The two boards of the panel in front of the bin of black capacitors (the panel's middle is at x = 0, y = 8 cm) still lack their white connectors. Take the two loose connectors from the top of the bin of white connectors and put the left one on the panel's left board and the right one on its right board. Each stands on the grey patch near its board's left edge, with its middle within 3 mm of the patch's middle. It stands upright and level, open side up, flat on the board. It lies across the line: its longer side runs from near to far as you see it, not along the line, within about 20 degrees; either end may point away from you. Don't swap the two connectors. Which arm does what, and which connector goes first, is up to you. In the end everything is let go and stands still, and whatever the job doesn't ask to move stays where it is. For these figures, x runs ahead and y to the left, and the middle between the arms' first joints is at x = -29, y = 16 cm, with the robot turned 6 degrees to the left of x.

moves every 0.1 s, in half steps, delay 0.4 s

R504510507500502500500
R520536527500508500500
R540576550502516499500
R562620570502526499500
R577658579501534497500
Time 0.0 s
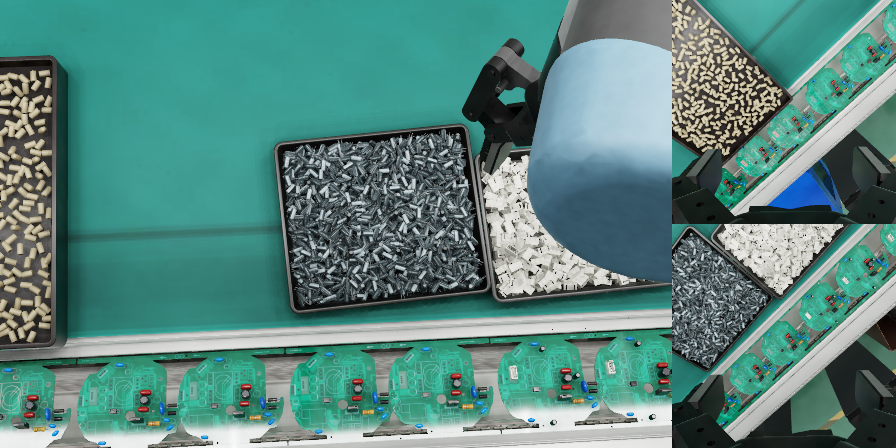C564 R539626309498600498577500436085 L437623307500600503576501435085

R586682579501538497500
R586688566501540497500
R575674548501536497500
R556640530500530500500
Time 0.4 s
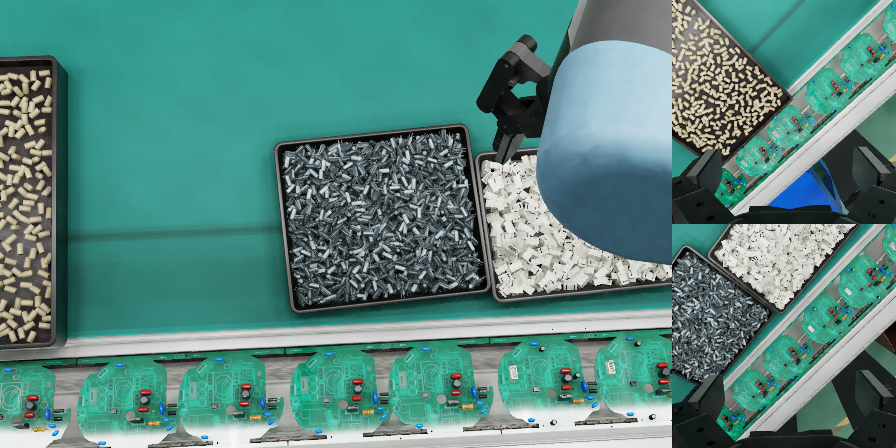C564 R543633315499600499573500432085 L437623307500600503576501435085

R537596515500520500500
R520560504498512501500
R510534499498506501500
R503520497
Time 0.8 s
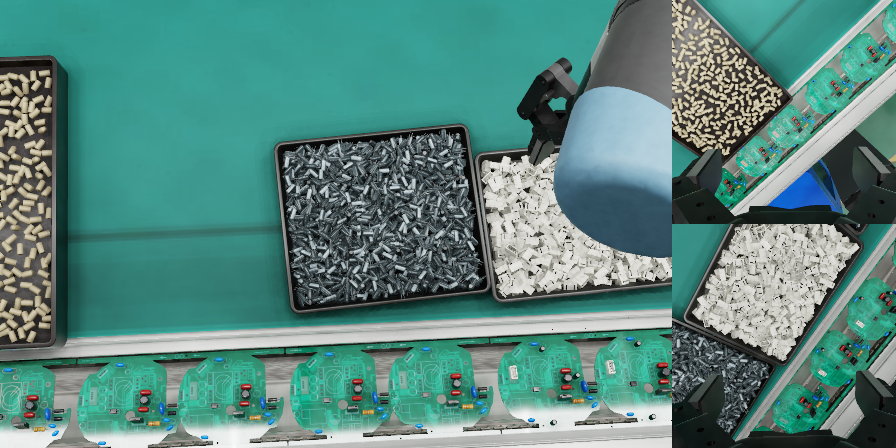C564 R553654324500600500562500422085 L437623307500600503576501435085

R501512496
R501508496
R501506496
R499504496
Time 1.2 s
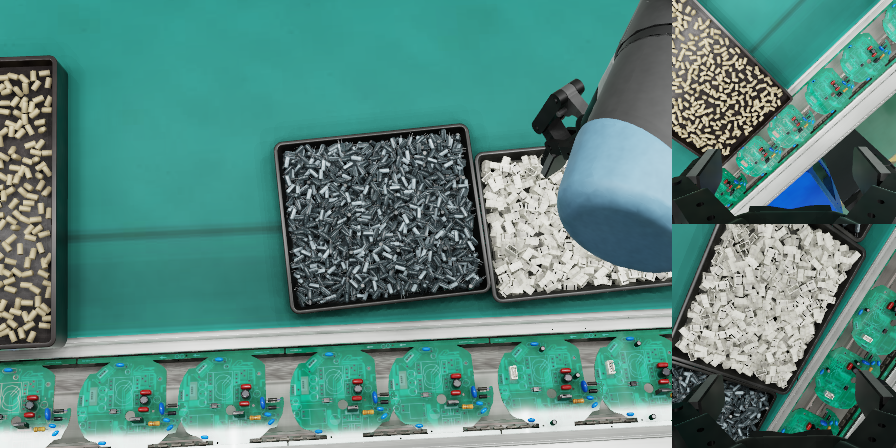C564 R557663326500600501557500418085 L437623307500600503576501435085

hold
hold
hold
hold
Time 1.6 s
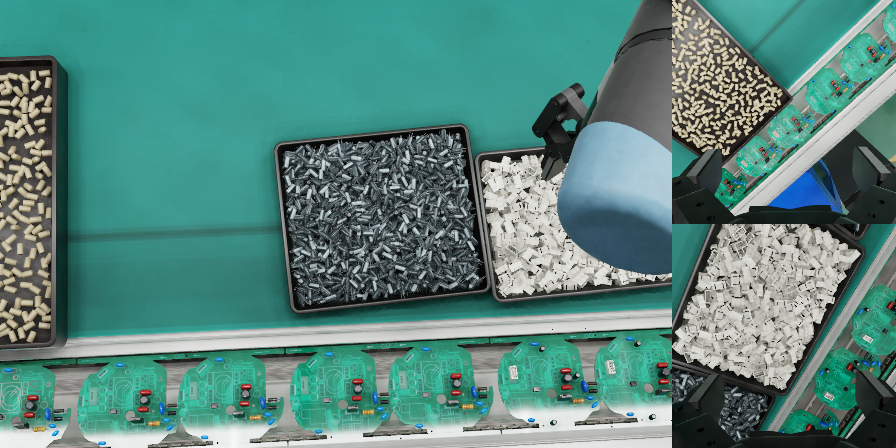C564 R557664326500600500557500418085 L437623307500600503576501435085

hold
R501500502500504500500
R506504504500512500500
R511510509500524500500
R517516513500540500500
R525522519502556499500
R533530523502570499500
R538534525502582499500
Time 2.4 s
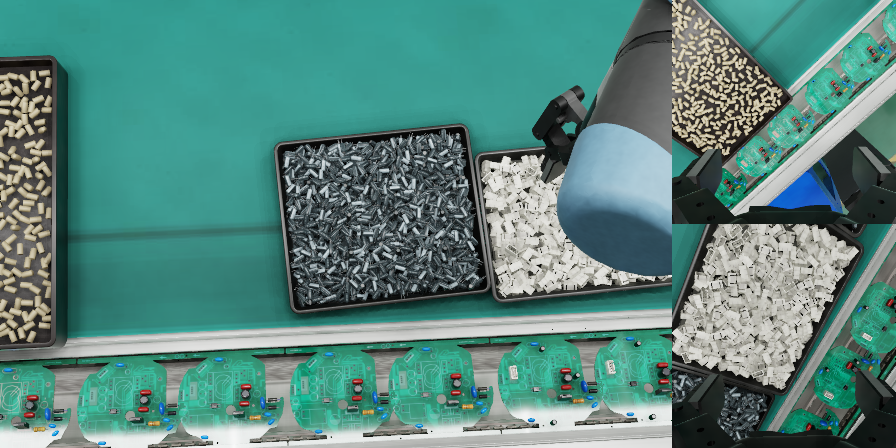C564 R557664325500600500555500416085 L437623307500600503576501435085

R541540526502590499500
R542542526500594500500
R542544526500596500500
R542544524500594500500
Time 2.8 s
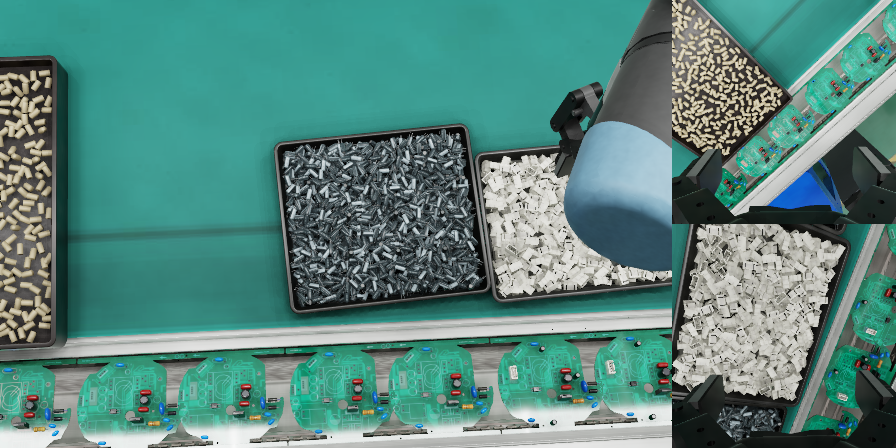C564 R559667327500600500536500407085 L437623307500600503576501435085

R541540522500588500500
R537536521502578499500
R531530517502564499500
R524520515502548499500
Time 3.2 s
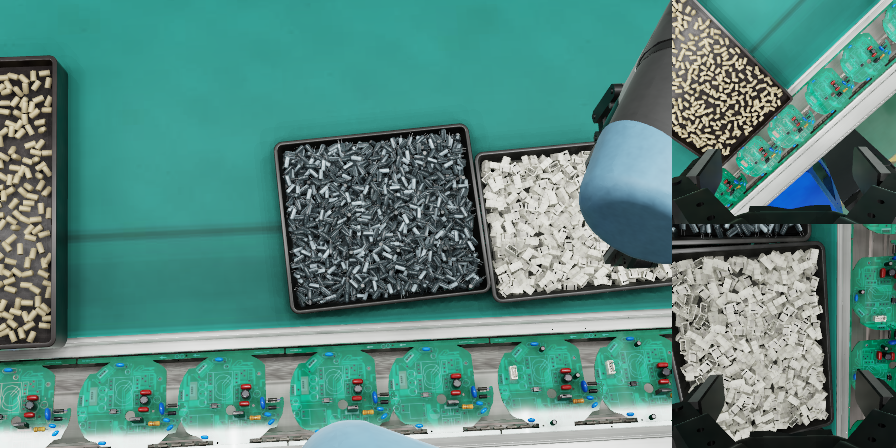C564 R564672330500600500499500400085 L437623307500600503576501435085

R516512511502530499500
R511508507500518500500
R508502506500508500500
R506500504
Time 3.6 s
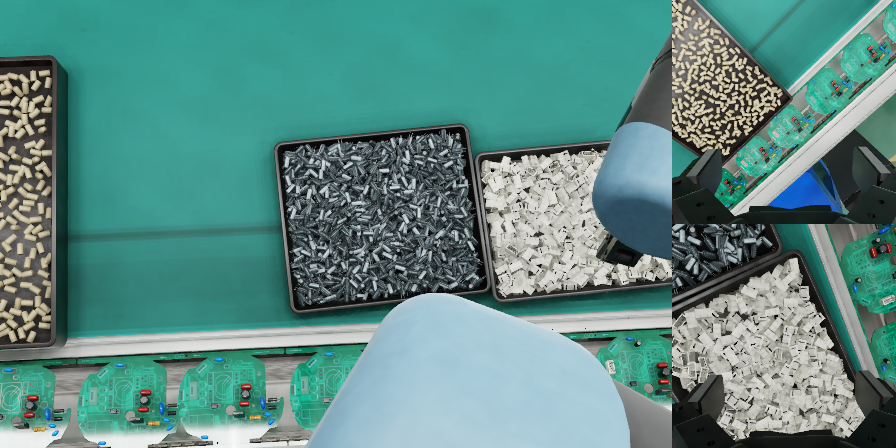C564 R568677332500600500466500406085 L437623307500600503576501435085

R506498504
R503498503
hold
hold
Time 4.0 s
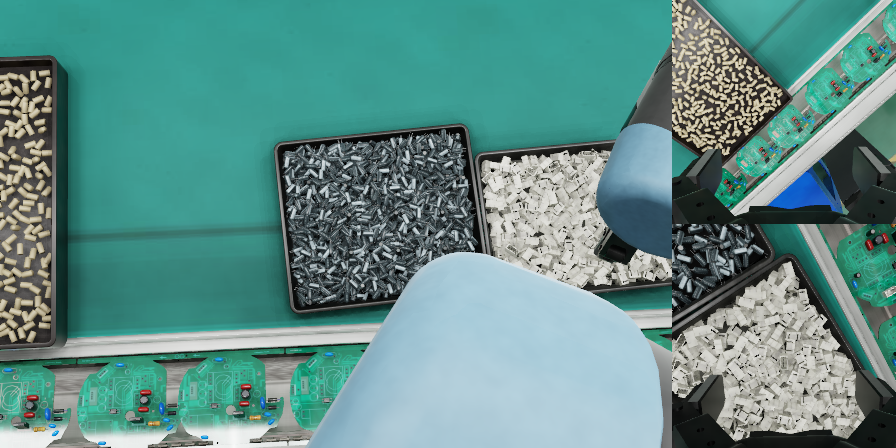C564 R569678332500600500457499410085 L437623307500600503576501435085

hold
hold
R500508500502502499460
R500518500504504499460
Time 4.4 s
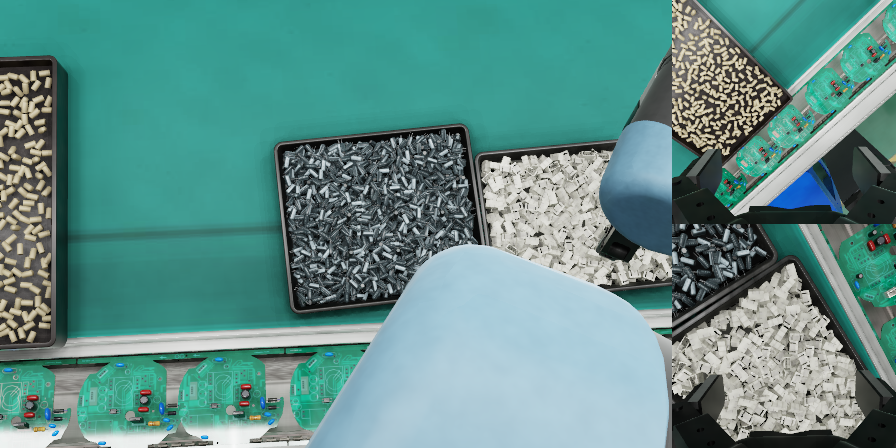C564 R570678333500600500456500410085 L437623307500600503576501435085

R500524500504504499460
R499528498506506498490
R499528498506506498460
R499528496505506496460
R497526497504504499469
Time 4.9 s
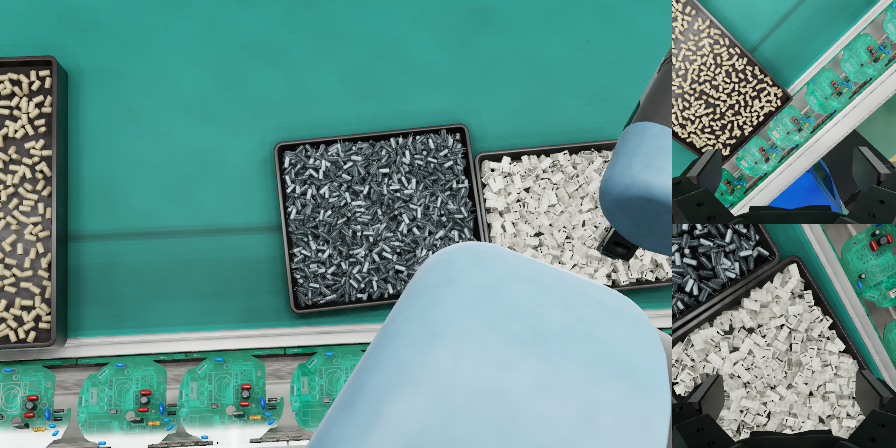C564 R570678333500600501456501410081 L437623307500600503576501435085

R497524497502504499472
R496522495500502500476
R496520495500502500487
R496516495
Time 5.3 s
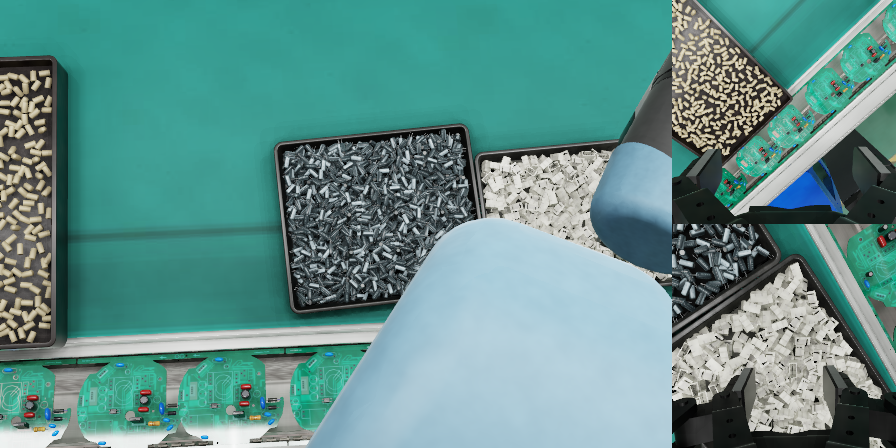C564 R571681334501600503454503411043 L437623307500600503576501435085

R496514495
R496510495
R497508497
R497506497498500501483
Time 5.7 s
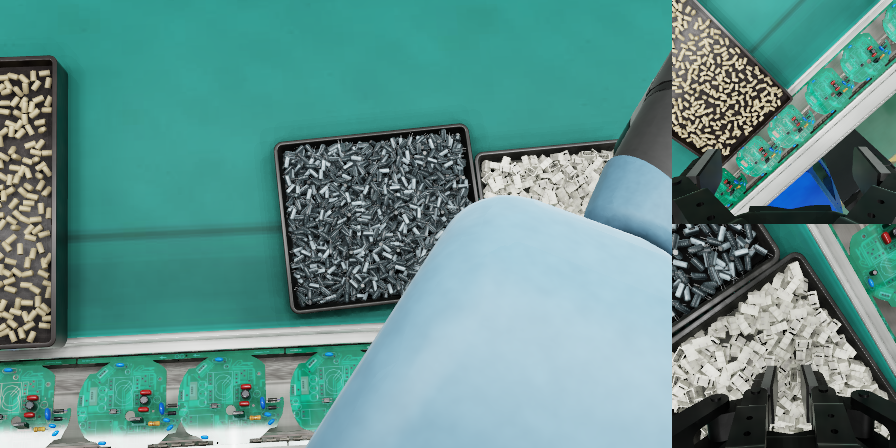C564 R570683334502600504453504412017 L437623307500600503576501435085

R497506497498500501483
R497504497498500501483
R497504497
R497502497500500500490
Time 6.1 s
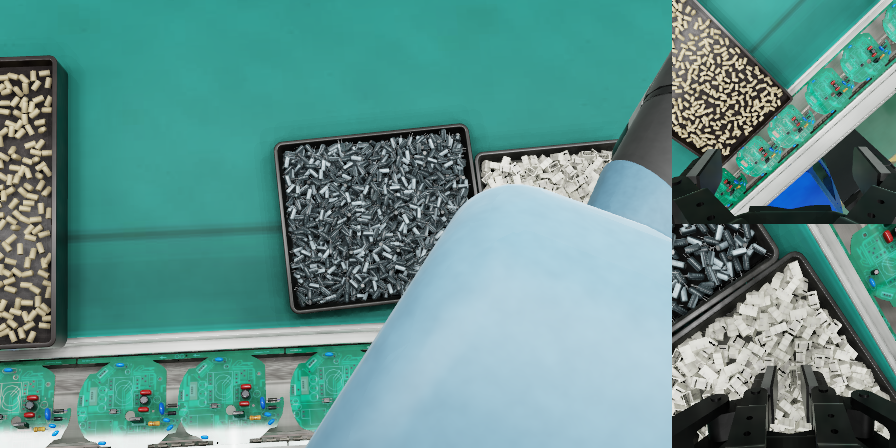C564 R570684334502600504453505412017 L437623307500600503576501435085

R497502497
R497502497
R497502497
R497502497
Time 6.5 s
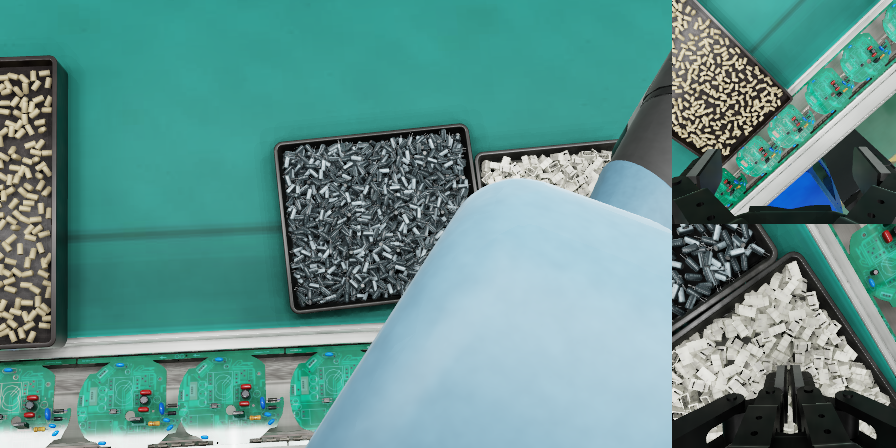C564 R570685333502600504452504412003 L437623307500600503576501435085

R497502497
R497502497
R497502497
R497494497
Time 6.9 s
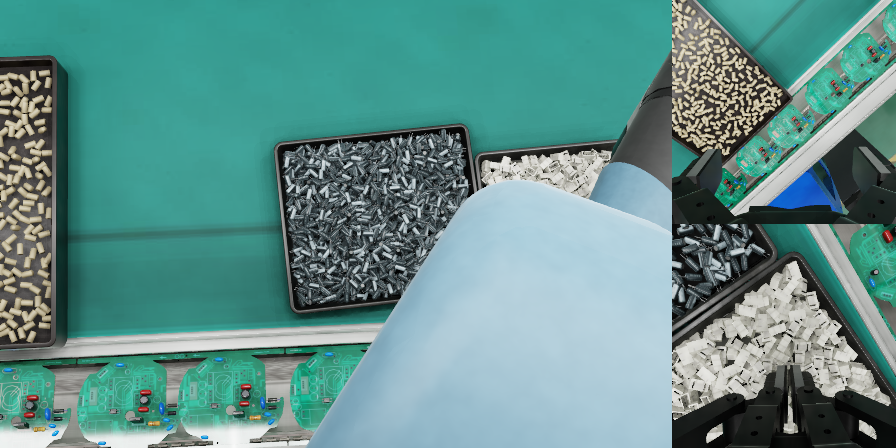C564 R570685333502600504452505412003 L437623307500600503576501435085

R497486497
R489450491498482501497
R478414486498466501497
R482420489499468498500
R485434494499474498500
R491456499502484499500
R496474501502490499499
R499482503
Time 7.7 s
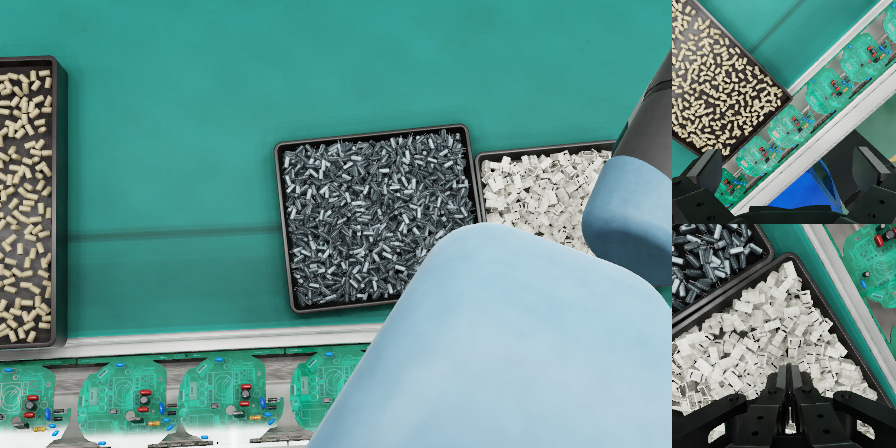C564 R569681332502600503457503410001 L437623307500600503576501435085

R501488504
R501490504
R501494504
R501496502
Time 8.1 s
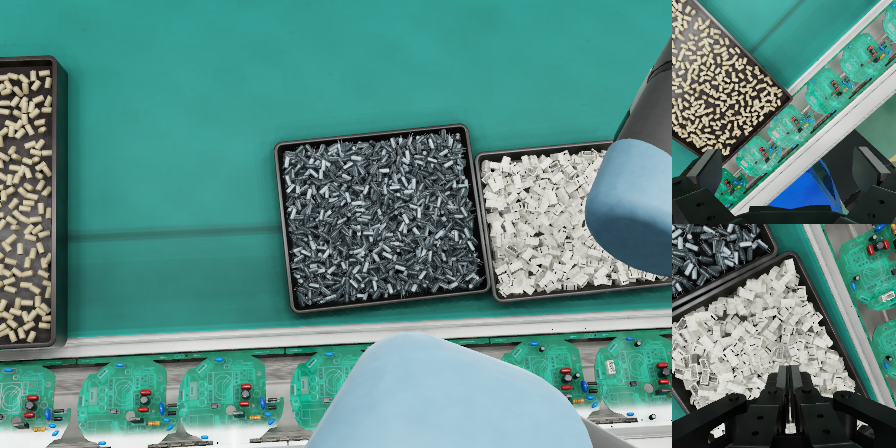C564 R568675331501600503465503406001 L437623307500600503576501435085

hold
hold
hold
hold
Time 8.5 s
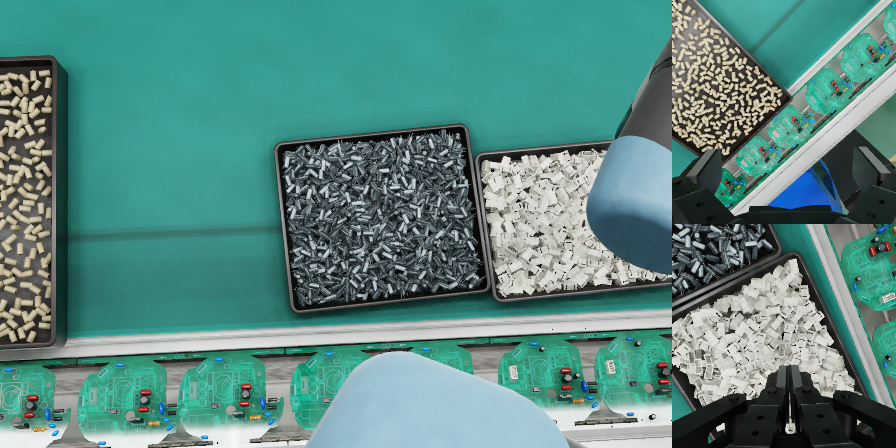C564 R568674331502600503466504406001 L437623307500600503576501435085

R502504499498502501516
R502506499498504501516
R502508499498504501516
R503510501498504501516
R503510501498504501509
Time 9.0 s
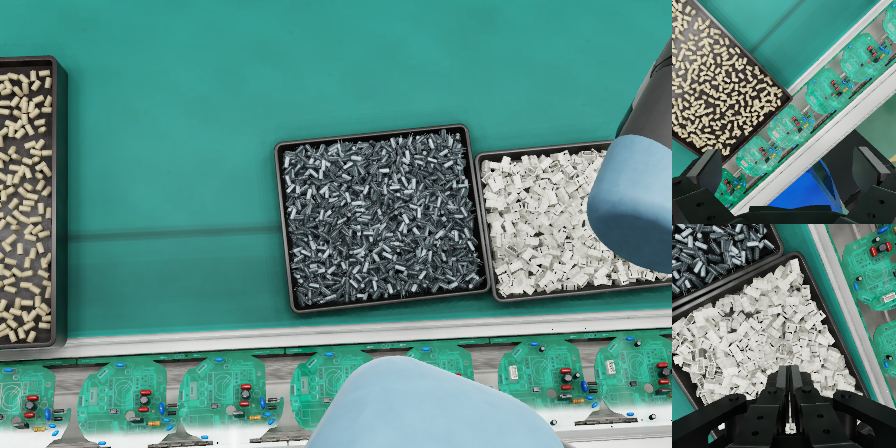C564 R568674332502600504466504406001 L437623307500600503576501435085

R504510501496504501500
R504510501
R504510501496504501500
R504510501
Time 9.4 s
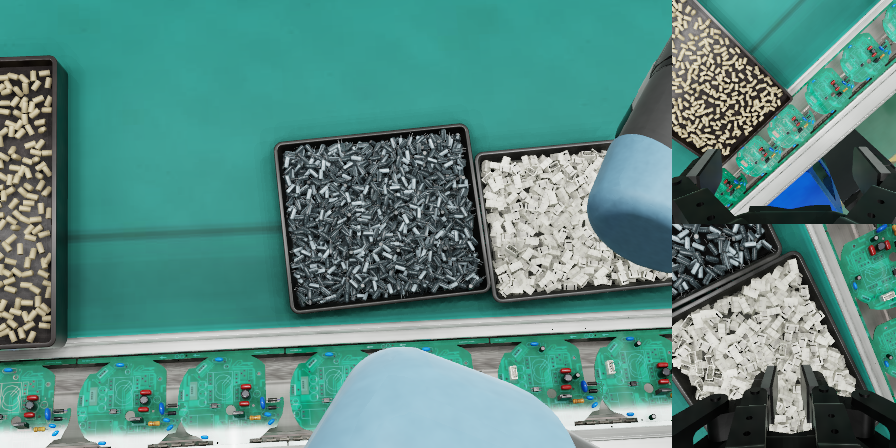C564 R568674332501600503465503406017 L437623307500600503576501435085

R504510501496504501500
R504510501
R504510501496506501500
R504510501496506501500
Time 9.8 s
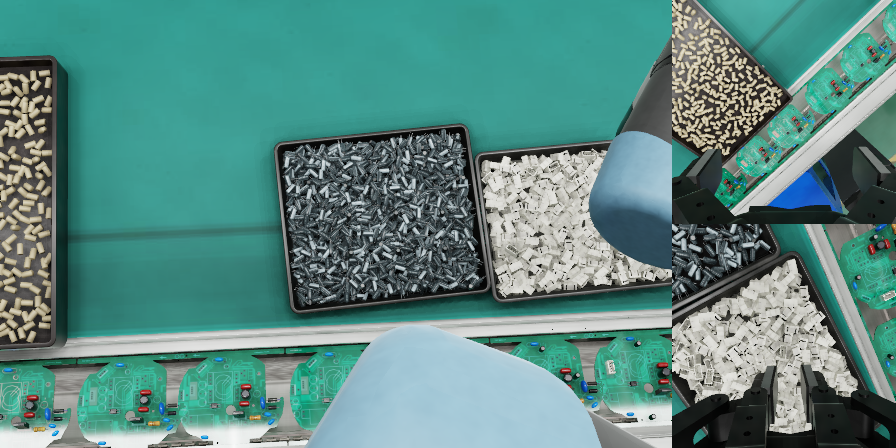C564 R568675332501600502464502407017 L437623307500600503576501435085

R504510499496506501500
R504510499
R504510499498504501500
R504510501498504501500
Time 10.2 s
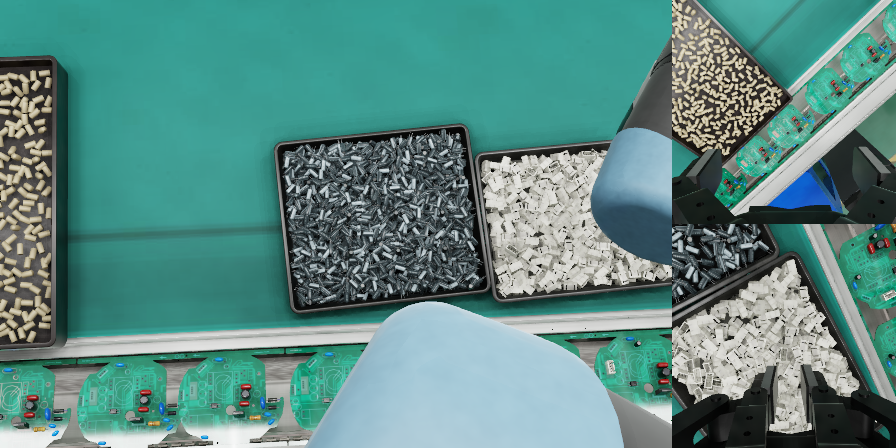C564 R568676332501600501462501407017 L437623307500600503576501435085

R504510501500506500500
R504512501
R504512501500506500500
R504512499
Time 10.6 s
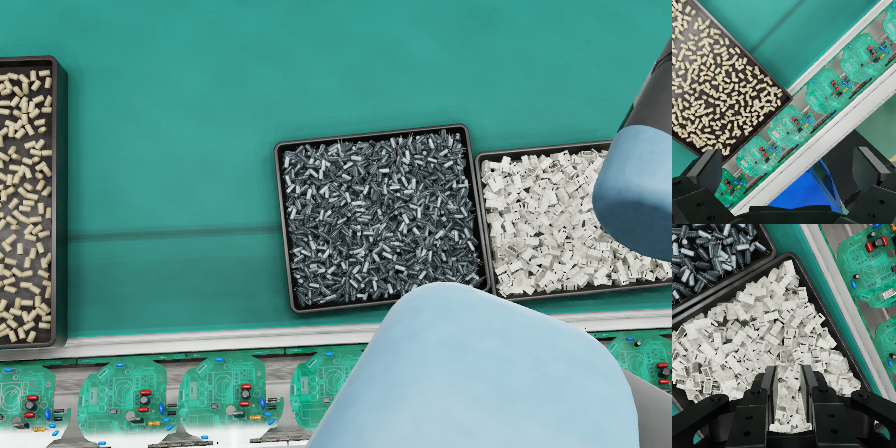C564 R569677332500600500460500408017 L437623307500600503576501435085

R504512499498506501500
R504512499498506501500
R501514497498506501500
R502512499
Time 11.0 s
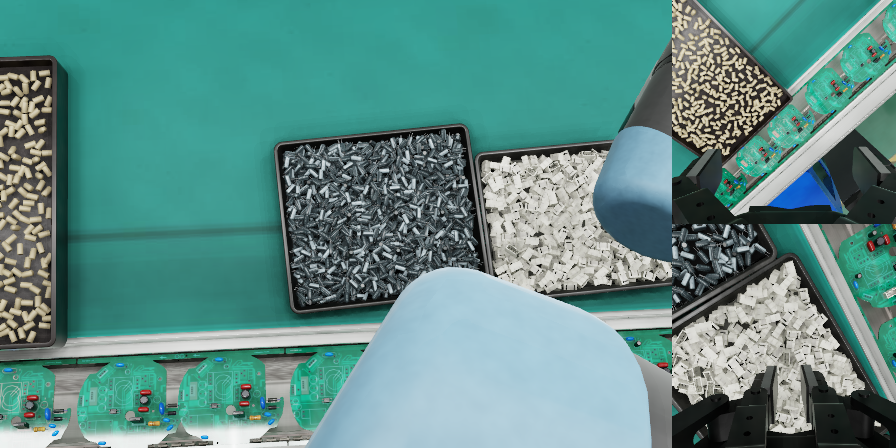C564 R569678332500600500458500409017 L437623307500600503576501435085

R502512499500506500500
R503512497500506500500
R503514497500506500500
R503514497500508500500
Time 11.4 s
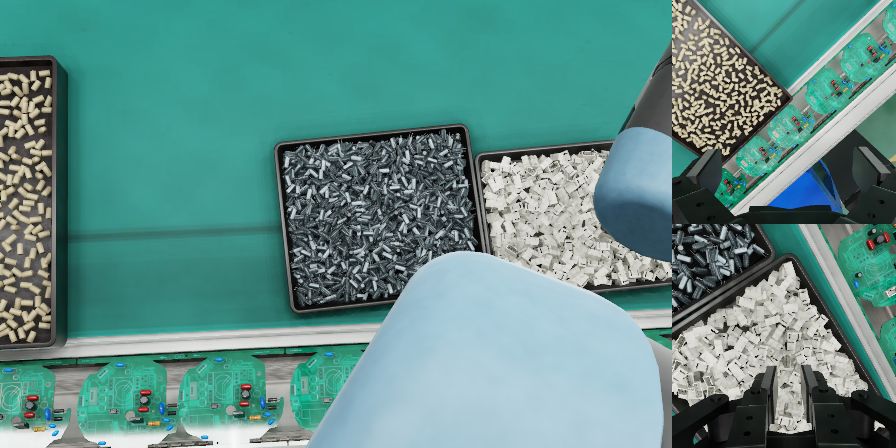C564 R569678333500600500456500410017 L437623307500600503576501435085

R501514497498508501500
R501514497499508503500
R501514497499508503500
R501514497498506501500
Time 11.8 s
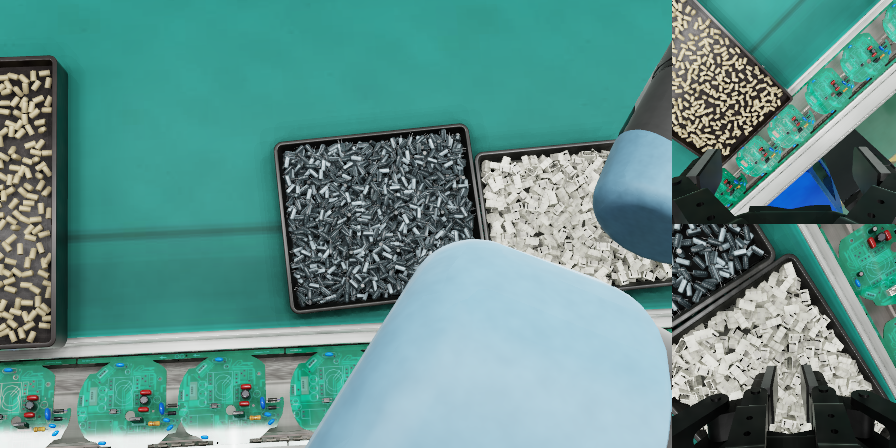C564 R570679333501600500454501411017 L437623307500600503576501435085

R501512497
R501512496
R499512496
R499512496
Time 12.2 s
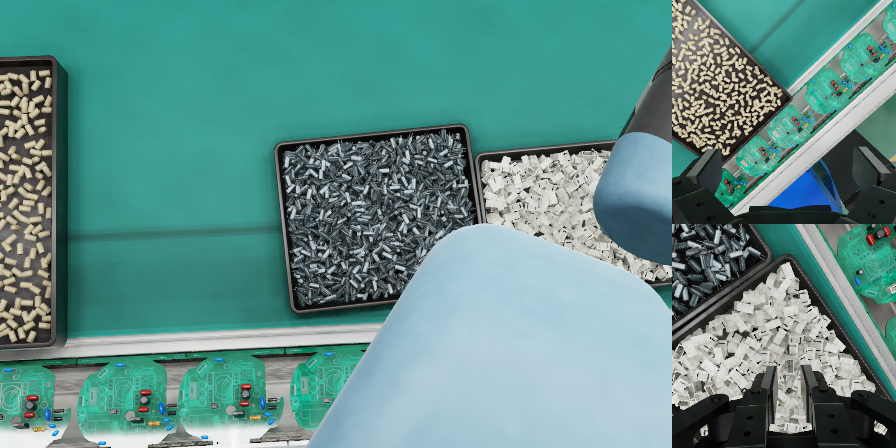C564 R570680333500600500451500413017 L437623307500600503576501435085

R499514496
R499514496
R499514496
R499514496
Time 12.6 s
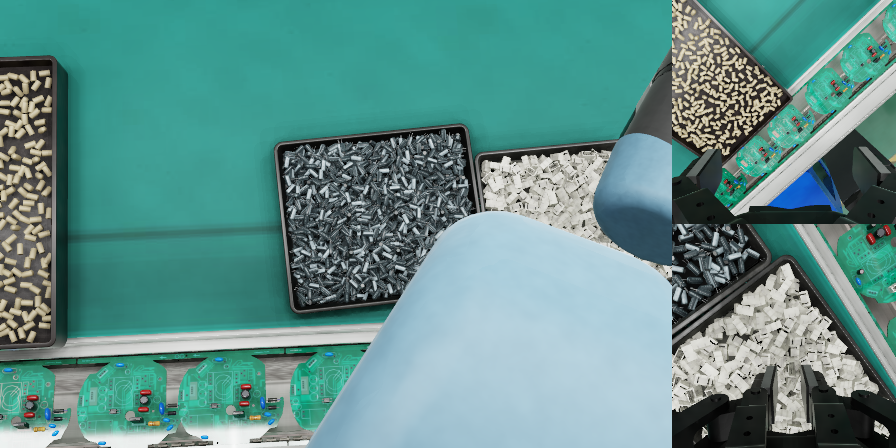C564 R570681333500600500450500413017 L437623307500600503576501435085

R499514496
R499512496
R498512494
R496514495
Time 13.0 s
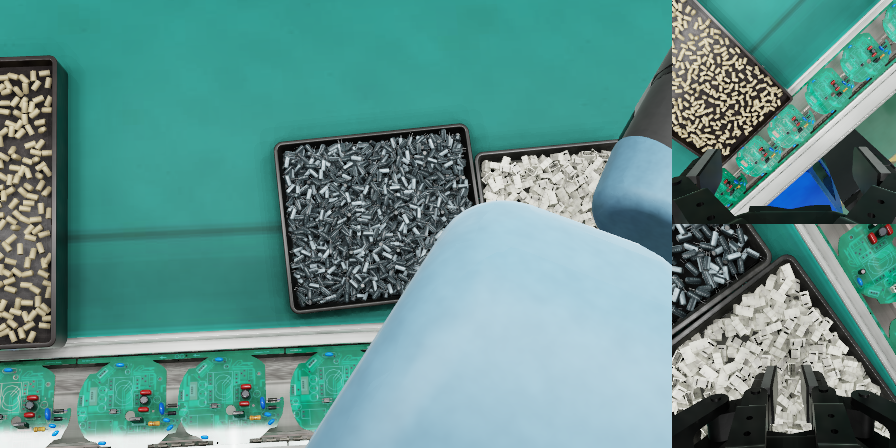C564 R570682333500600500450500413017 L437623307500600503576501435085

R496512495
R497512497
R499512496
R499512496
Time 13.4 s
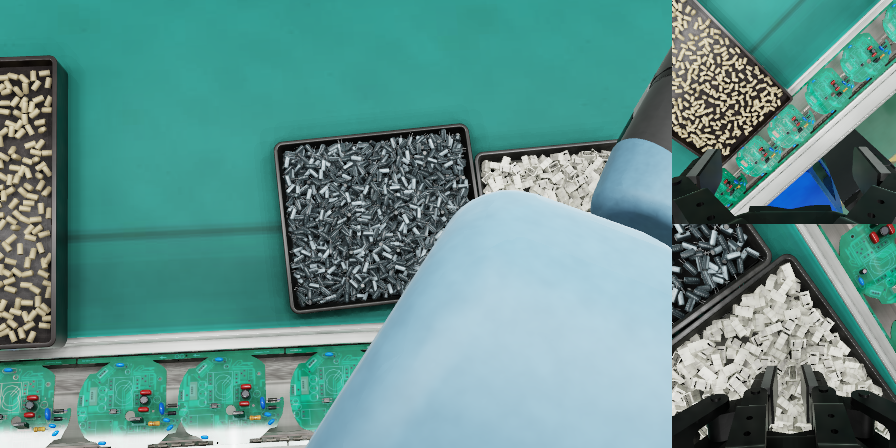C564 R570683333500600500450500413017 L437623307500600503576501435085

R499512496
R498512494
R498512494
R498512494
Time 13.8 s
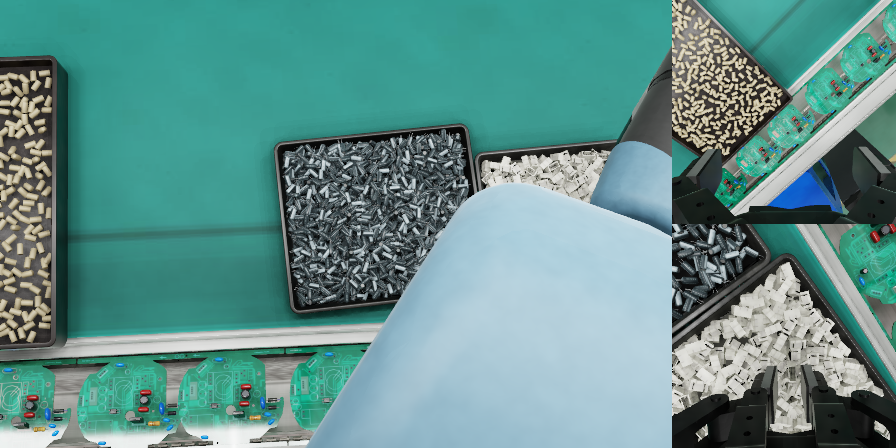C564 R570683333500600500450500413017 L437623307500600503576501435085

R499512496
R499510496
R499510496
R499508496
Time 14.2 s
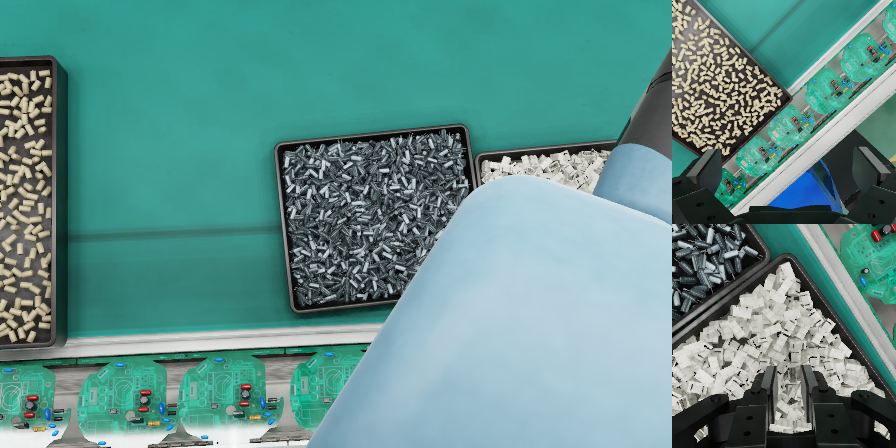C564 R570684333500600500450500413017 L437623307500600503576501435085

R498508494
R499506496
R499504496
hold
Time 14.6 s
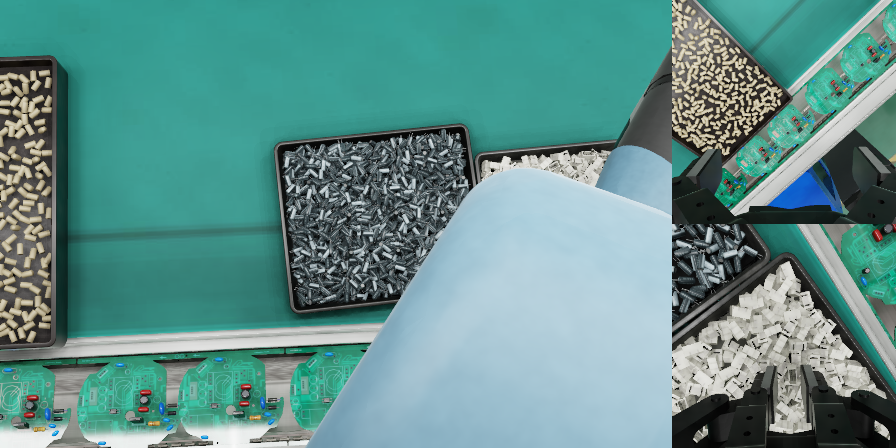C564 R570685333500600500450500413017 L437623307500600503576501435085

hold
hold
hold
hold
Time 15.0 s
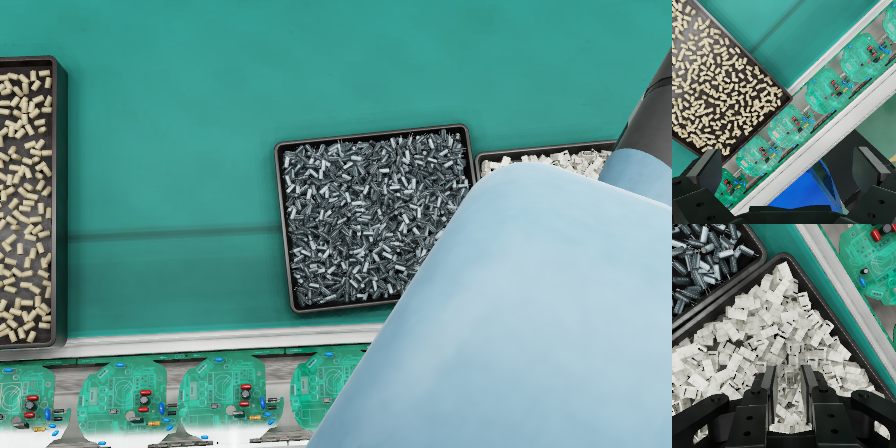C564 R570685333500600500450500413017 L437623307500600503576501435085

R501500502502502499483
R501500502502502499483
R500500500502502499483
hold
R500498500501500502490
R500498500501500502495
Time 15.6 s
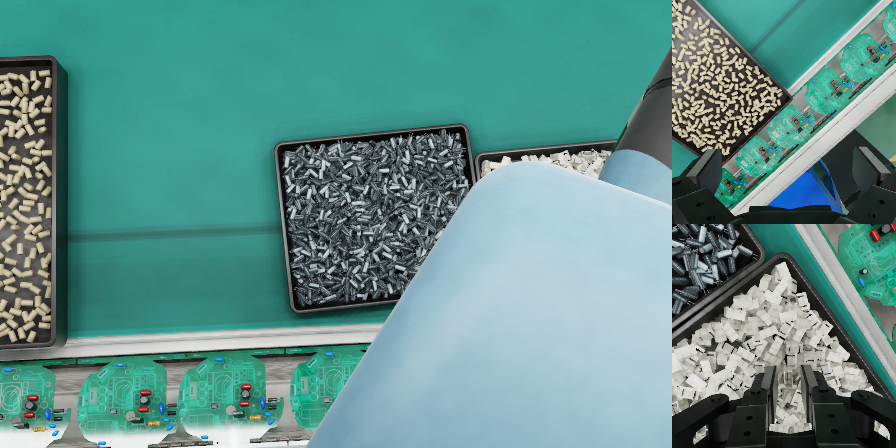C564 R570686332500600500450500413017 L437623307500600503576501435085

R500498500500500500495
R500498500500500500495
hold
hold
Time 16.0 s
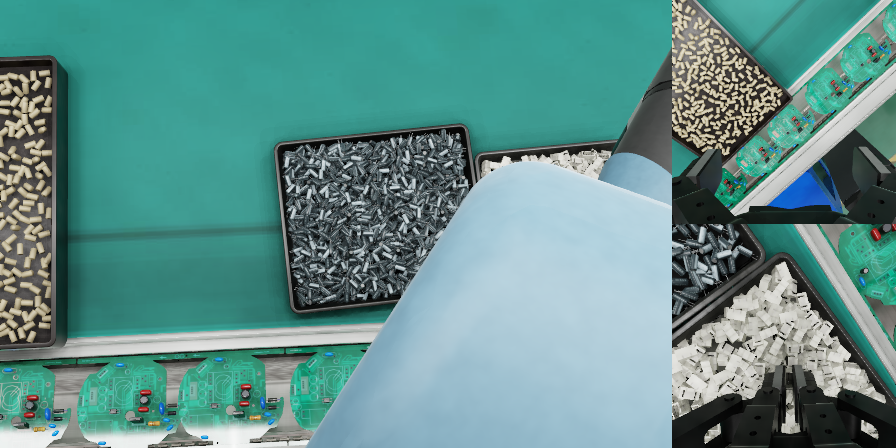C564 R570686332500600500450500414005 L437623307500600503576501435085

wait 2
R500492500
R501484502
R490448495500482500495
R482414491500466500495
R482422491500468500495
R485438494500474500495
R491462497500484500495
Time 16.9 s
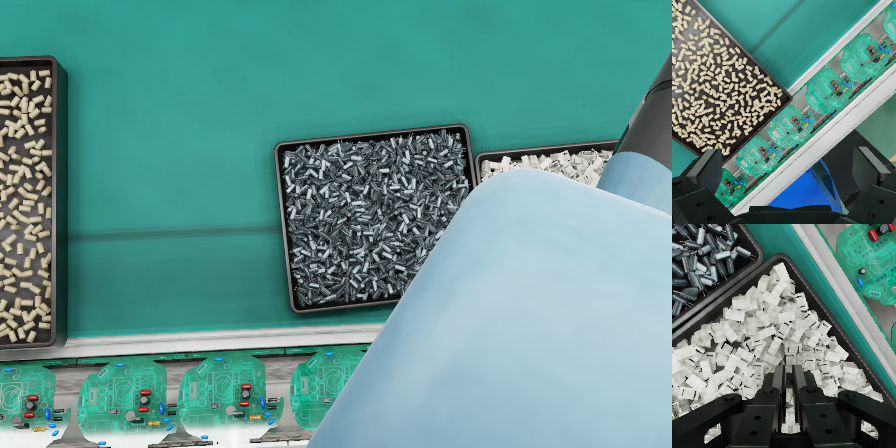C564 R570685332500600500450500414005 L437623307500600503576501435085

R496480499500492500495
R498490501
R499494503
R499496503
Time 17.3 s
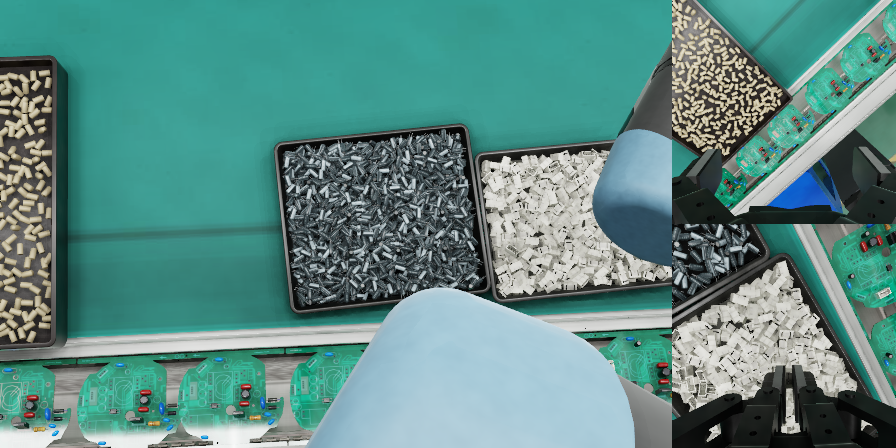C564 R568676331500600500460500408005 L437623307500600503576501435085

hold
hold
hold
hold
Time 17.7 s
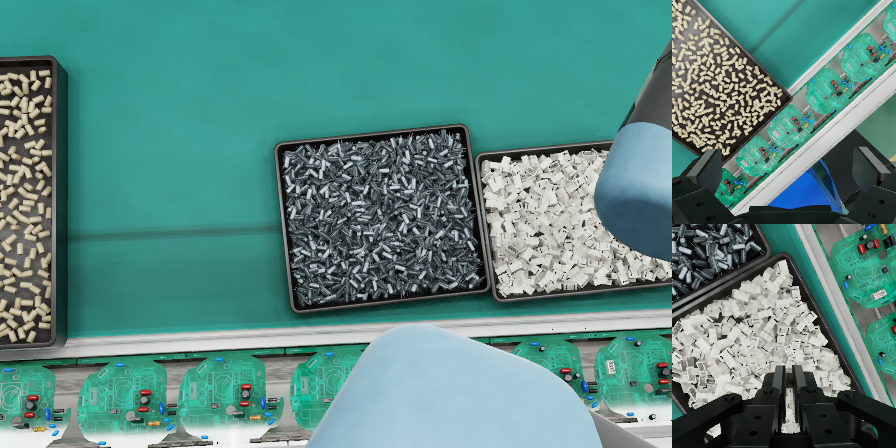C564 R568675331500600500462500407005 L437623307500600503576501435085

R498502501500498500495
R492504496500490500495
R481506494500480500495
R467510490500468500495
R452512482500454500495
R437516477500440500495
R427518470500428500495
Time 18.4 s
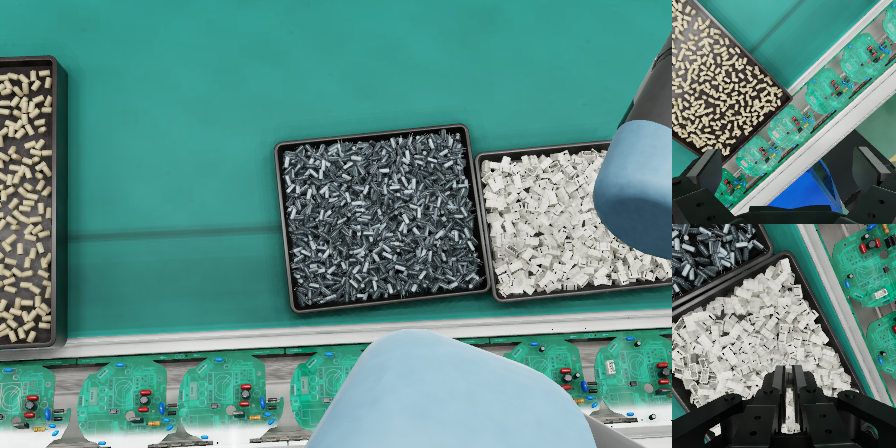C564 R567674331500600500464500407005 L437623307500600503576501435085

R416522465500416500495
R408524457500406500495
R402526453500398500495
R397528446500392500495
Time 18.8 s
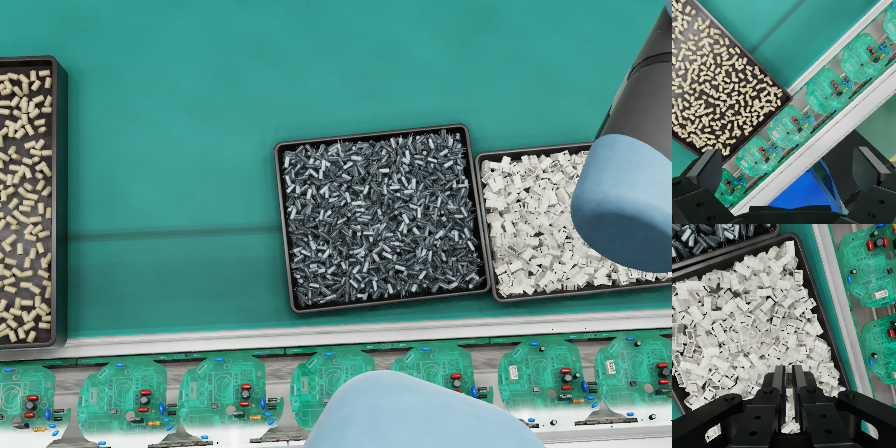C564 R562675330500600500481500402005 L437623307500600503576501435085

R395530440500388500495
R396532436498386501495
R399532433498384501495
R402532430498384501495
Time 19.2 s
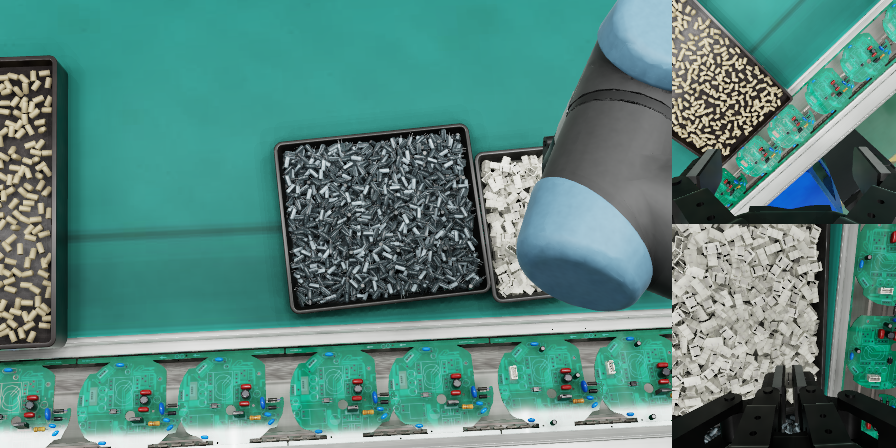C564 R552678325500600500518500402005 L437623307500600503576501435085

R408532428500386500495
R414530426500390500495
R421530428500394500495
R428528429500402500495
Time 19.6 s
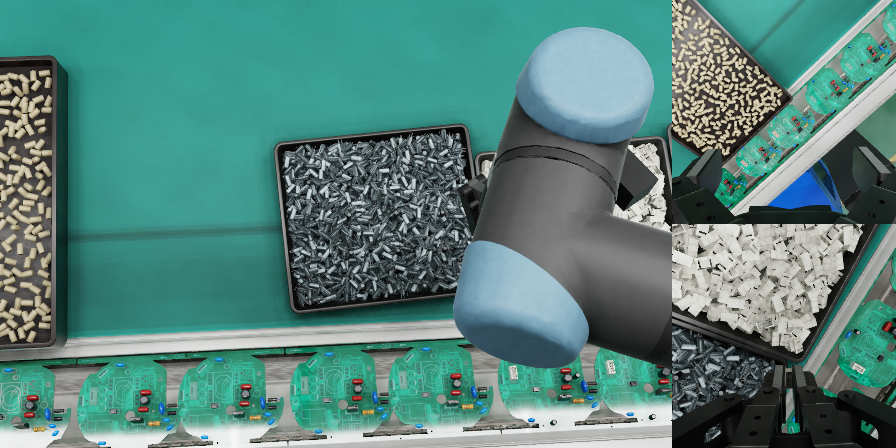C564 R539681319500600500561500421005 L437623307500600503576501435085

R437526433500410500495
R446524440500420500495
R455522448498432501495
R464518457498446501495
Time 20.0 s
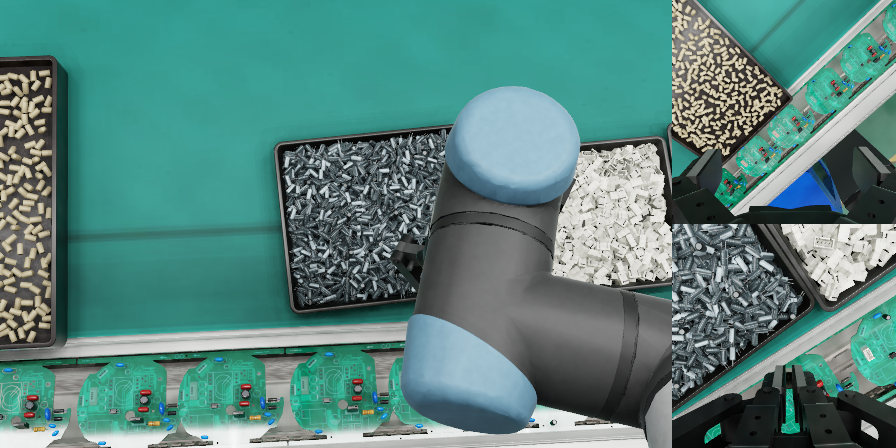C564 R529684310500600500590500457005 L437623307500600503576501435085

R474514467498460501495
R483510476500476500495
R490508484500486500495
R494506489500492500495
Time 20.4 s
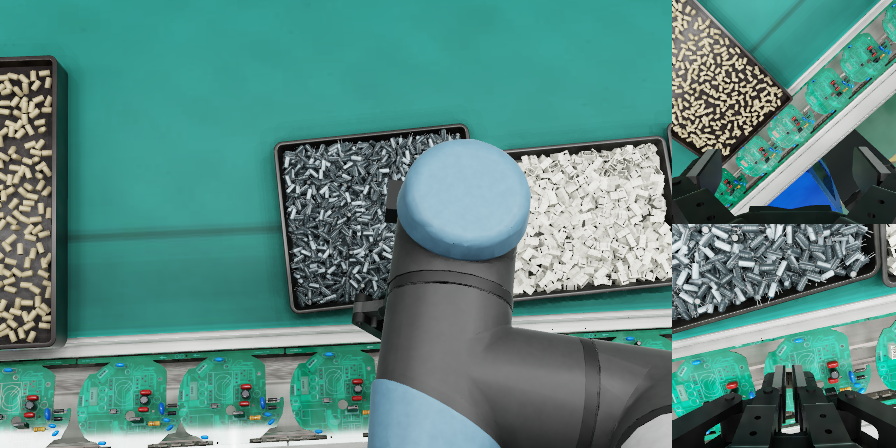C564 R522687304500600500600500490005 L437623307500600503576501435085

R497504492
R498504494
R499504496
R499504496
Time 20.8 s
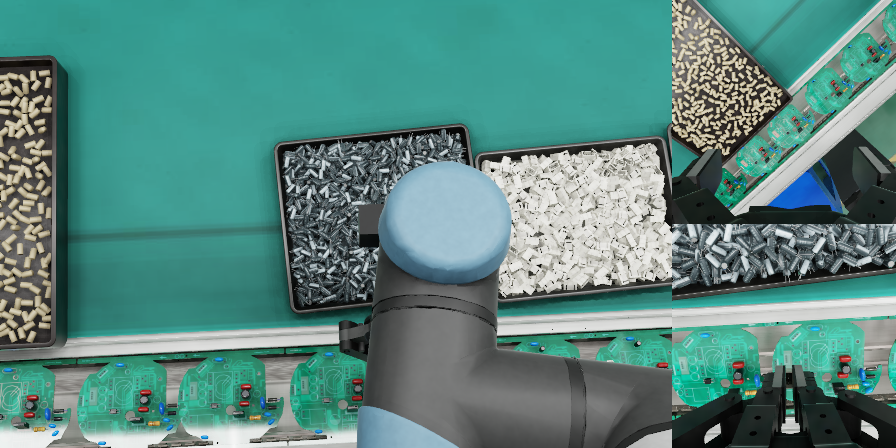C564 R520688301500600500600500503005 L437623307500600503576501435085

R499502498
hold
hold
hold
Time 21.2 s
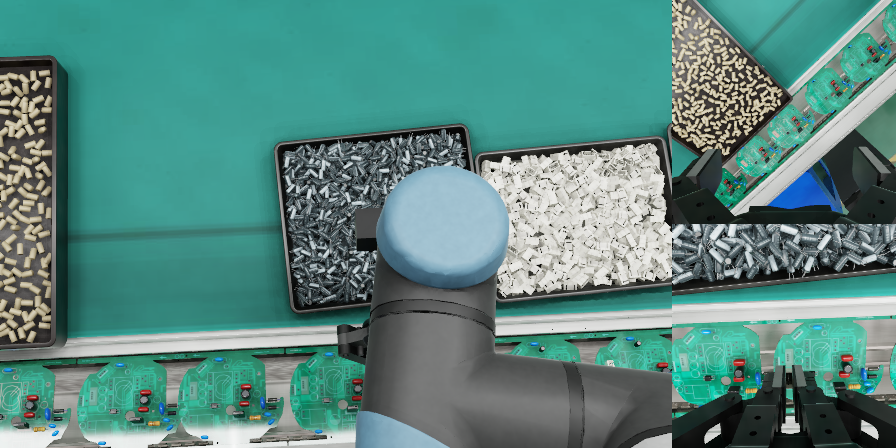C564 R519688300500600500600500505005 L437623307500600503576501435085

R500512500
R501524502
R503532501
R503538501
R503538501
R503538503500498500495
R503532503
R503528501
R503522501
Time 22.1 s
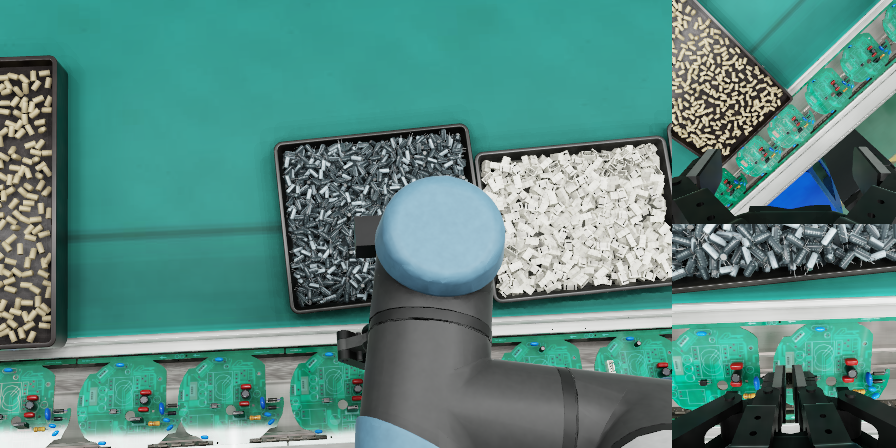C564 R519692300500600500600500505005 L437623307500600503576501435085

R501518502
R501514502
R501510502
R501506502
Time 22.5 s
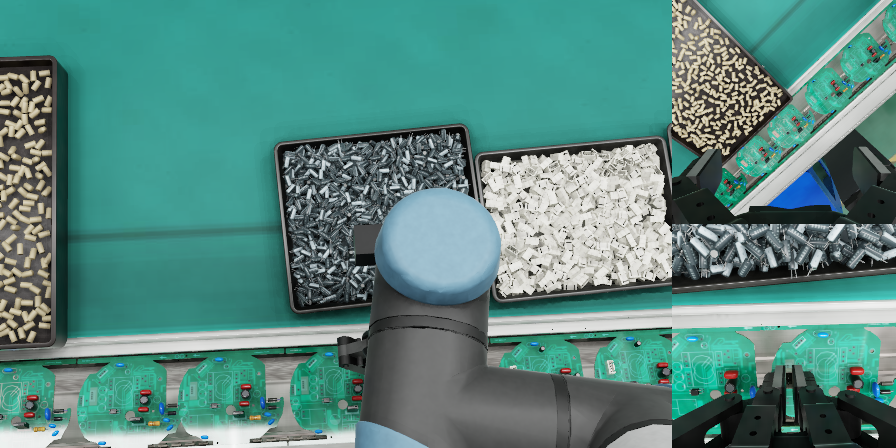C564 R519696300500600500600500506005 L437623307500600503576501435085

hold
R502502499500500500514
R502500499500500500512
R502500499500500500512
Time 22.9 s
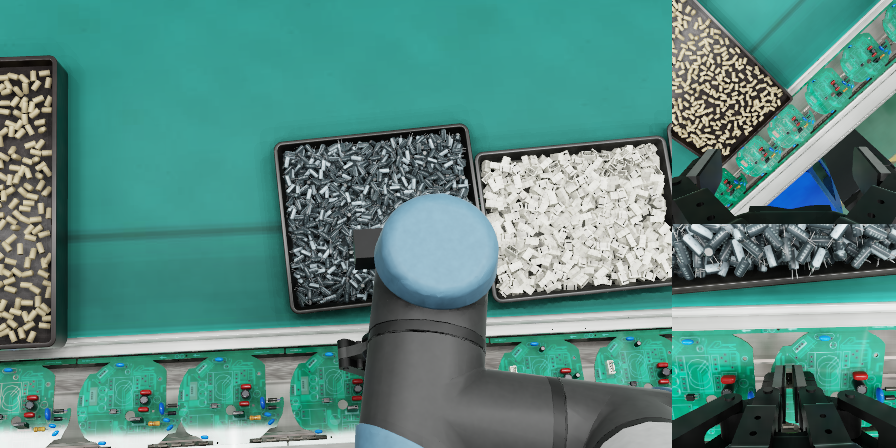C564 R520697300500600500600500506005 L437623307500600503576501435085

R500500500500502500512
R501500502500502500508
hold
hold
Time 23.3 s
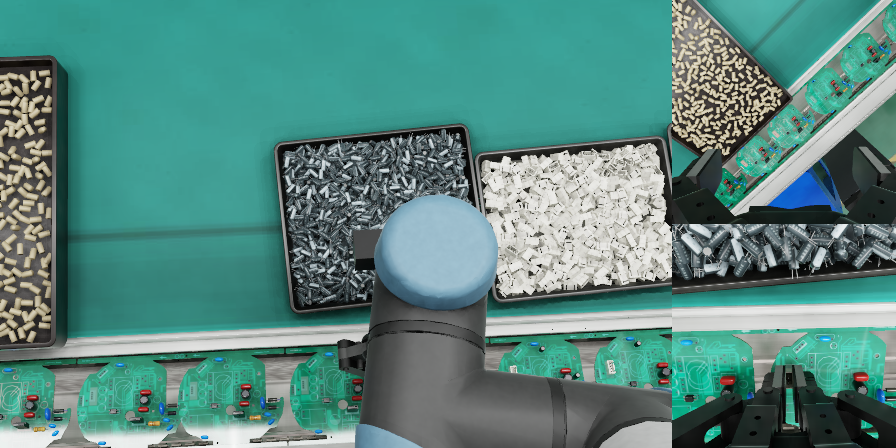C564 R520698300500600500600500506007 L437623307500600503576501435085

hold
hold
hold
hold
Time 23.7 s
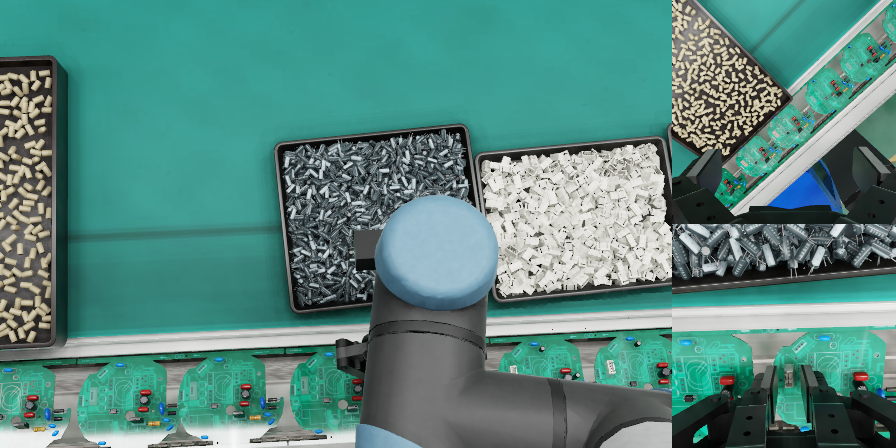C564 R520698300500600500600500505018 L437623307500600503576501435085

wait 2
R500490500
R500482500
R500448500500482500500
R500414500500466500500
R500422500500466500500
R499438498500472500500
R499462498500484500500
R499480498500492500500
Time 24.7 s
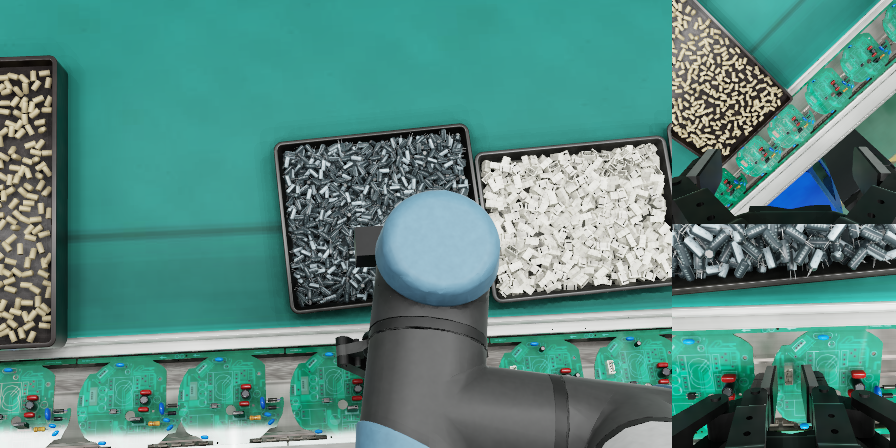C564 R520696301500600500600500507018 L437623307500600503576501435085

R499490498
R499494498
hold
hold
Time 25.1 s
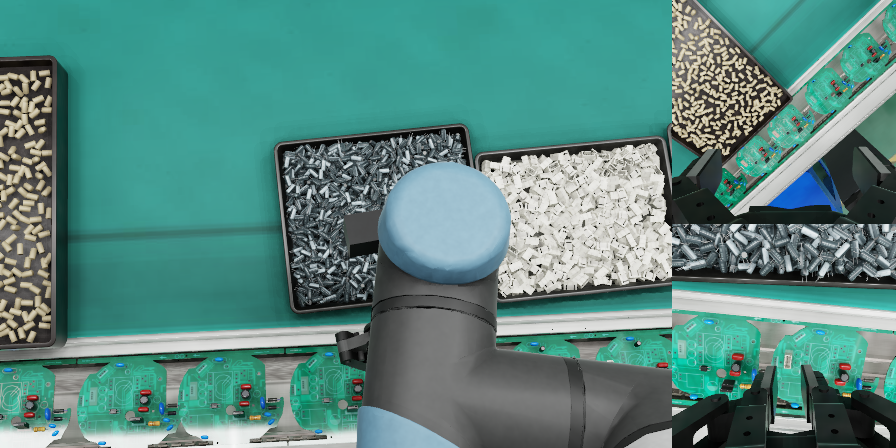C564 R520688301500600500598500519018 L437623307500600503576501435085

hold
hold
hold
hold
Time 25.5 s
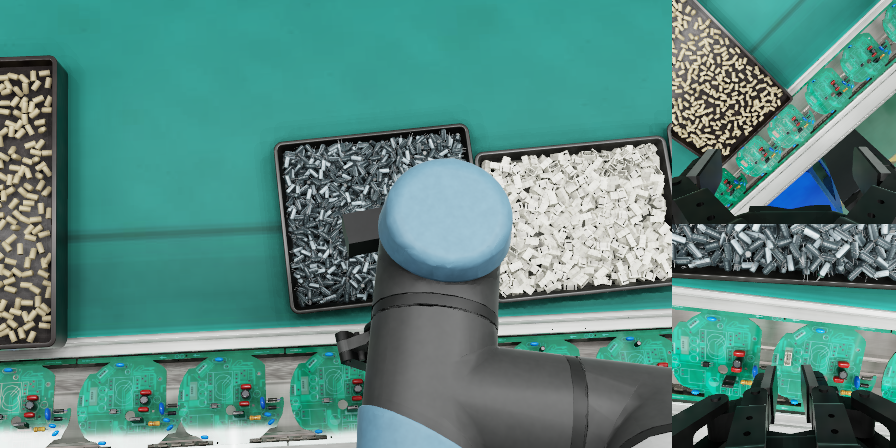C564 R520687300500600500598500520018 L437623307500600503576501435085

R503502503500498500500
R508498512500492500500
R517494526500484500500
R529488541500474500500
R540482556500462500500
R553478569500454500500
R564474578500446500500
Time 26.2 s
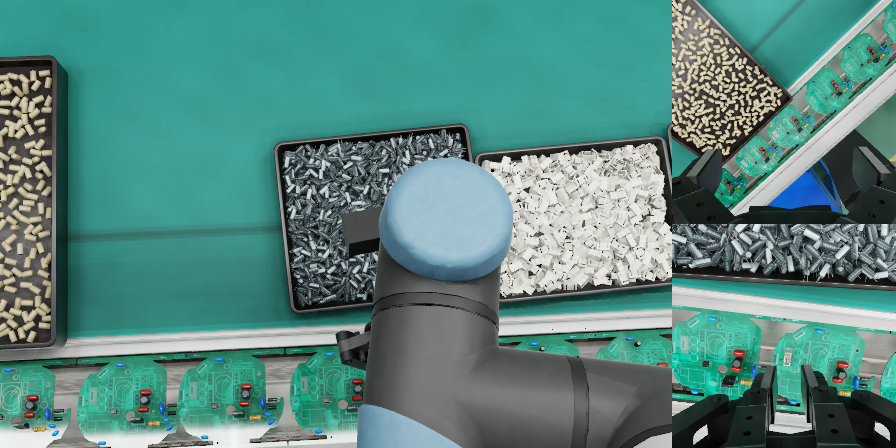C564 R520686301500600500598500521018 L437623307500600503576501435085

R573472585498442501500
R580472587498438501500
R586474585498438501500
R586476581498440501500
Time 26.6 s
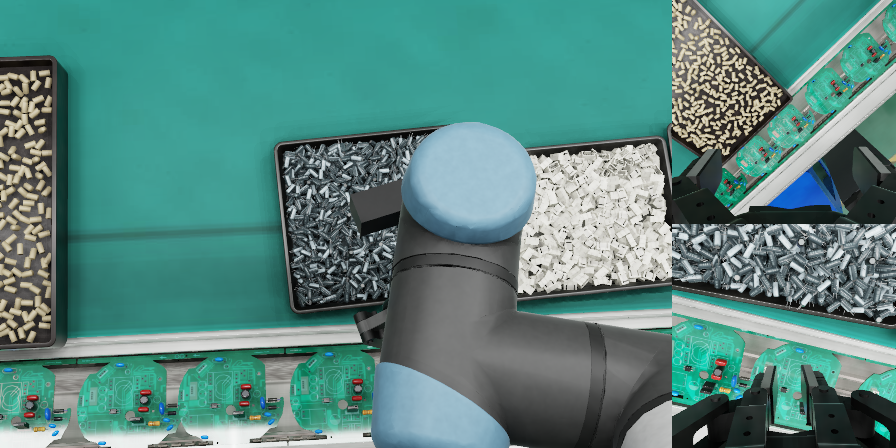C564 R524684307500600500594500534018 L437623307500600503576501435085

R584478573500444500500
R577482565500450500500
R566486552500458500500
R549490538500470500500
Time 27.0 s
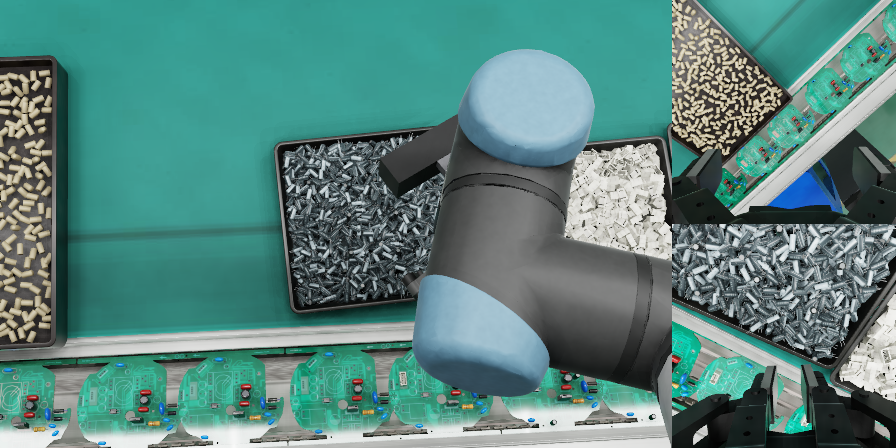C564 R533681317500600500582500557018 L437623307500600503576501435085

R534494525498480501500
R520498514498488501500
R511500507498494501500
R505502503
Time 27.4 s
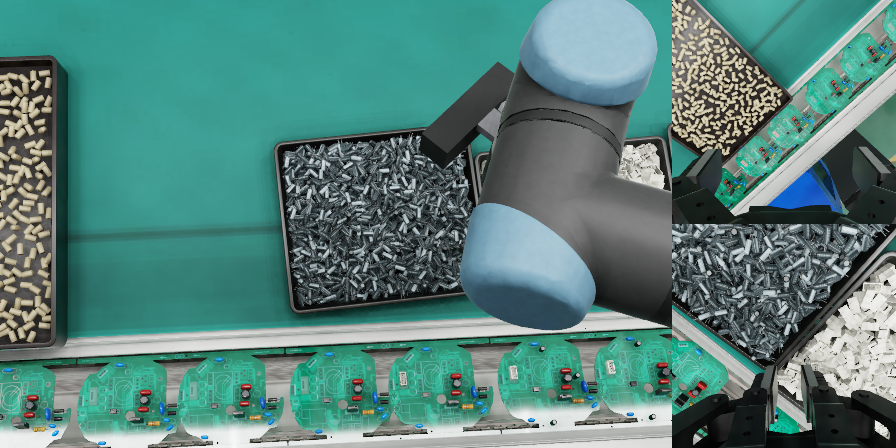C564 R542678325500600500568500573018 L437623307500600503576501435085

hold
hold
hold
hold
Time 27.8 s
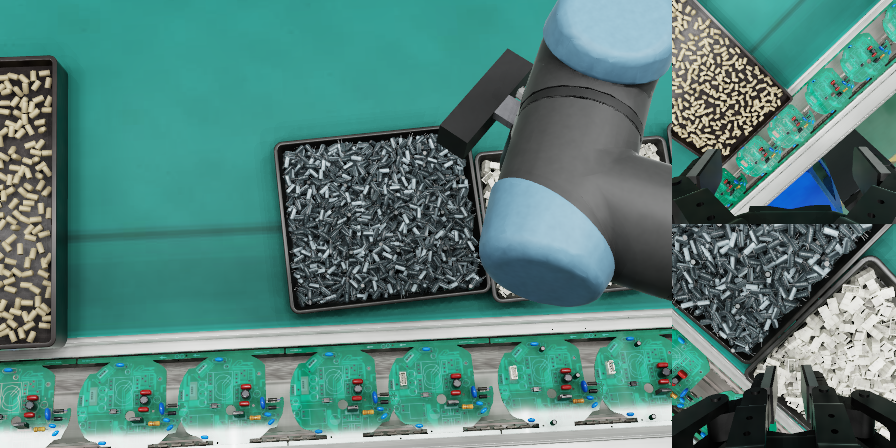C564 R545677328500600500563500577018 L437623307500600503576501435085

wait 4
R500512500
R503524501
R503524501
R502528499
R502530499
R501530497
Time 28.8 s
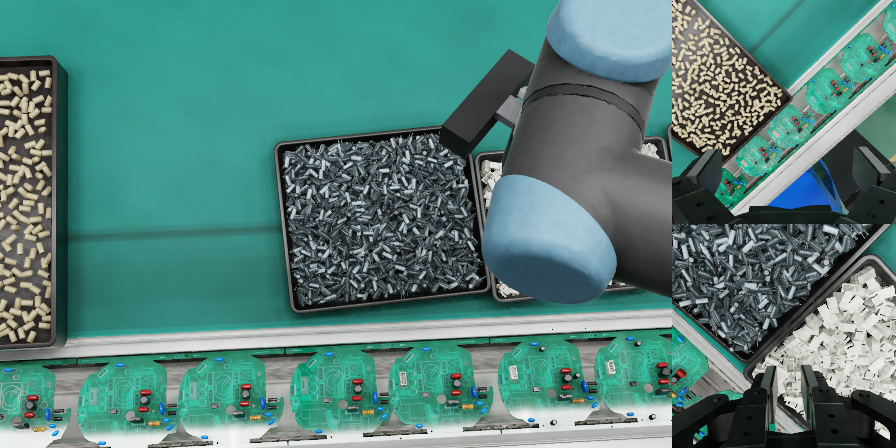C564 R546678328500600500563500578018 L437623307500600503576501435085

R499528498
R499524496
R499520496
R499516496
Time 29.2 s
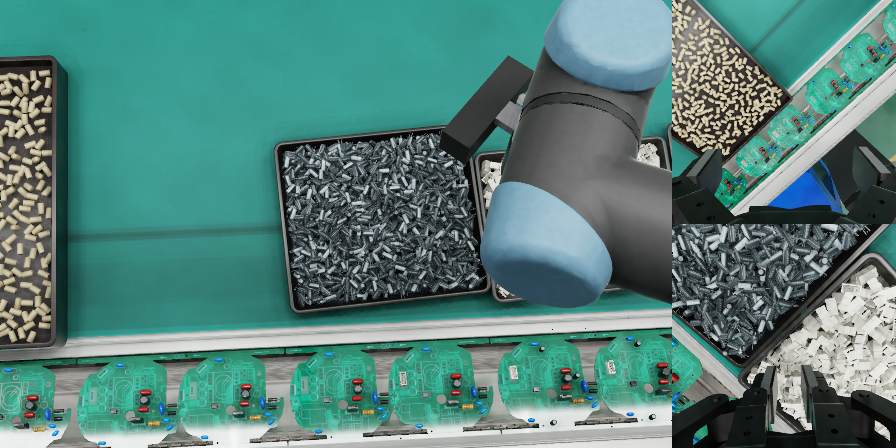C564 R546681328500600500563500578018 L437623307500600503576501435085

R499512496
R499510496
R499508496
R499506496500500500483
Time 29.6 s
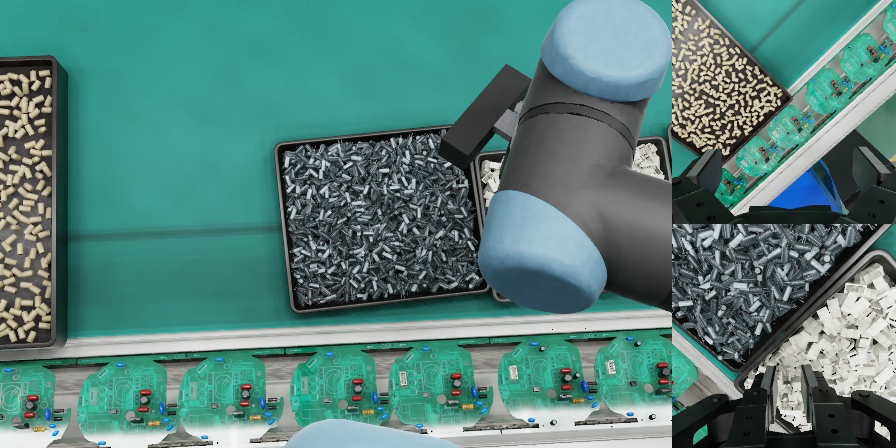C564 R546684328500600500563500578018 L437623307500600503576501435085

R499504496500500500483
R499502498500500500483
hold
R500500500500500500490
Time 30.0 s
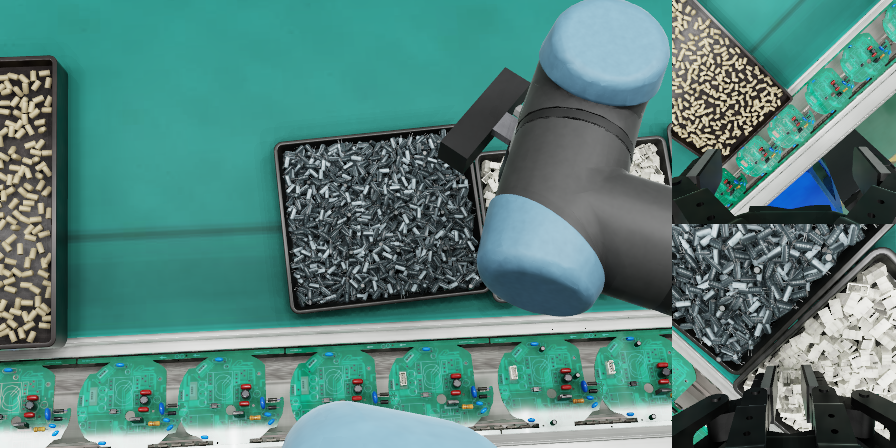C564 R546685328500600500563500578018 L437623307500600503576501435085

R500498500500500500495
R500498500500500500495
R500498500500500500495
hold
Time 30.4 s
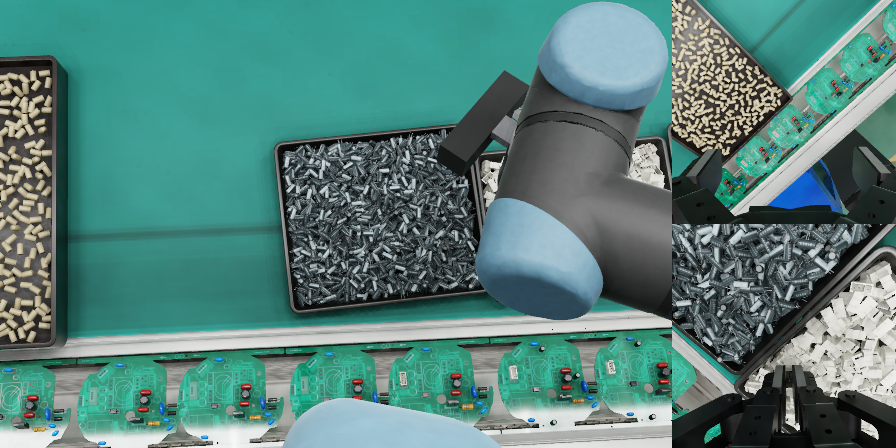C564 R546685328500600500563500578005 L437623307500600503576501435085

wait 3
R500490500
R500482500
R490446495500516500495
R482412491500532500495
R483418493502532499495
R486434496502526499495
R491458499502516499495
R494474502502508499495
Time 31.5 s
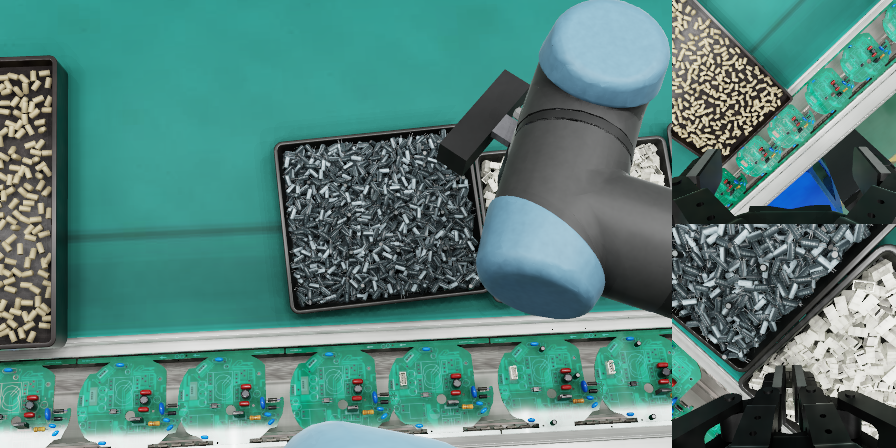C564 R546683327500600499564501577005 L437623307500600503576501435085

R497484503
R497490505
R499492504
R499496504
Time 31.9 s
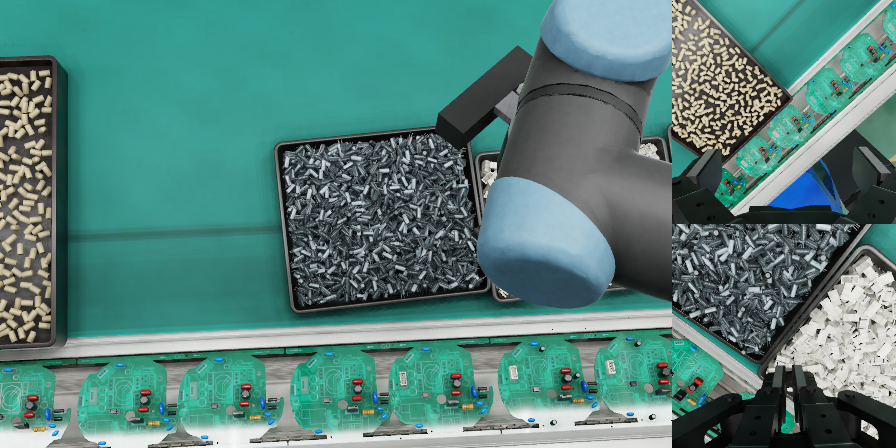C564 R544676326500600499573501569005 L437623307500600503576501435085

hold
hold
hold
R497502499
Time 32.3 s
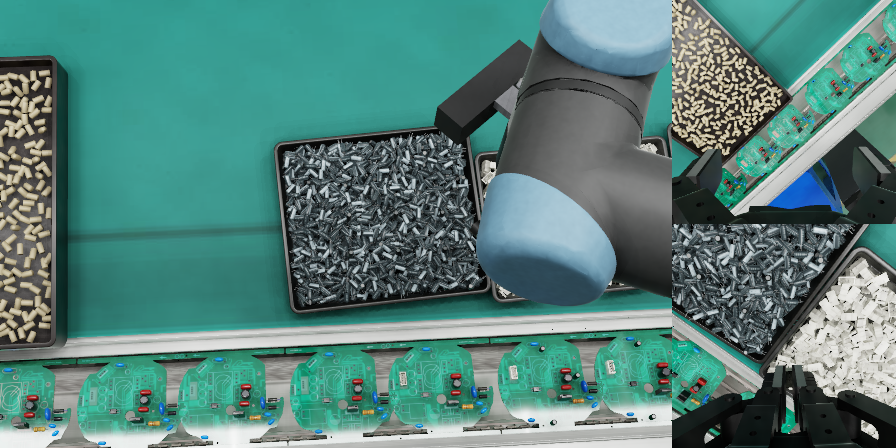C564 R544674326500600500574500568005 L437623307500600503576501435085

R486506496500504500495
R470510493500510500495
R451516485500518500495
R430522479498526501495
R412526471498532501495
R398530461498538501495
R387534452498542501495
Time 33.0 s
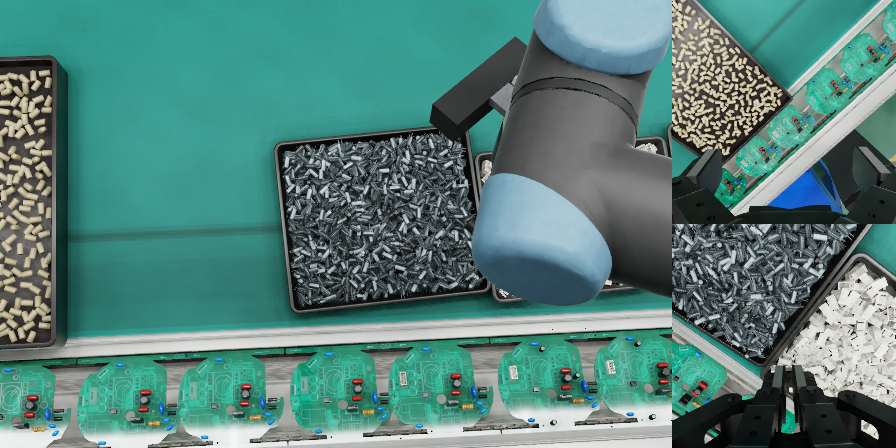C564 R542674327500600500575500567005 L437623307500600503576501435085

R380536444500546500495
R375538435500548500495
R376538428500550500495
R378538421500550500495
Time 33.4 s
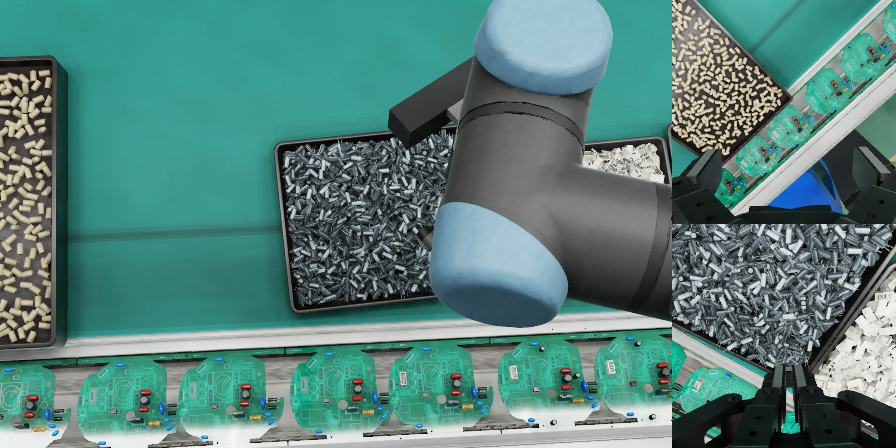C564 R532676324500600500582500557005 L437623307500600503576501435085

R385538416500550500495
R393536416500548500495
R406534416498546501495
R419530422498540501495
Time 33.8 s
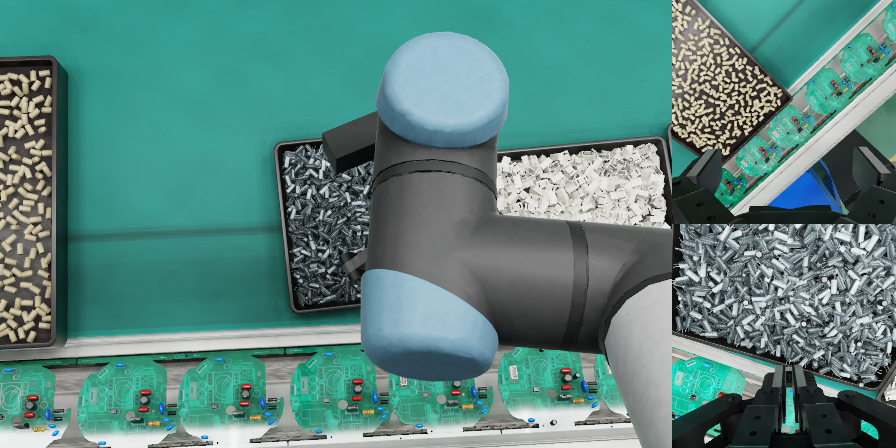C564 R518680317500600500592500540005 L437623307500600503576501435085

R432526430498536501495
R446522440500528500495
R461516454500522500495
R476512468500514500495
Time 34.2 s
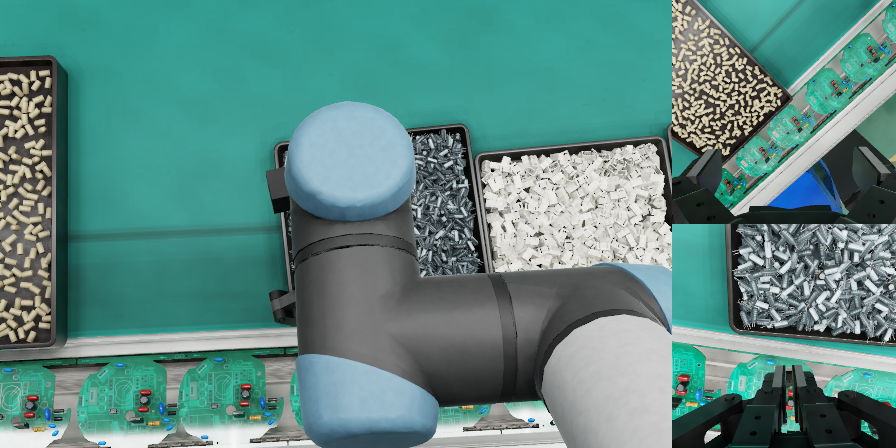C564 R504684308500600500598500521005 L437623307500600503576501435085

R489508479500508500495
R496506487
R499504492
R500502494
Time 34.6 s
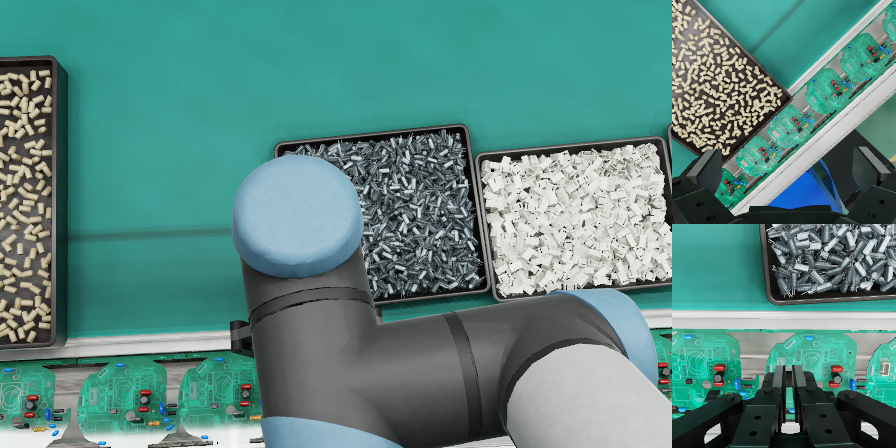C564 R497687301500600500600500508005 L437623307500600503576501435085

R501502496
R501502496
R501502496
hold
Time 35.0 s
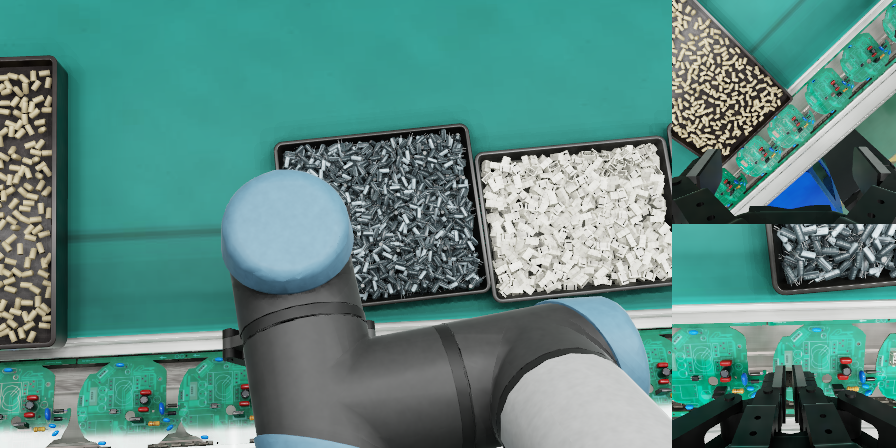C564 R496687300500600501600500506005 L437623307500600503576501435085

hold
hold
hold
hold
R501512502
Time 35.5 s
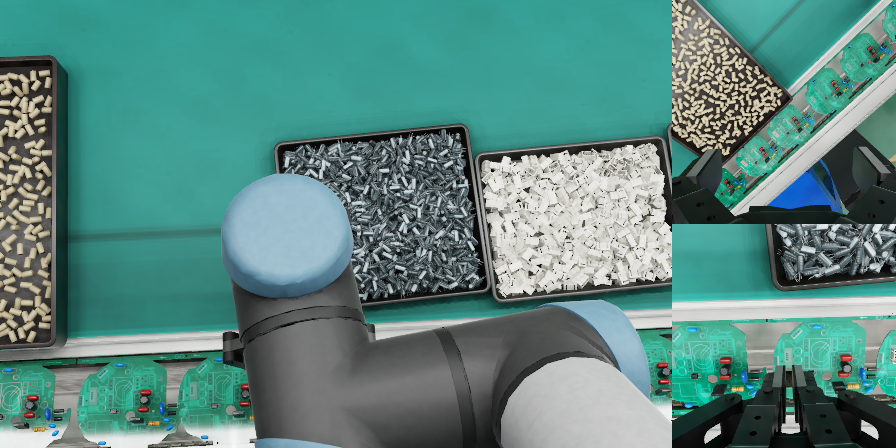C564 R496688299500600500600500505005 L437623307500600503576501435085

R501524502
R501524502
R501532502
R501534502
R500536500
R500536500
R500534500
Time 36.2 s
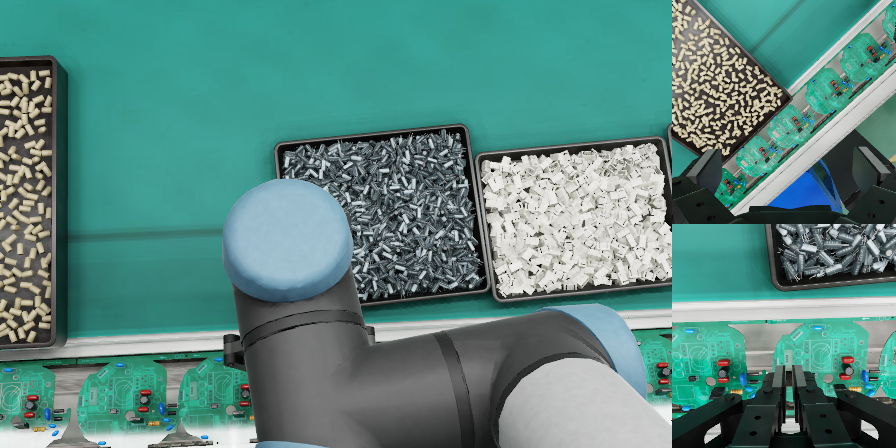C564 R496689299500600501600500505005 L437623307500600503576501435085

R500530500
R500524500
R500520500
R500516500
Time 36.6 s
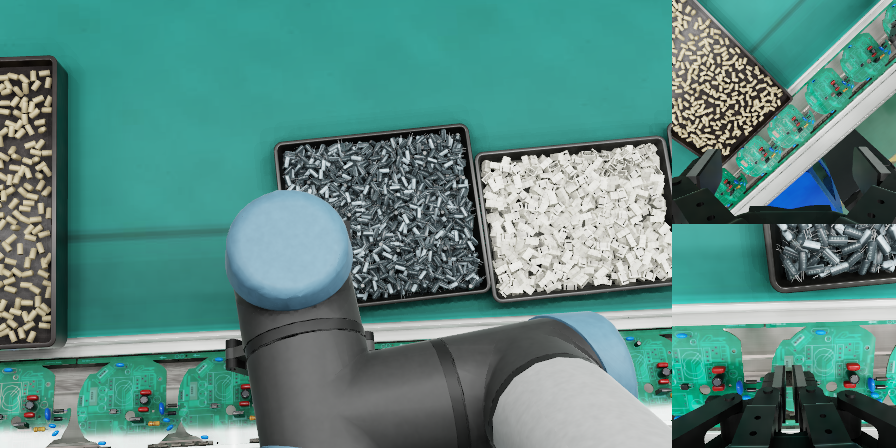C564 R496693299500600501600500505005 L437623307500600503576501435085

R500512500
R500508500
R500506500
R500504500497500499514
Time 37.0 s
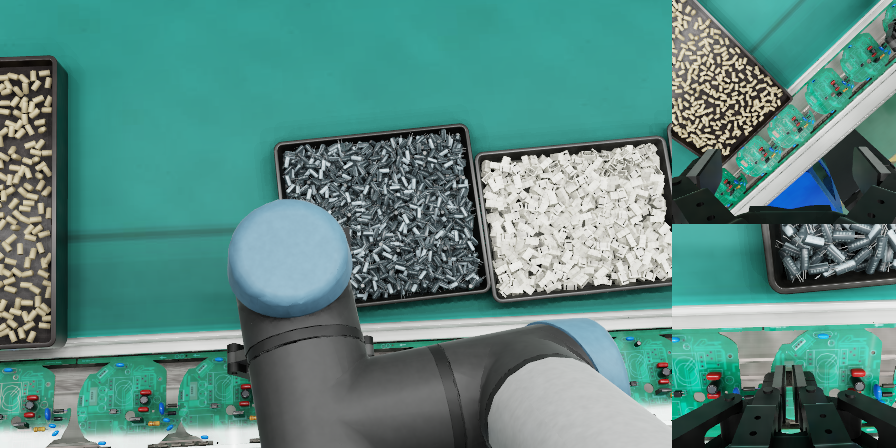C564 R496696299500600501600500505005 L437623307500600503576501435085

R500504500497500499512
R500502500499500498512
R501500502500500500512
R501498502500500500508
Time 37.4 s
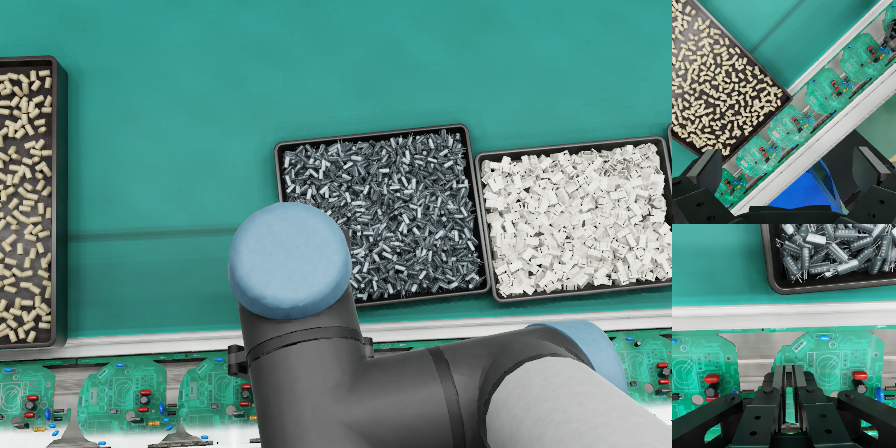C564 R496697299500600501600500505005 L437623307500600503576501435085

hold
hold
hold
hold
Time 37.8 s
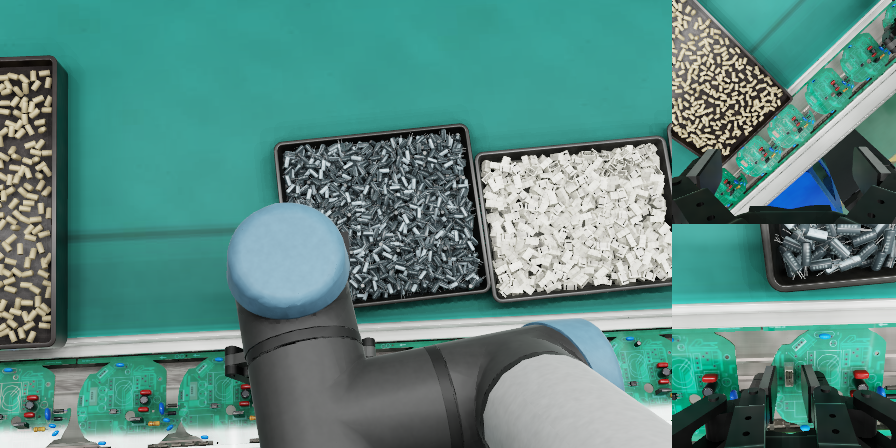C564 R496698299500600500600500505018 L437623307500600503576501435085

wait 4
R500492500
R500484500
R500458500
R500434500
R500402500500500500540
R500376500500500500540
R499396498500500500540
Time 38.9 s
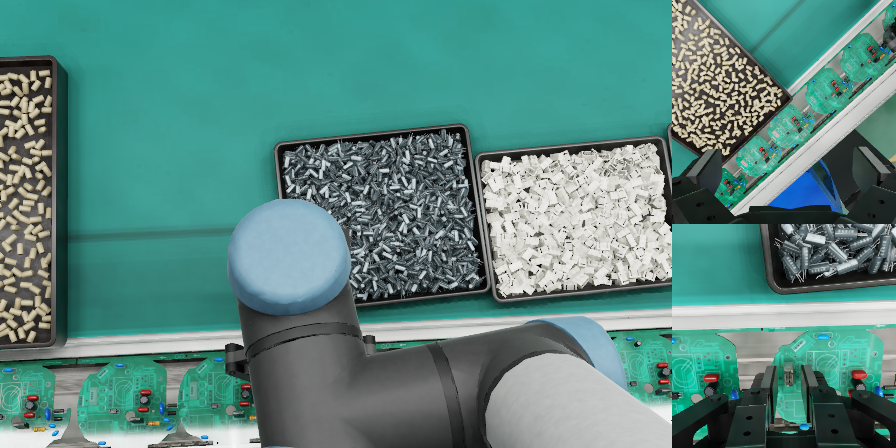C564 R496696299500600500600500505018 L437623307500600503576501435085

R499424498500500500540
R499456498500500500540
R499478498500500500540
R499490498500500500531
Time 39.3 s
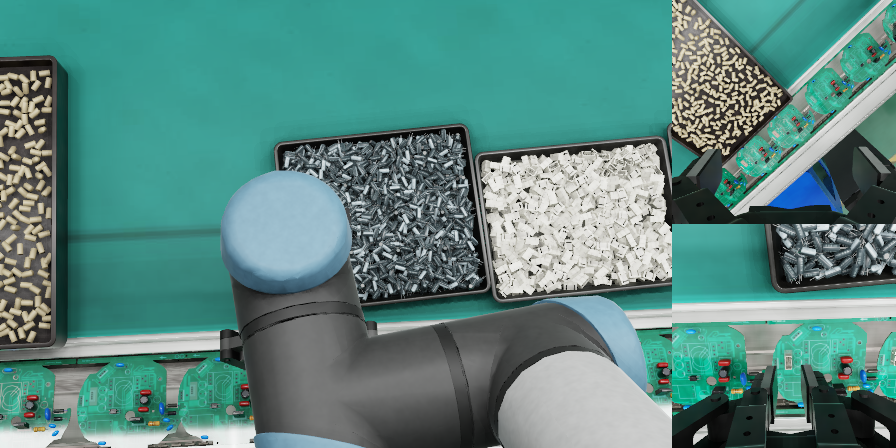C564 R496686299500600500600500505021 L437623307500600503576501435085

R500496500500500500528
R500500500500500500524
R500504500500500500513
R500504500
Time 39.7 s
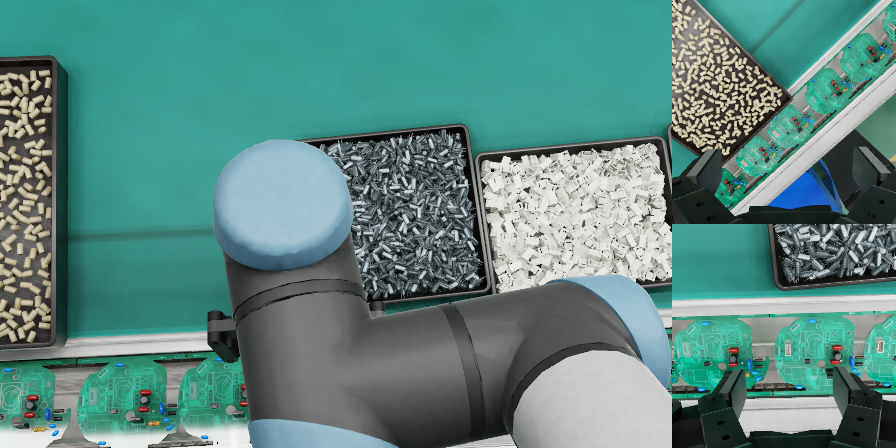C564 R496679299500600500600500505059 L437623307500600503576501435085

R500504500
R500504500
R499504498
R499504498
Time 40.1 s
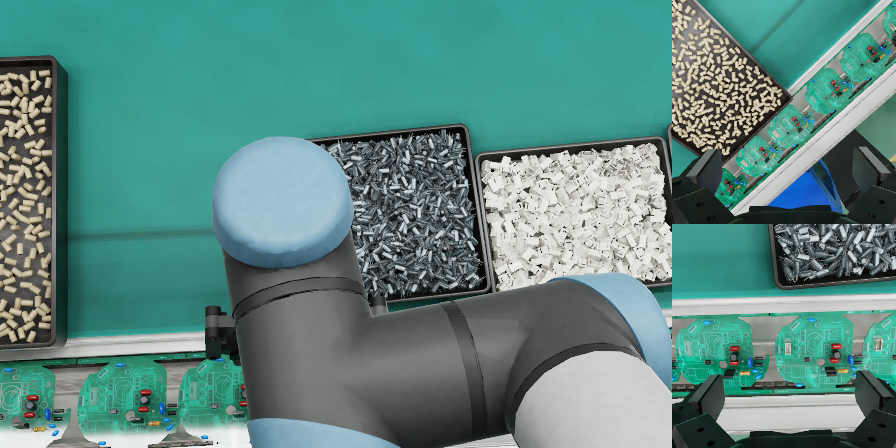C564 R496678299500600500600500505085 L437623307500600503576501435085

R501504497
hold
hold
hold
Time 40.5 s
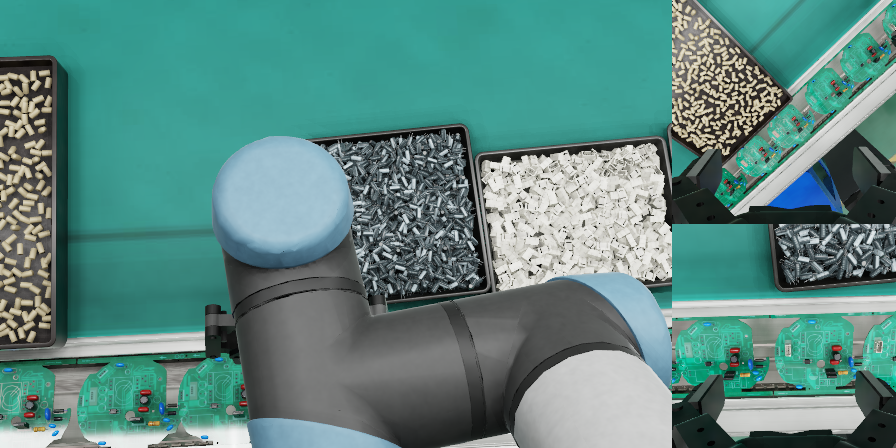C564 R496678299500600500600500505085 L437623307500600503576501435085

hold
hold
hold
hold
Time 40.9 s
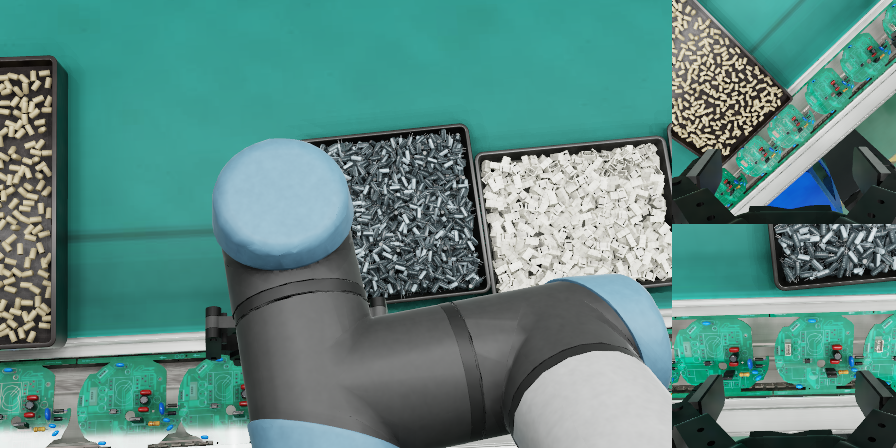C564 R496679299500600500600500505085 L437623307500600503576501435085

hold
hold
hold
hold
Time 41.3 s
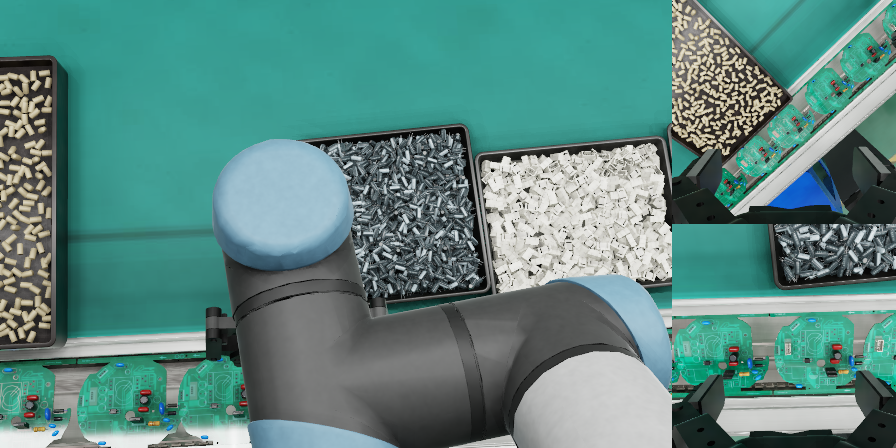C564 R496679299500600500600500505085 L437623307500600503576501435085

hold
hold
hold
hold
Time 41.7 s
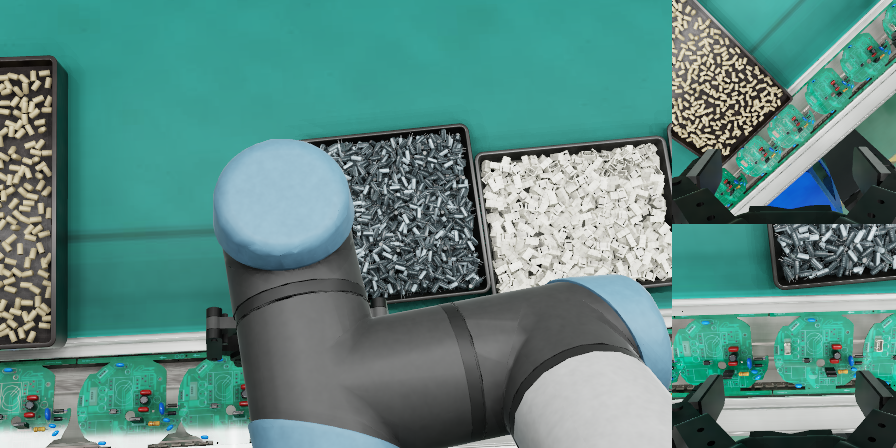C564 R496679299500600500600500505085 L437623307500600503576501435085

done
